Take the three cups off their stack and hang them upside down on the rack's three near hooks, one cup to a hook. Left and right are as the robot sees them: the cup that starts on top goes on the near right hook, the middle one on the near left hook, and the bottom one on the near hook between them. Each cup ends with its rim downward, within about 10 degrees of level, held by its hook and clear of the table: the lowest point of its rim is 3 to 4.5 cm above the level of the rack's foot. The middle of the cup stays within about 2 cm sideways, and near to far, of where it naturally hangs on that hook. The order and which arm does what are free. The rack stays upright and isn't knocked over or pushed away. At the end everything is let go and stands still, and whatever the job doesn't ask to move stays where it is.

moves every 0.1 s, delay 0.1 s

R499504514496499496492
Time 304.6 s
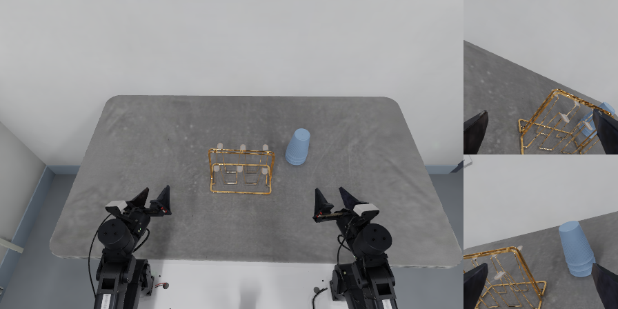C555 R567679340473506596589539523088 L445681343531508595581446478088

R498508529492497493492
R497504525494497494495
R496499525496496493500
R496501531494496491500
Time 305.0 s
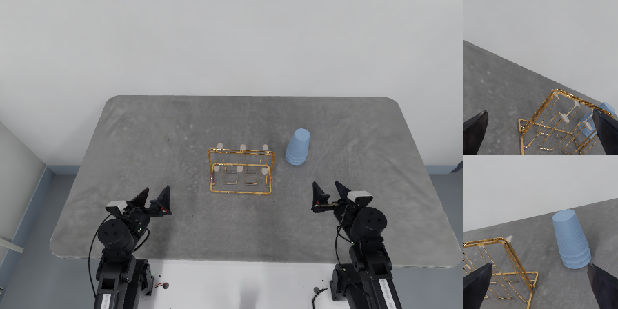C555 R566683351472521594592534520081 L445681343531508595581446478088

R497504533493496491500
R497504533493496491500
R497504536492496490500
R497504534493497491500
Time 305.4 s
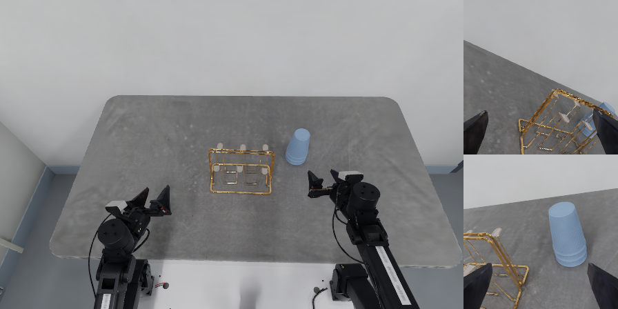C555 R566686362471534589594527521081 L445681343531508595581446478088

R497506534492497491500
R497507536491497490500
R498508533491497490500
R499510533491497490500
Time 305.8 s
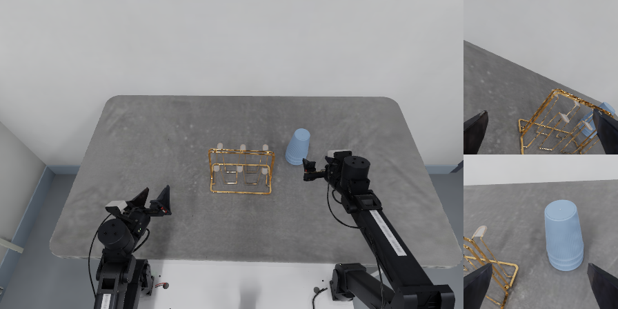C555 R564689376471549582596518523081 L445681343531508595581446478088

R499511535490497490500
R498511533490497491500
R498511532490497491500
R498511532490497490500
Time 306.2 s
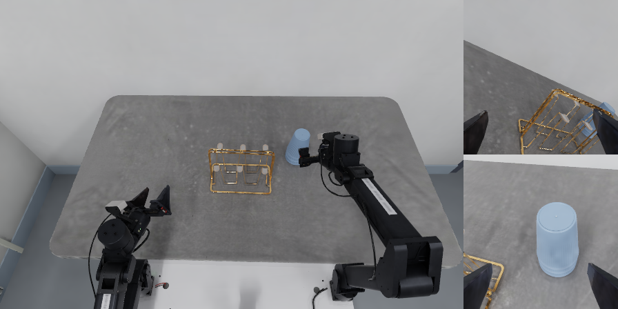C555 R563692389474562574596510525081 L445681343531508595581446478088

R499511530490497491500
R500508518493498494500
R500508515494498495500
R500506516495499495500
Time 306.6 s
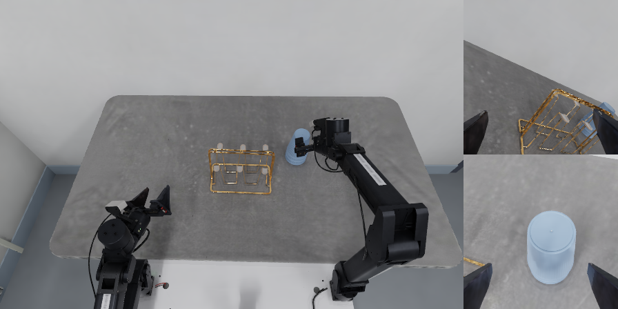C555 R563695397477570568596505527081 L445681343531508595581446478088

R500506516495499495500
R500507512495499496500
R500505511496499497500
R500505509497499497500
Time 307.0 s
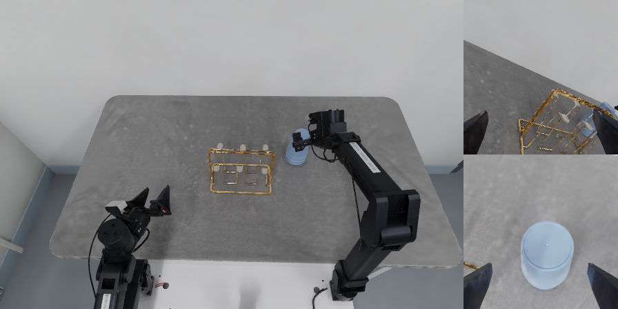C555 R563696401479574564596503528081 L445681343531508595581446478088

R500505508497499497500
R500505509497499498500
R500505509497500498500
R500505507497500498500
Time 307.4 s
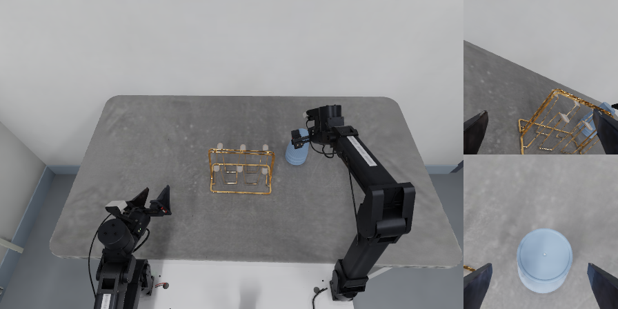C555 R563697404480576562596501529081 L445681343531508595581446478088

R500504504
R500503502
R500502501
R500502502
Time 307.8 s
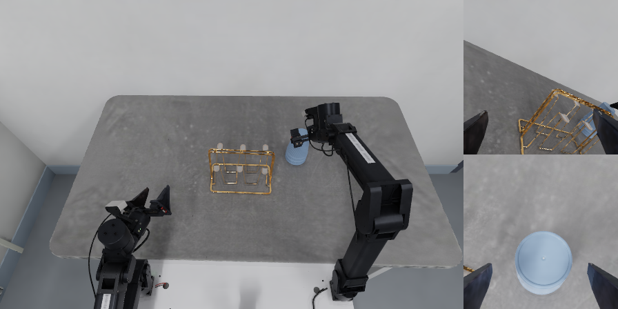C555 R563698404481577561596500529081 L445681343531508595581446478088

R500502501
hold
hold
hold
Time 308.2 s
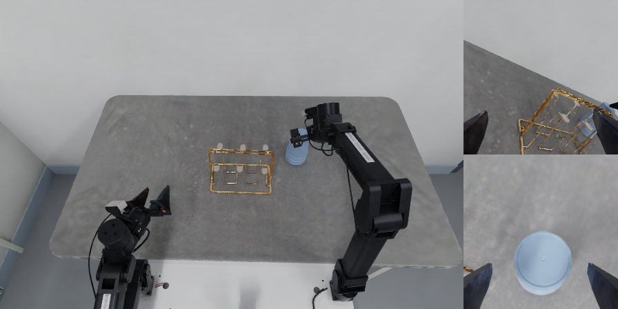C555 R563698405481578560596500529081 L445681343531508595581446478088

R500509504
R499515506
R499517507
R499514505
R499511505
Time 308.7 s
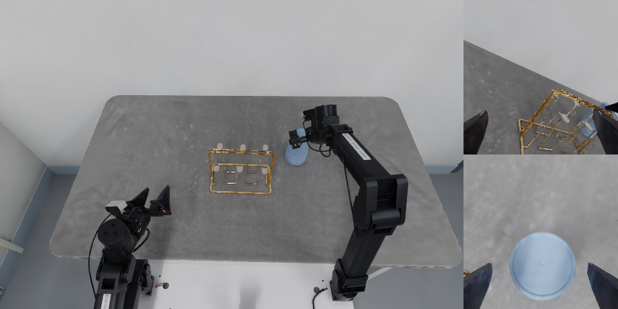C555 R562703407481578560596500529081 L445681343531508595581446478088

R499510504
R500510503
R500509503
R500509503
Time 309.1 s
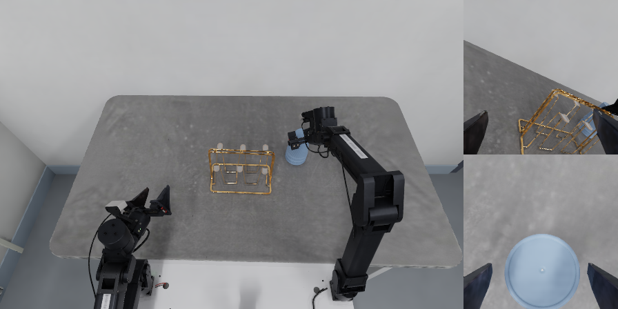C555 R562706408481578560596500529081 L445681343531508595581446478088

R500508503
R500506501
R500504500
R500502500
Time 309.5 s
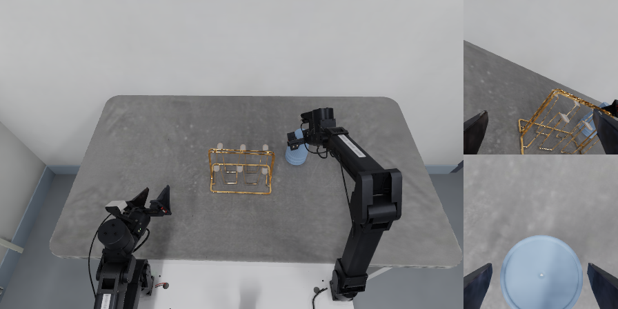C555 R562708409481578560596500529081 L445681343531508595581446478088

hold
hold
hold
R500502499
hold
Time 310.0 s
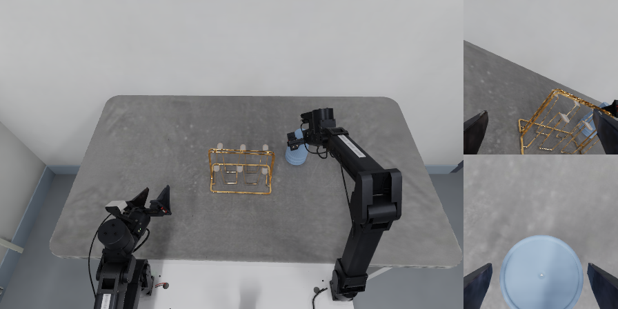C555 R562708409481578560596500529081 L445681343531508595581446478088

hold
hold
R500500500500500500469
R500500500500500500469
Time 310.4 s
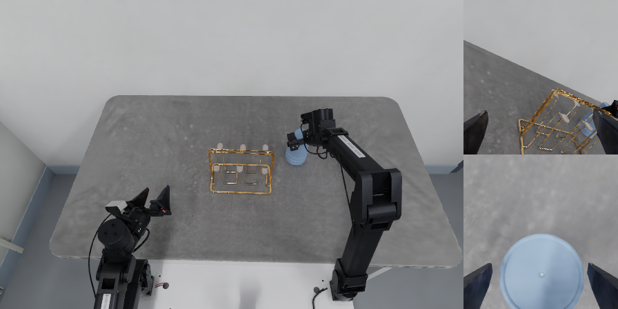C555 R562708409481578560596500529069 L445681343531508595581446478088

R500500500500500500481
R500500500500500500487
R500500500500500500487
R500500500500500500487
R500485500
R500470500
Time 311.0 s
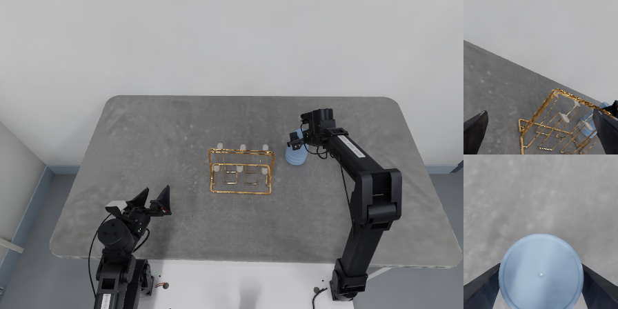C555 R562708409482578560596500529063 L445681343531508595581446478088

R500452499
R500443498
R494444491
R489448484
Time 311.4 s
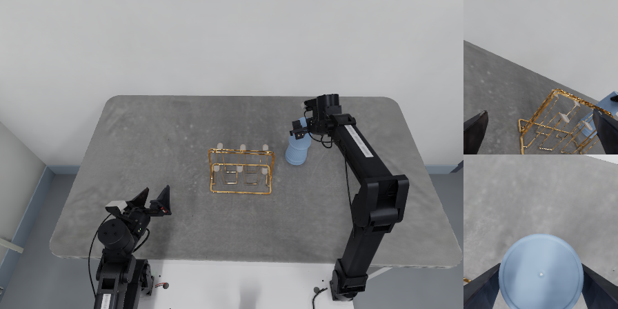C555 R562688409482577562596500529063 L445681343531508595581446478088

R481457474
R474463467
R473475466
R476483469
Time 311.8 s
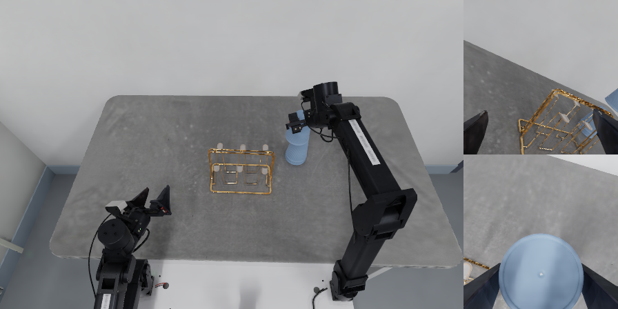C555 R552673398481577561595499531063 L445681343531508595581446478088

R478488473
R479493473
R477495472
R478496472
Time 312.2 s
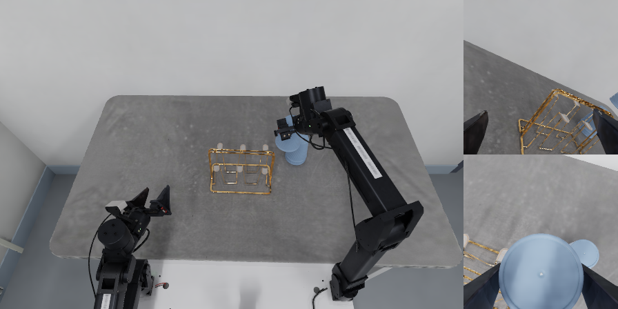C555 R541670387481577560595500530063 L445681343531508595581446478088

R478498472
R478500472
R480500475
R488499484
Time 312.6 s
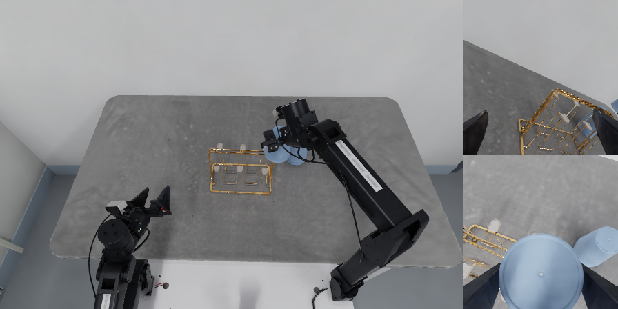C555 R532670377480578560595500531063 L445681343531508595581446478088

R492500487
R492501488
R491501487
R493500489
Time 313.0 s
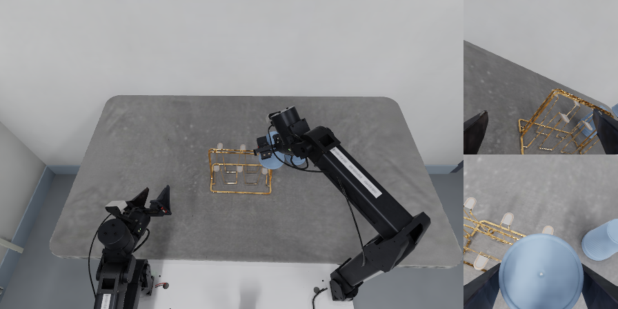C555 R528670373481578560595500530063 L445681343531508595581446478088

R495500492
R497500494
R498500494
R498499494
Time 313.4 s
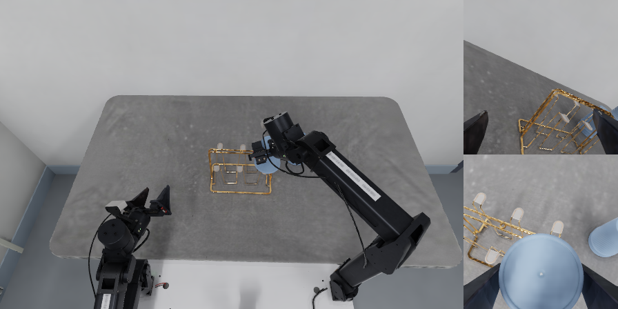C555 R526671370481578560595500530063 L445681343531508595581446478088

R497500494
R497500495
R500500497
R502499499
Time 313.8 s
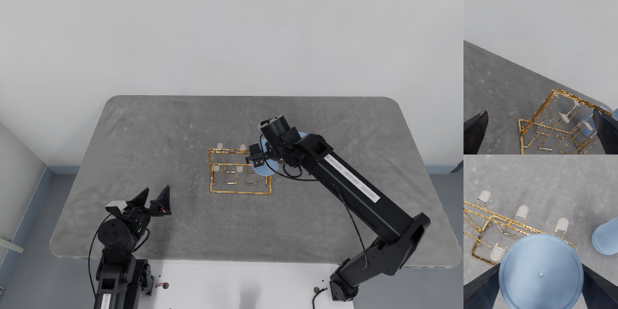C555 R524671368481578560595500530063 L445681343531508595581446478088

R503499500
R503499501
R503499500
R503499500
R502499500
hold
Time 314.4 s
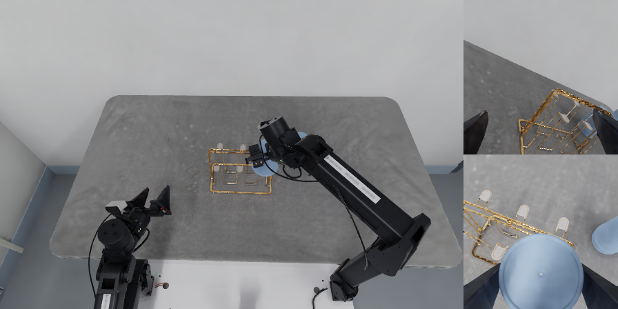C555 R524671368482577561596500530063 L445681343531508595581446478088

hold
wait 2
R501514502
R501529503
R500529504
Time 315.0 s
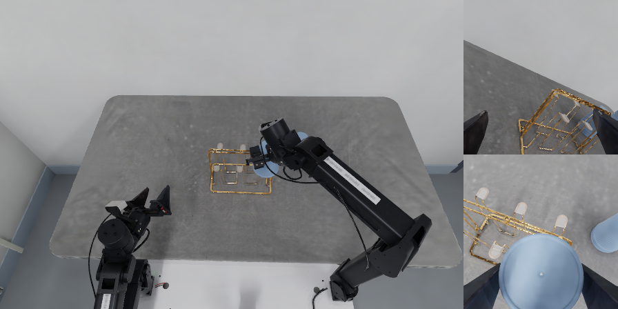C555 R525676368483578560596499529063 L445681343531508595581446478088

R498528504
R498530504502499502490
R498532504
R497532504
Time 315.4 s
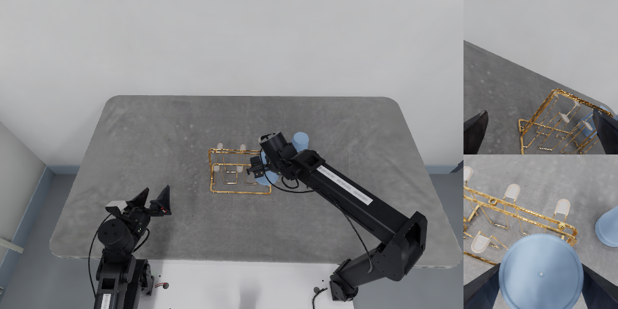C555 R526689368484578560596498528063 L445681343531508595581446478088

R496529504502498502490
R495525503
R495519503
R496515503
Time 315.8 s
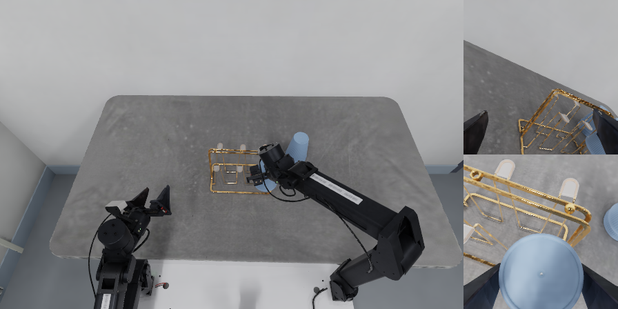C555 R526701369483578561596499528063 L445681343531508595581446478088

R496513502
R497510501
R497508501
R496507501
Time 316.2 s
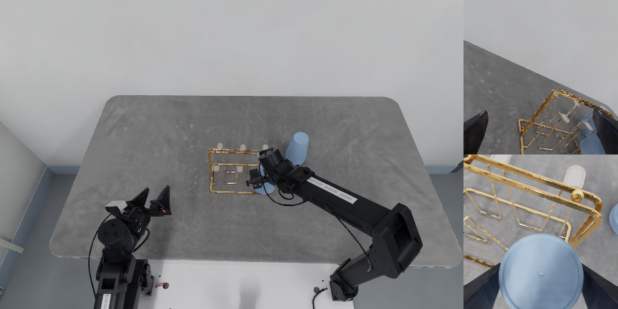C555 R526705369483578561596499528063 L445681343531508595581446478088

R496507501
R497507501
R497507500
R497504500
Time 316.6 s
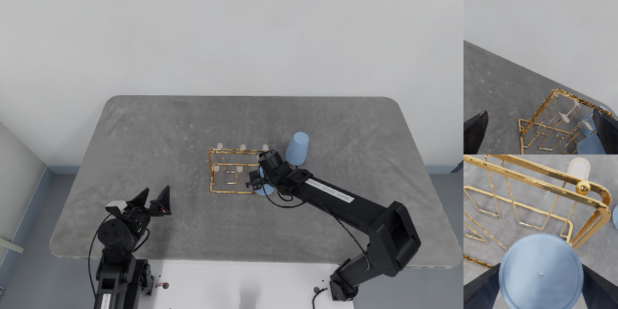C555 R526708370483577561596499528063 L445681343531508595581446478088

R497501500
R498501500
R498501500
R498501500
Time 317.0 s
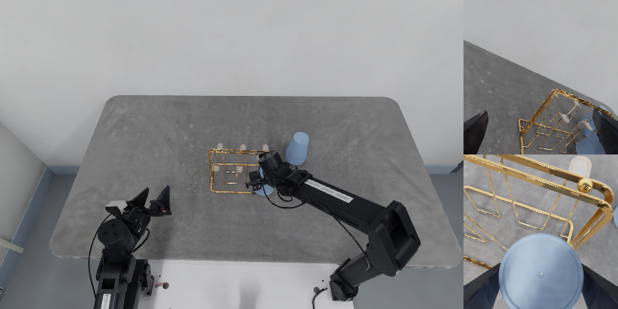C555 R526708370482577561596499529063 L445681343531508595581446478088

R498500499
hold
hold
hold
R499500500500500500518
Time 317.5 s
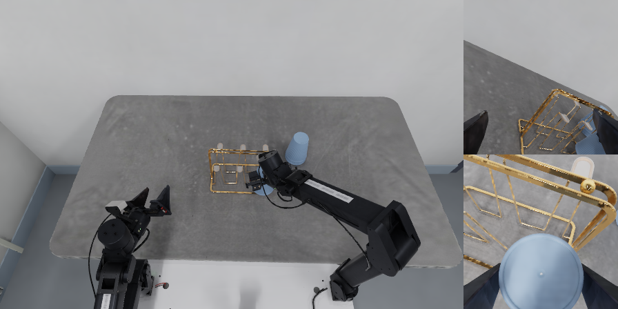C555 R525708370482577561596500529063 L445681343531508595581446478088

R500500500500500500518
R500486500500500500514
R501471500
R503455502
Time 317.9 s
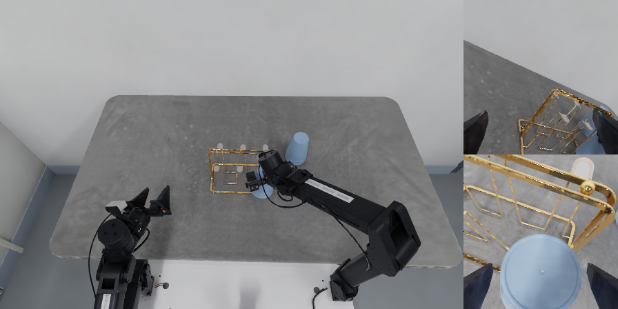C555 R525701370481577561596500530080 L445681343531508595581446478088

R506449503
R516453510
R525458516
R530474521
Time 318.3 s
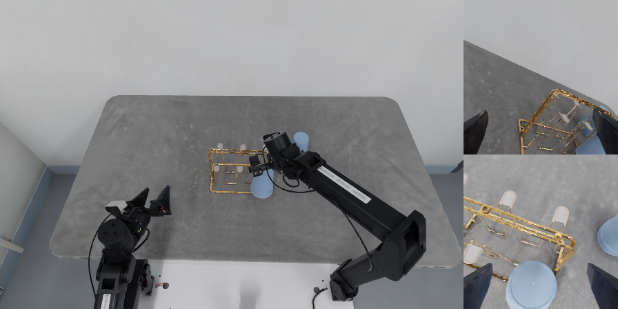C555 R530684374481576562596501529080 L445681343531508595581446478088

R529489522
R526497521
R525501522
R526505523
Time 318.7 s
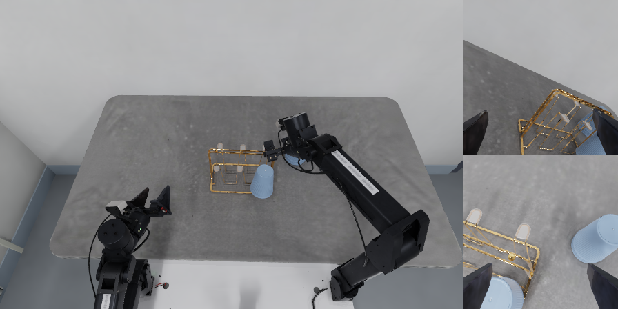C555 R542683384482578561596500528080 L445681343531508595581446478088

R524506524
R523509524
R522511525
R522513523
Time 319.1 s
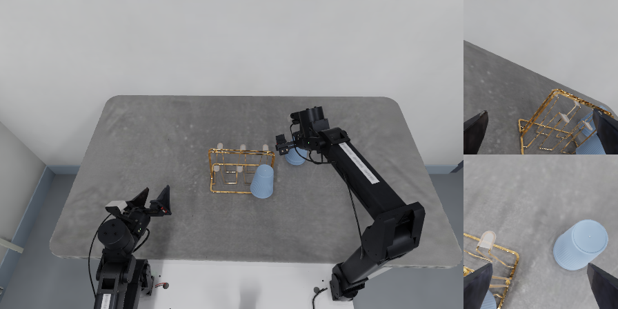C555 R550687391482578561596500528080 L445681343531508595581446478088

R521517522
R520519521
R519519519
R512512513
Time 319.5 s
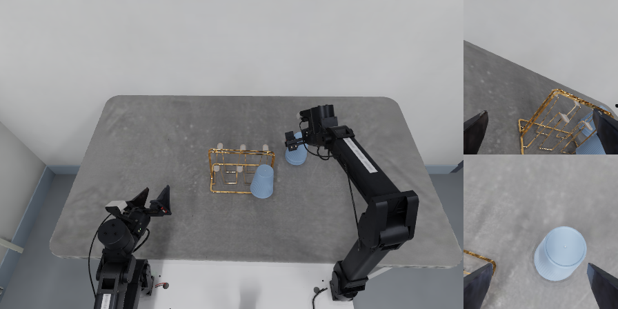C555 R559694399482578560596500528080 L445681343531508595581446478088

R508510510
R506512508
R507514507
R505511506
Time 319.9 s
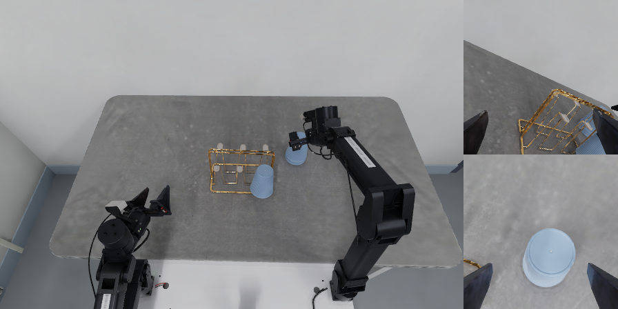C555 R562699402482578561596500529080 L445681343531508595581446478088

R504508506
R504507505
R504507504
R503507504
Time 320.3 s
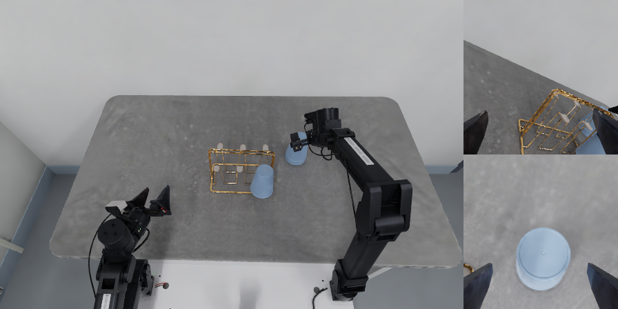C555 R563702403482577561596499529080 L445681343531508595581446478088

R503507504
R503506503
R502503502
hold
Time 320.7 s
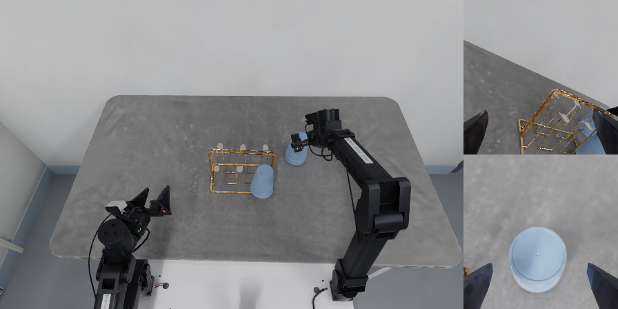C555 R564704404482577561596499529080 L445681343531508595581446478088

hold
hold
R496507508
R494511513
R493511515
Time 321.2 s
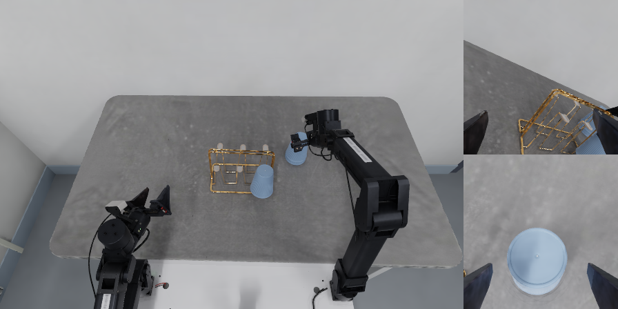C555 R564707406482578560596500529080 L445681343531508595581446478088

R495503510
R498503506
R499505503
R500508502
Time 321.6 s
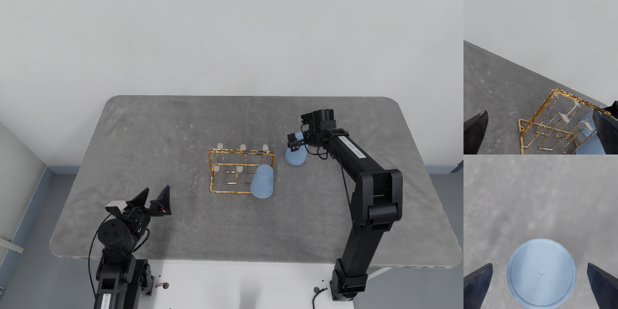C555 R562709409481577561595500530080 L445681343531508595581446478088

R501510501
R500509501
R500508501
R500508501
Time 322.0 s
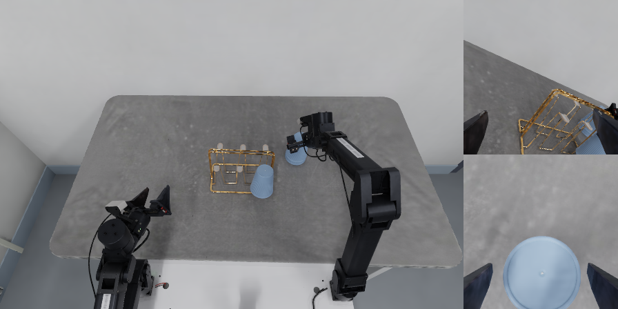C555 R562712409481577561595500530080 L445681343531508595581446478088

R500506501
R501504501
hold
hold
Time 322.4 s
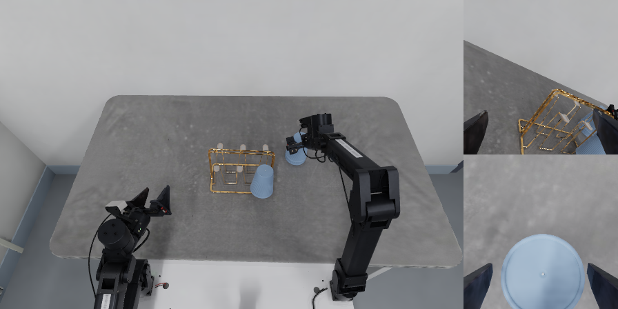C555 R562713409481577561595500530080 L445681343531508595581446478088

hold
hold
hold
hold
R500500500499500500469
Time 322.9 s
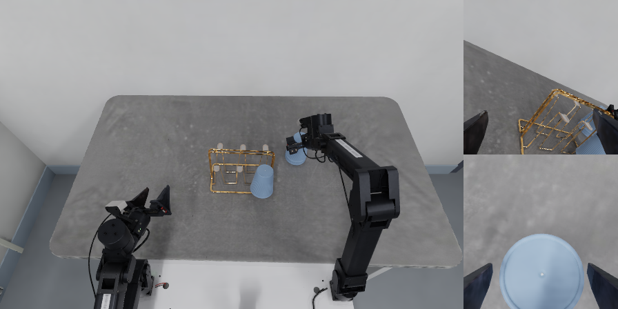C555 R562714409481577561596500530080 L445681343531508595581446478088

R499500500499500500469
R500499500500500500481
R500499500500500500487
R500499500500500500487
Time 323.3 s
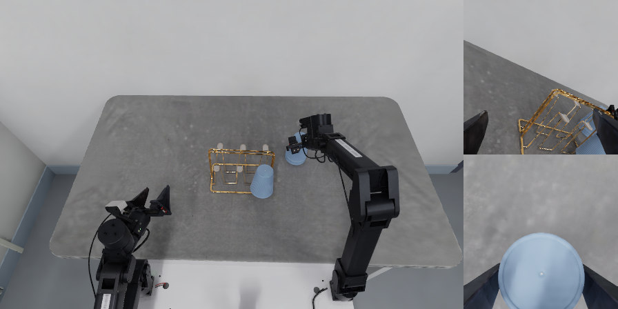C555 R562714409481578560596500529063 L445681343531508595581446478088

R500499500500500500487
R500483500
R500467499
R499450500
R499444499
R492446493
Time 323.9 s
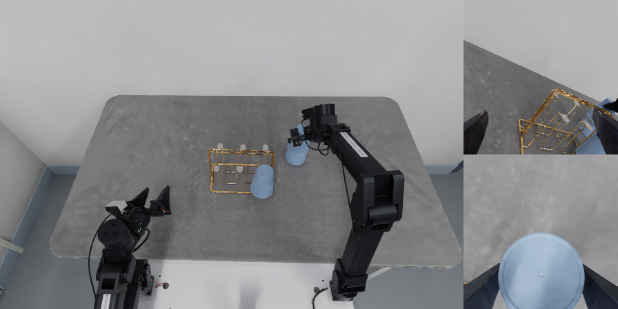C555 R562695409481577561596500529063 L445681343531508595581446478088

R485449489499500500490
R474456484
R466461480500500501490
R465472480
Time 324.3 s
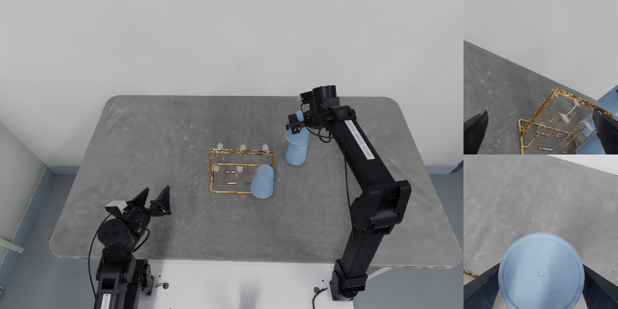C555 R553680405481577561595500530063 L445681343531508595581446478088

R469480483
R472485485
R471487485
R469487485
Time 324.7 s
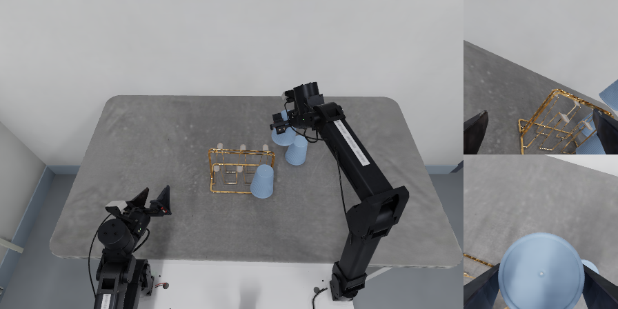C555 R540673399480577561595500530063 L445681343531508595581446478088

R470489485501502500490
R469491485
R468493485
R469494486502502500490
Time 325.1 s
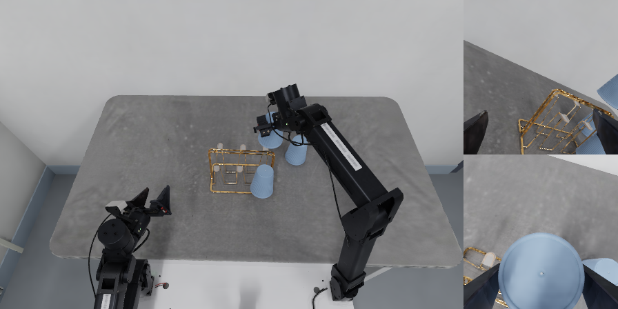C555 R527670393481576562595500530063 L445681343531508595581446478088

R469496486
R468496486
R469497486
R469498485
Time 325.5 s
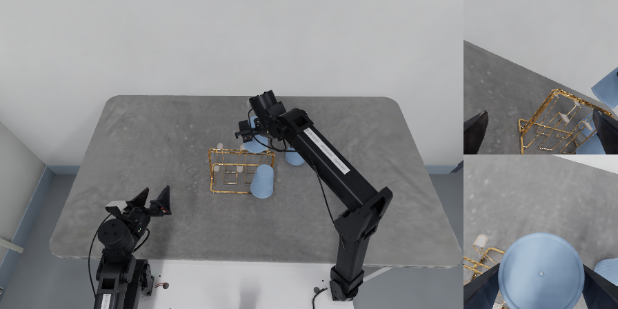C555 R514669387481576563595500530063 L445681343531508595581446478088

R468499485
R469499486
R469500486501502500490
R470501486
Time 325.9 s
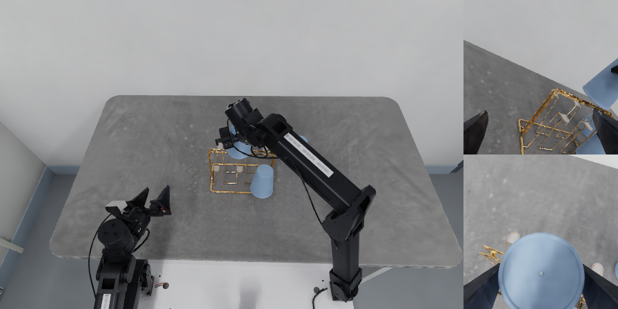C555 R501668381480575563595500530063 L445681343531508595581446478088

R472501487
R482501492
R487501494502502500490
R488501495
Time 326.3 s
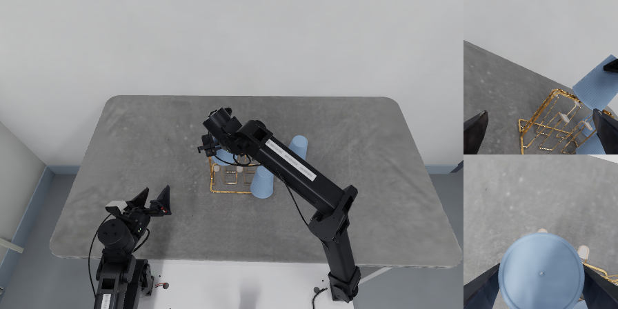C555 R491669376480575563595500530063 L445681343531508595581446478088

R487500496
R487501495
R492501497
R494500498
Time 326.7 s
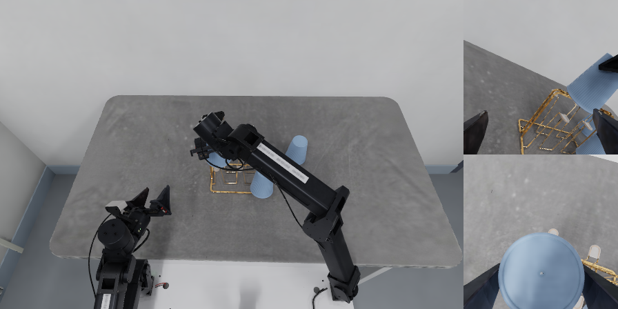C555 R486670374480575564596500530063 L445681343531508595581446478088

R495500499
R495501499
R494501498
R495501498
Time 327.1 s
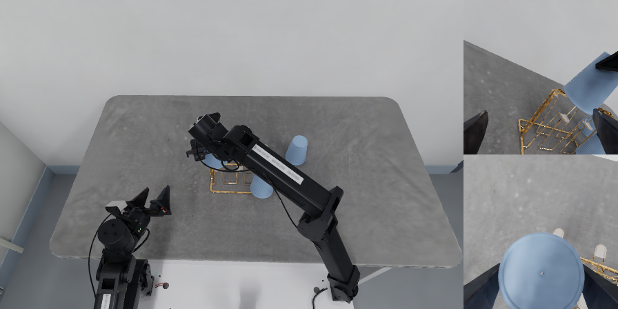C555 R483670374480574564596500529063 L445681343531508595581446478088

hold
hold
R502499502
R502499502
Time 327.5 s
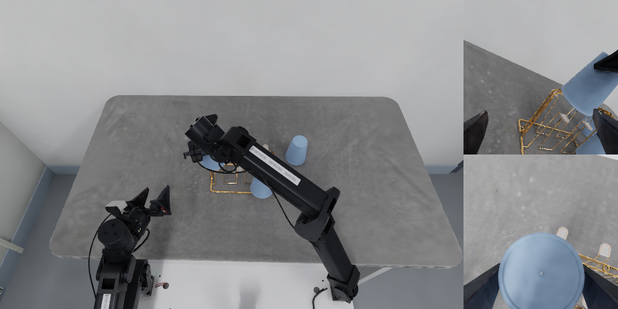C555 R483670373481574564596500529063 L445681343531508595581446478088

R501500502
hold
hold
hold
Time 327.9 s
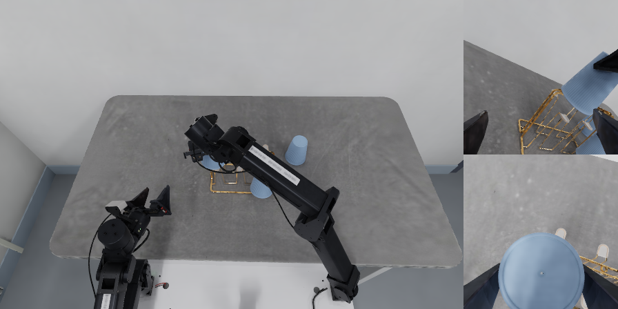C555 R483671373482574564596499528063 L445681343531508595581446478088

hold
R500515500
R500530500498499499490
R498530501
R495530501498499501490
R496532501
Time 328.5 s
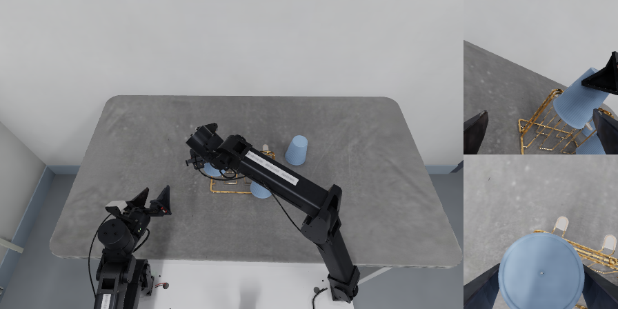C555 R483681373483576563596497529063 L445681343531508595581446478088

R497534501498499502490
R496535501
R496531502
R496527501
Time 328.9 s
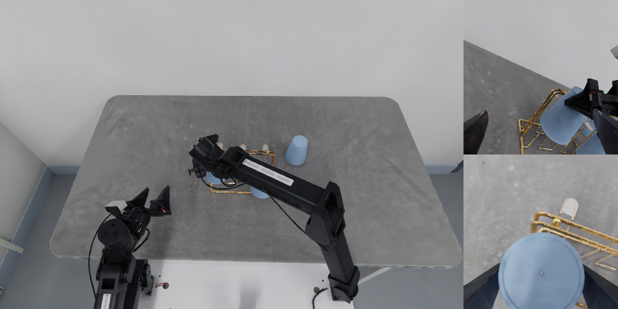C555 R483697373484577561596497529063 L445681343531508595581446478088

R497521501499499502490
R497516501
R497514501
R498514500
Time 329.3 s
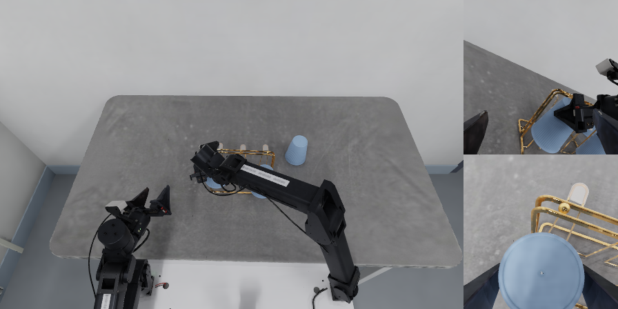C555 R483703373483577561596498529063 L445681343531508595581446478088

R498512500
R498510500
R498510500
R498510499
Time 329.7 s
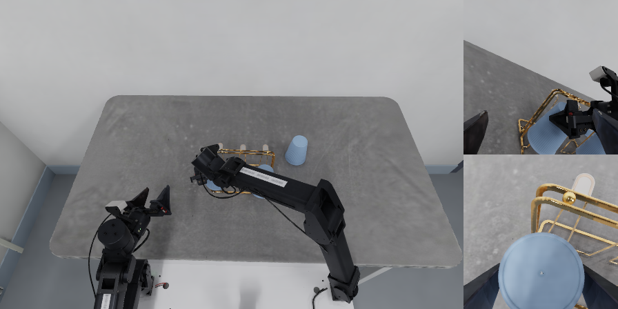C555 R483706373483577561596499529063 L445681343531508595581446478088

R498510499
R498507499
R499505499
R499503499
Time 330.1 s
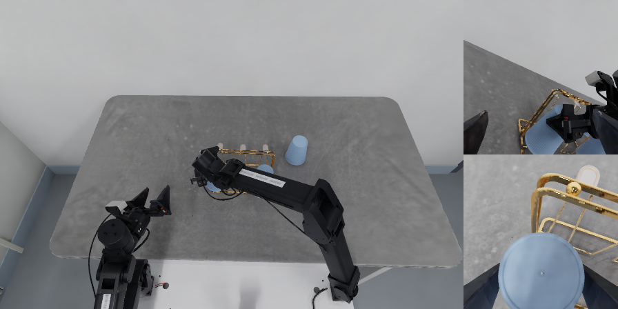C555 R483708373483577561596499529063 L445681343531508595581446478088

R499502499
hold
hold
hold
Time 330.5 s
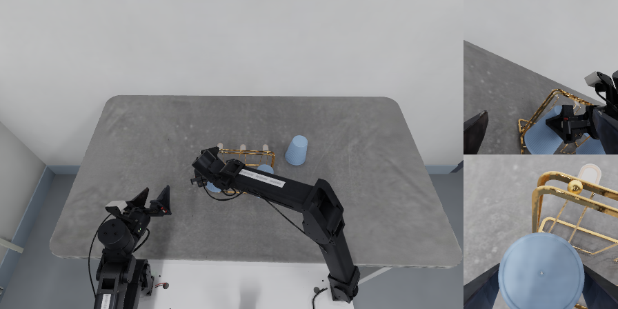C555 R482708373482577561596499529063 L445681343531508595581446478088

hold
hold
hold
R500499500500500500518
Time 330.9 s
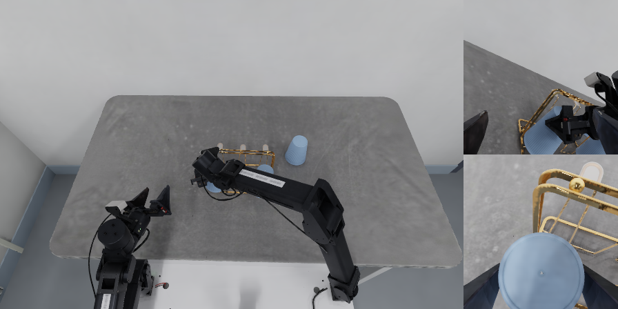C555 R482708373482578560596499529063 L445681343531508595581446478088

R500499500500500500518
R501485500500500500513
R502471501
R511457504500501499500
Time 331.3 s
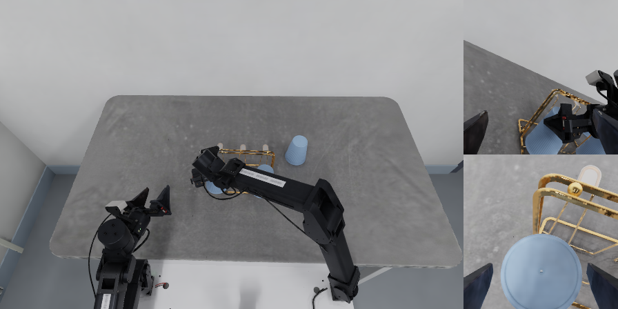C555 R482704374481577561596500529080 L445681343531508595581446478088

R520453506498502499500
R530466509497502498500
R534479510497502498500
R532489509497502497500
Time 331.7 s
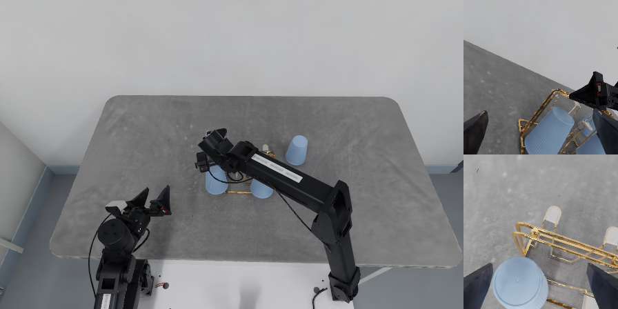C555 R491688378483578561597500526080 L445681343531508595581446478088

R533494510497501498500
R535499511497501498500
R535501512497501499500
R533504512498501499500
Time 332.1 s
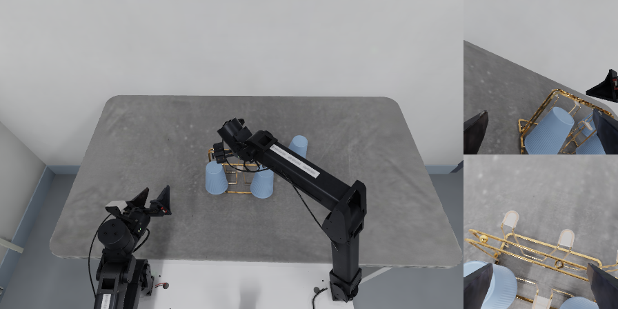C555 R505687382486580559597500523080 L445681343531508595581446478088

R533505512498501500500
R532506513498501500500
R532507513498501500500
R531510512498501499500
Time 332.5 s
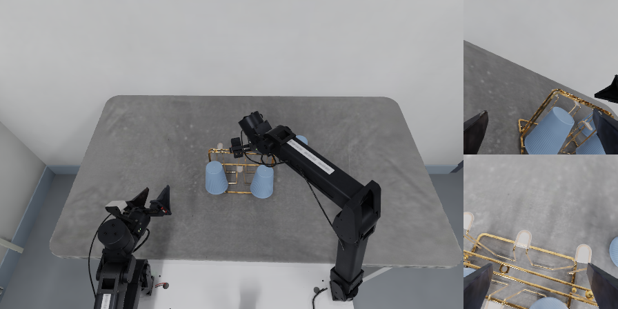C555 R520689388489581557598500520080 L445681343531508595581446478088

R531510512
R531511513498501500500
R531512513
R530512512498501500500
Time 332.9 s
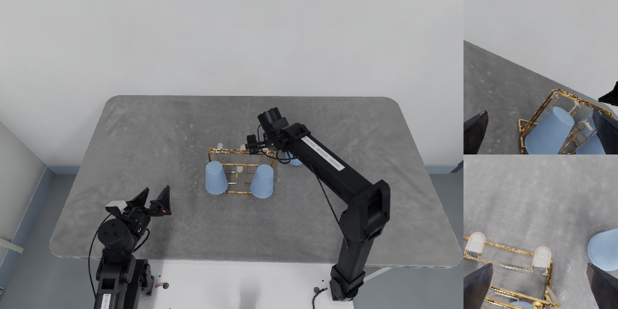C555 R531693392490582556598500518080 L445681343531508595581446478088

R529513512
R530514513499501500500
R530515513498501500500
R529515513
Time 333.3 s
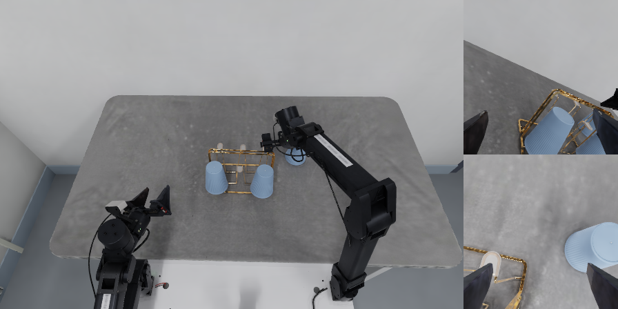C555 R544698397492583555599499515080 L445681343531508595581446478088

R528517512498500500500
R526517511498501500500
R516511507
R512510505
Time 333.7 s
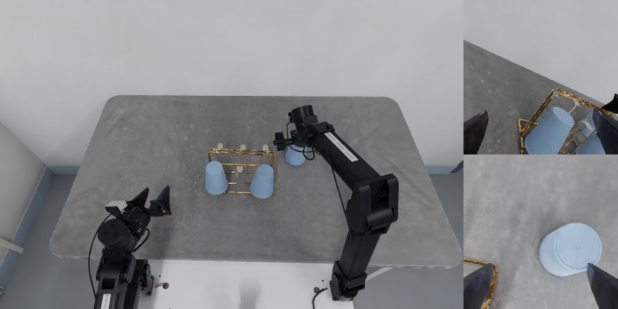C555 R554703400494585553599499512080 L445681343531508595581446478088

R510510505
R511511505499500500500
R509509505
R506508503
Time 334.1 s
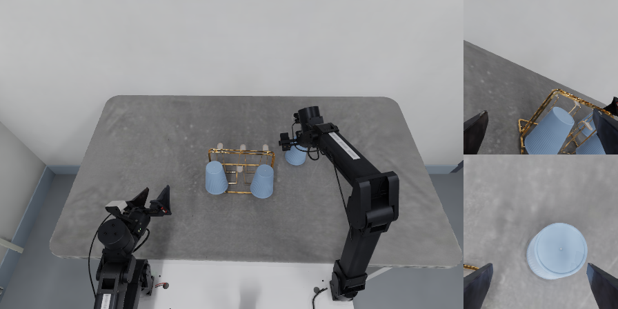C555 R558706402494585553599499512080 L445681343531508595581446478088

R506507503499500501500
R505506502
R504506502
R504505503
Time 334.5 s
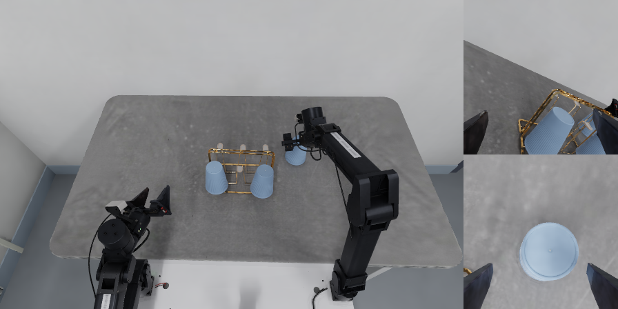C555 R561708403494585552599499512080 L445681343531508595581446478088

R503506502499500500500
R502504501
R500502500
hold
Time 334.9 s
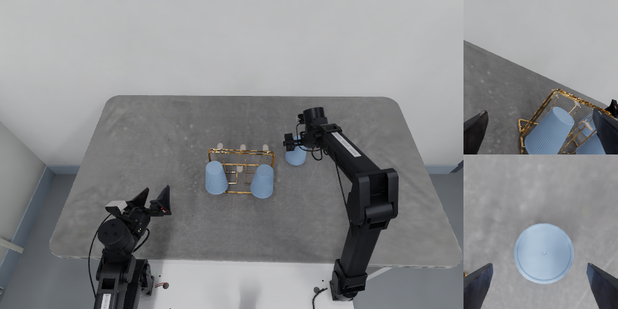C555 R562709404495585552599499512080 L445681343531508595581446478088

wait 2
R499507503
R500511507
R500512509
R500508508
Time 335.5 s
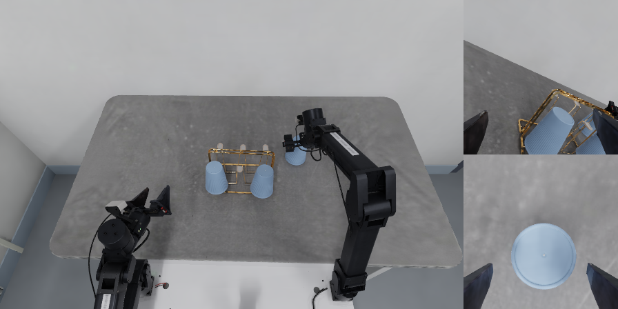C555 R562713405495586551599499512080 L445681343531508595581446478088

R499505507
R498504507
R499505507
R499505506
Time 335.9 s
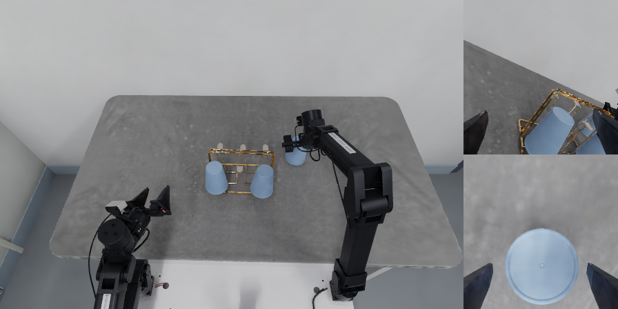C555 R562716407495586551599499512080 L445681343531508595581446478088

R499504506
R499502505
R499499503
R499498502
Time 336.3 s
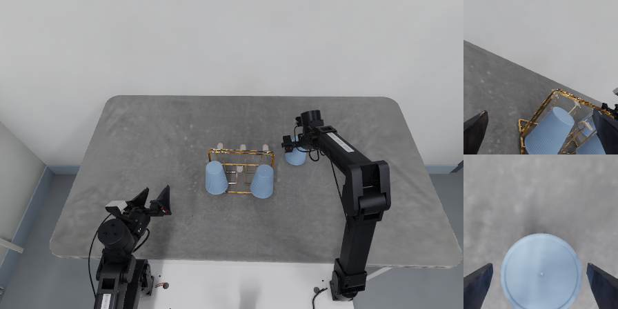C555 R562718408495586551599499512080 L445681343531508595581446478088

R499498502
R499498502
R499498502
R499498502
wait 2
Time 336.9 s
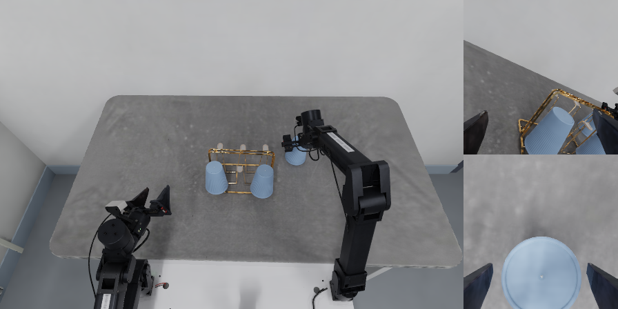C555 R562717409494585552599499512080 L445681343531508595581446478088

hold
hold
R500500500500500500470
R500500500500500500470
R500500500500500500481
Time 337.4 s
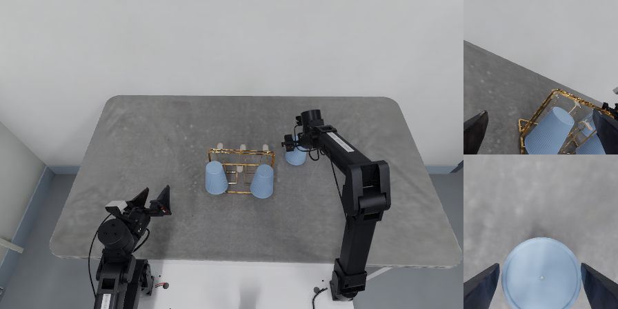C555 R562717409494585552599499512062 L445681343531508595581446478088

R500500500500500500489
R500500500500500500489
R500500500500500500489
R500486499
R500471499
R500454499
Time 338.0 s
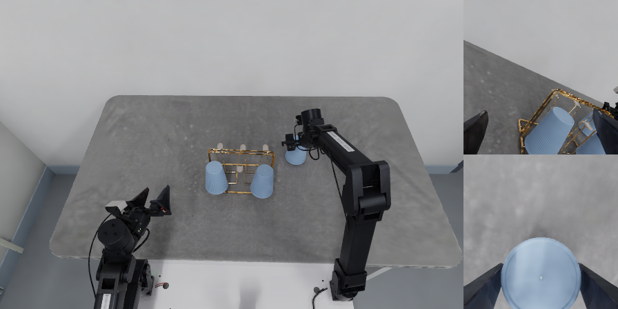C555 R562713409494585552599499512062 L445681343531508595581446478088

R500446497
R495446492
R491448487
R482453481
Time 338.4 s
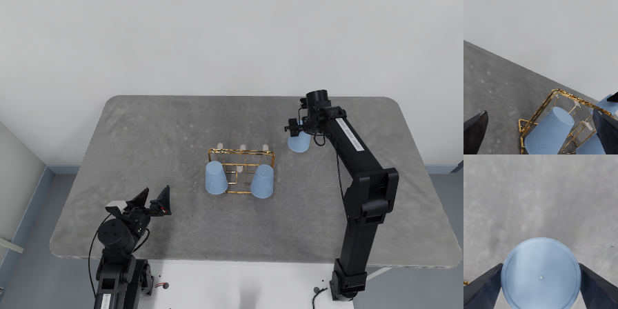C555 R560689408494584553599500512062 L445681343531508595581446478088

R475457477
R469465473497501499490
R467469471498502499490
R469479472498502499490
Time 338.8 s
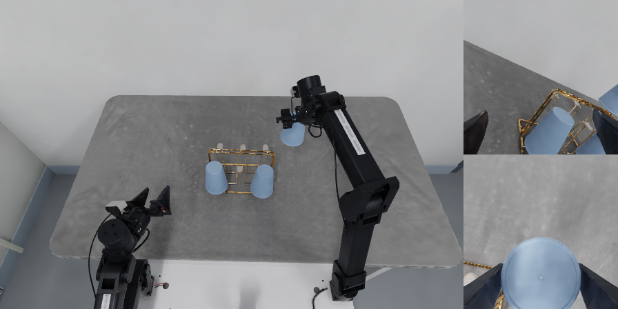C555 R548676401493585553599500514062 L445681343531508595581446478088

R472485475498502499490
R475488478
R476490479499503499490
R473493478499503499490
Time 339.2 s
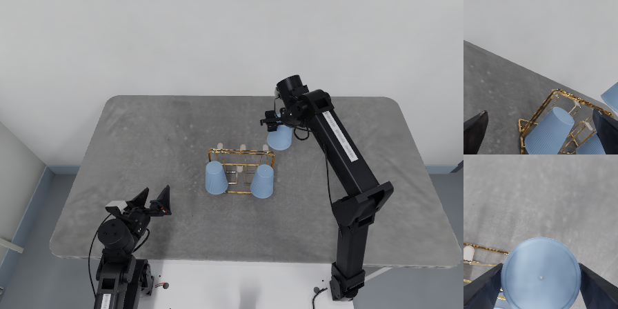C555 R536670393492585552599500514062 L445681343531508595581446478088

R474494479
R473495479
R473496478
R475497479500503498490
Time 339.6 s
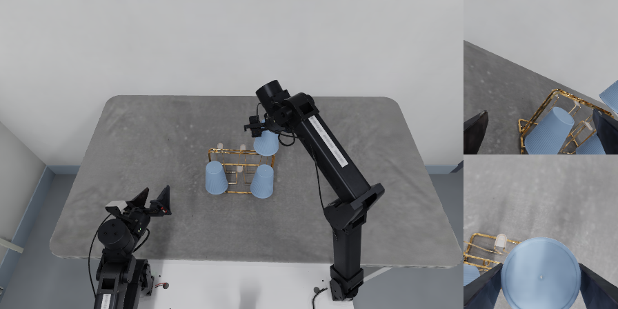C555 R524668385492586551599501514062 L445681343531508595581446478088

R475499479500503498490
R474500479
R476501481
R487501488
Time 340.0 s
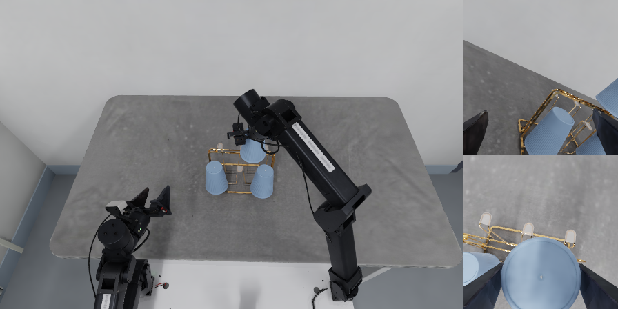C555 R512667377492586551599500514062 L445681343531508595581446478088

R491502490
R492502492501503498490
R491503492
R491504492
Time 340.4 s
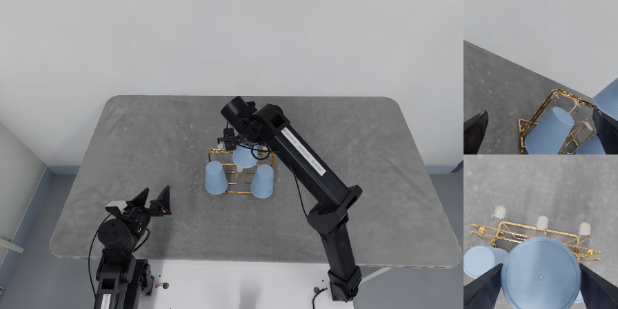C555 R506669373493586551599500513061 L445681343531508595581446478088

R495502494
R497502496
R498501496
R498501497
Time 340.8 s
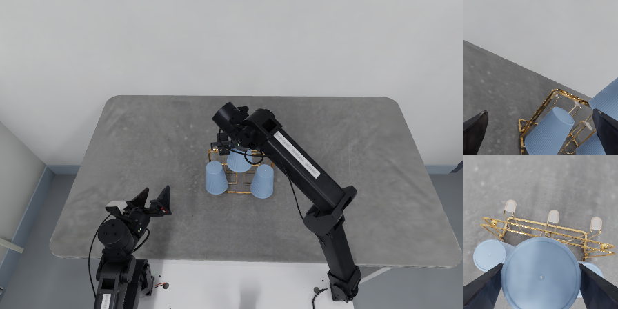C555 R504669372493586551599500513061 L445681343531508595581446478088

R497501496
R498501496
R501501498
R504500500
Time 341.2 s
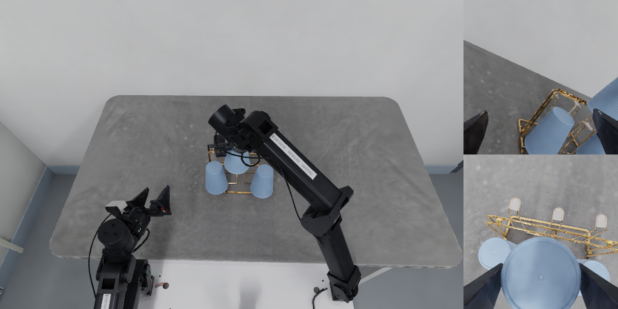C555 R502670370493586551599501513061 L445681343531508595581446478088

R504500501
R504500501
R504500501
R503500500
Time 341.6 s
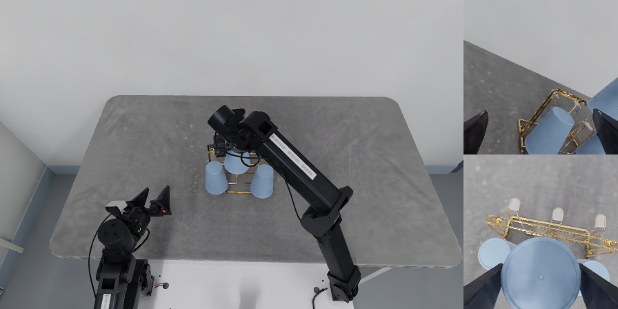C555 R503670371494586551599499512061 L445681343531508595581446478088

R502500500
hold
hold
hold
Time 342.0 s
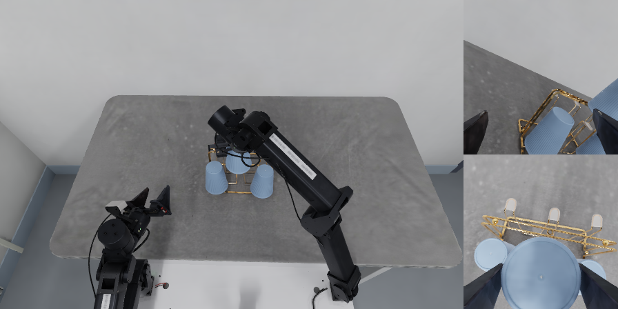C555 R503670371495586551599499511061 L445681343531508595581446478088

hold
R500515501
R501530502
R498528504
R496527506502499503490
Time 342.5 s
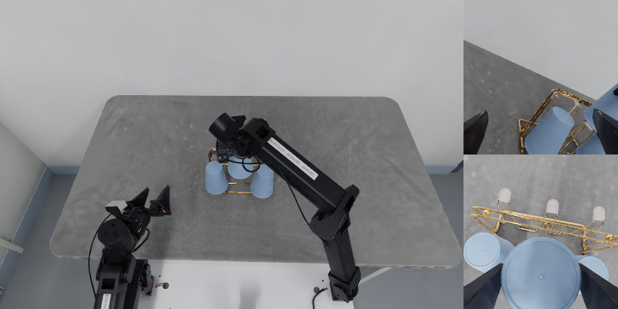C555 R504679370497586550599497511061 L445681343531508595581446478088

R497530505502499503490
R498532505502499502490
R496532504501499502490
R496529504501499502490
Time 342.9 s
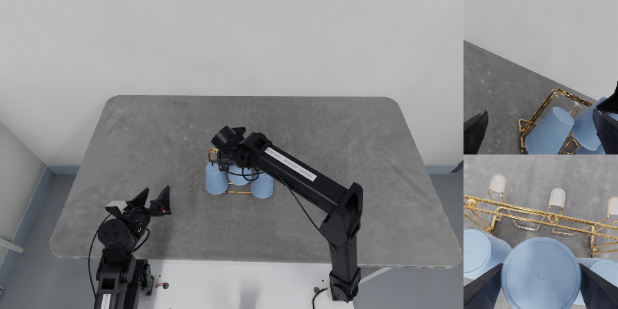C555 R504691371497586551599497511061 L445681343531508595581446478088

R497526503
R497520502
R497515502
R497513502
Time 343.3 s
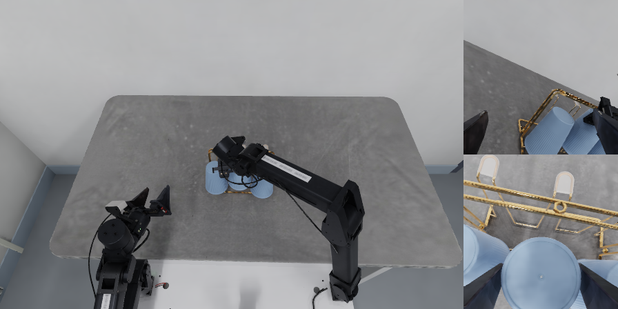C555 R504701372496586552599498511061 L445681343531508595581446478088

R498511501
R498509501
R498507501
R498507501
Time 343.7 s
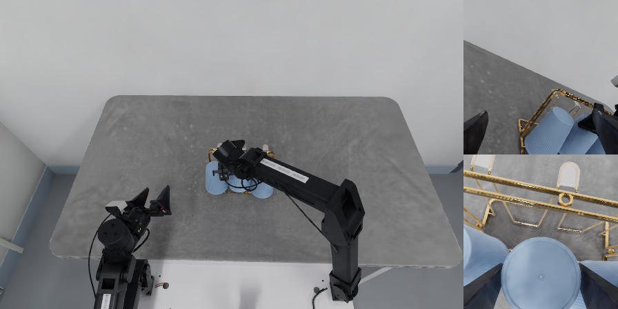C555 R504704372496585552599498511061 L445681343531508595581446478088

R499508500
R498508500
R498505501
R498502501
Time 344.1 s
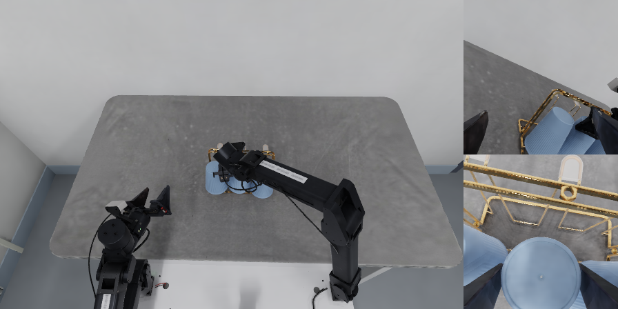C555 R504706372496585552599498511061 L445681343531508595581446478088

hold
R499502500
R499502499
hold
hold
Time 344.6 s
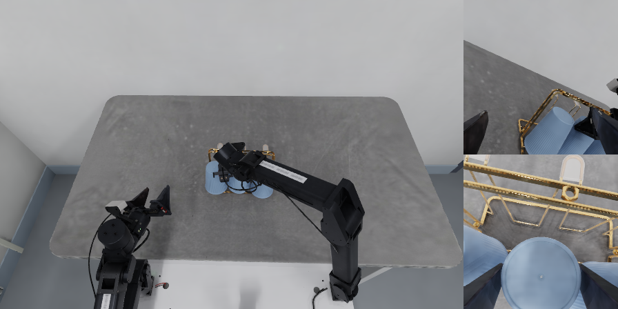C555 R503707372495585552599498511061 L445681343531508595581446478088

hold
hold
R500500500500500501514
R500499500500500501509
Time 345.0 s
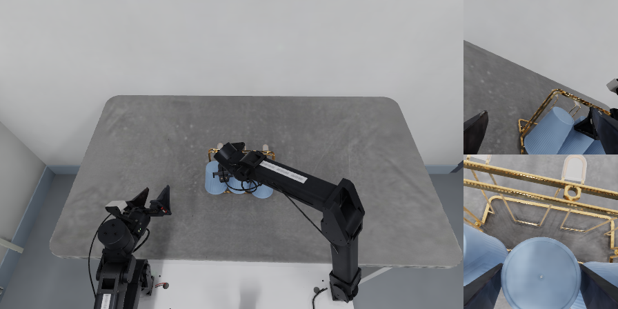C555 R503707372494585552599499512067 L445681343531508595581446478088

R500485500500500500505
R501472500
R506458495502500500500
R512453489503500499500
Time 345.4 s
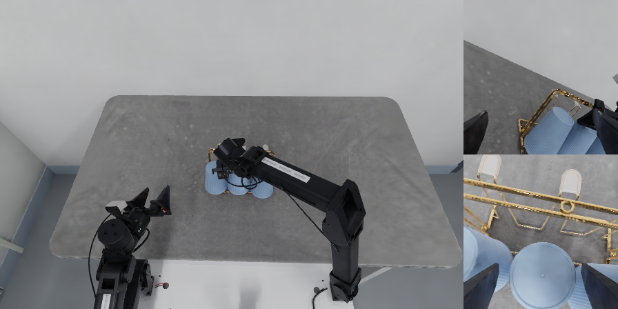C555 R504696371493585553599500512070 L445681343531508595581446478088

R520452483506500499500
R524456478508501499500
R528461474508501499500
R530466472508501498500
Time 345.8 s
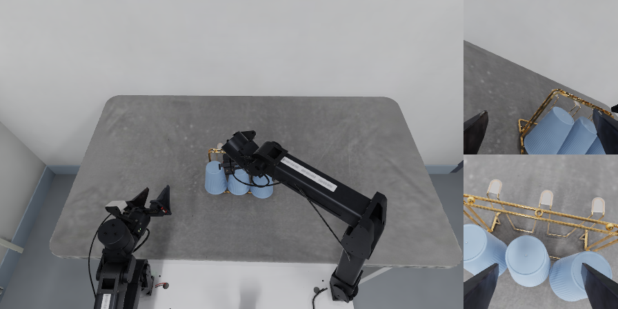C555 R511680364492580560599500513070 L445681343531508595581446478088

R521480482505501499500
R510493493502502499500
R503502500
R502502500
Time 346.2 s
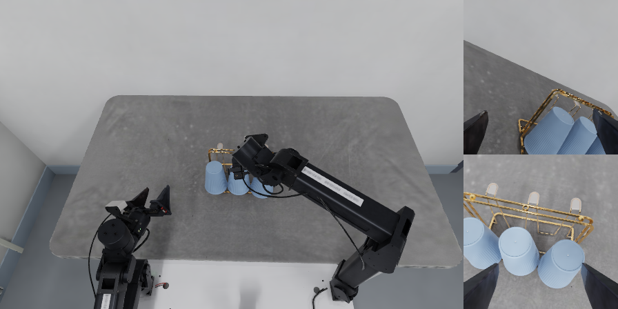C555 R515675359492577563599500513070 L445681343531508595581446478088

R502500500
R503499500
R502499500
hold
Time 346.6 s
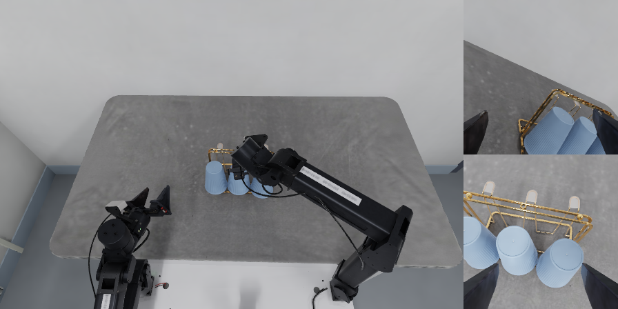C555 R516675359493577563599499512070 L445681343531508595581446478088

hold
hold
hold
hold
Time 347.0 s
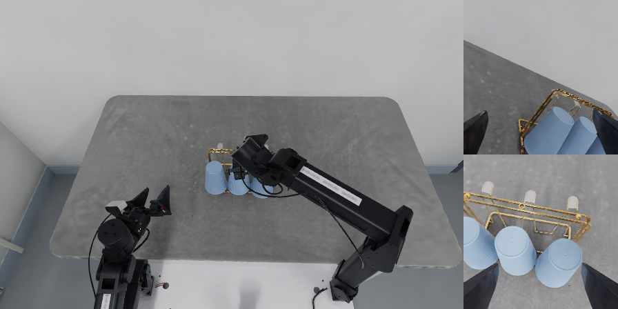C555 R516675359494577563599499511070 L445681343531508595581446478088

hold
hold
hold
hold
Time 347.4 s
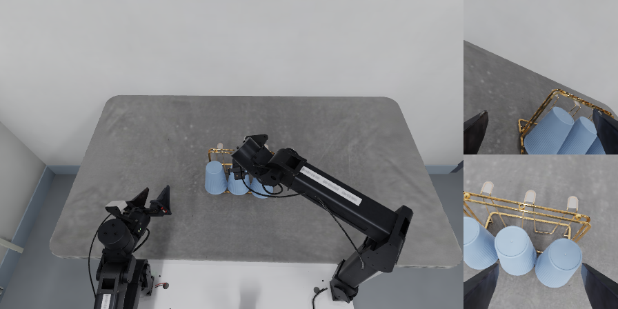C555 R516675359494577563599499511070 L445681343531508595581446478088

hold
hold
hold
hold
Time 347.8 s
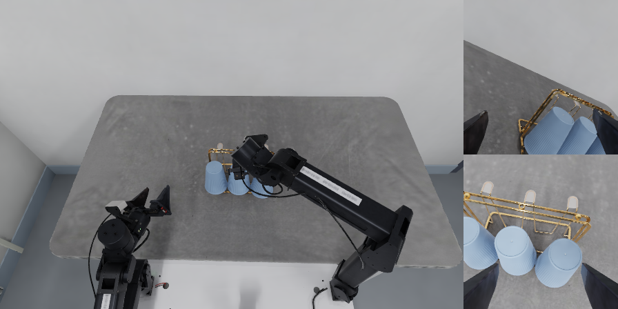C555 R516675359494577563599499511070 L445681343531508595581446478088

done
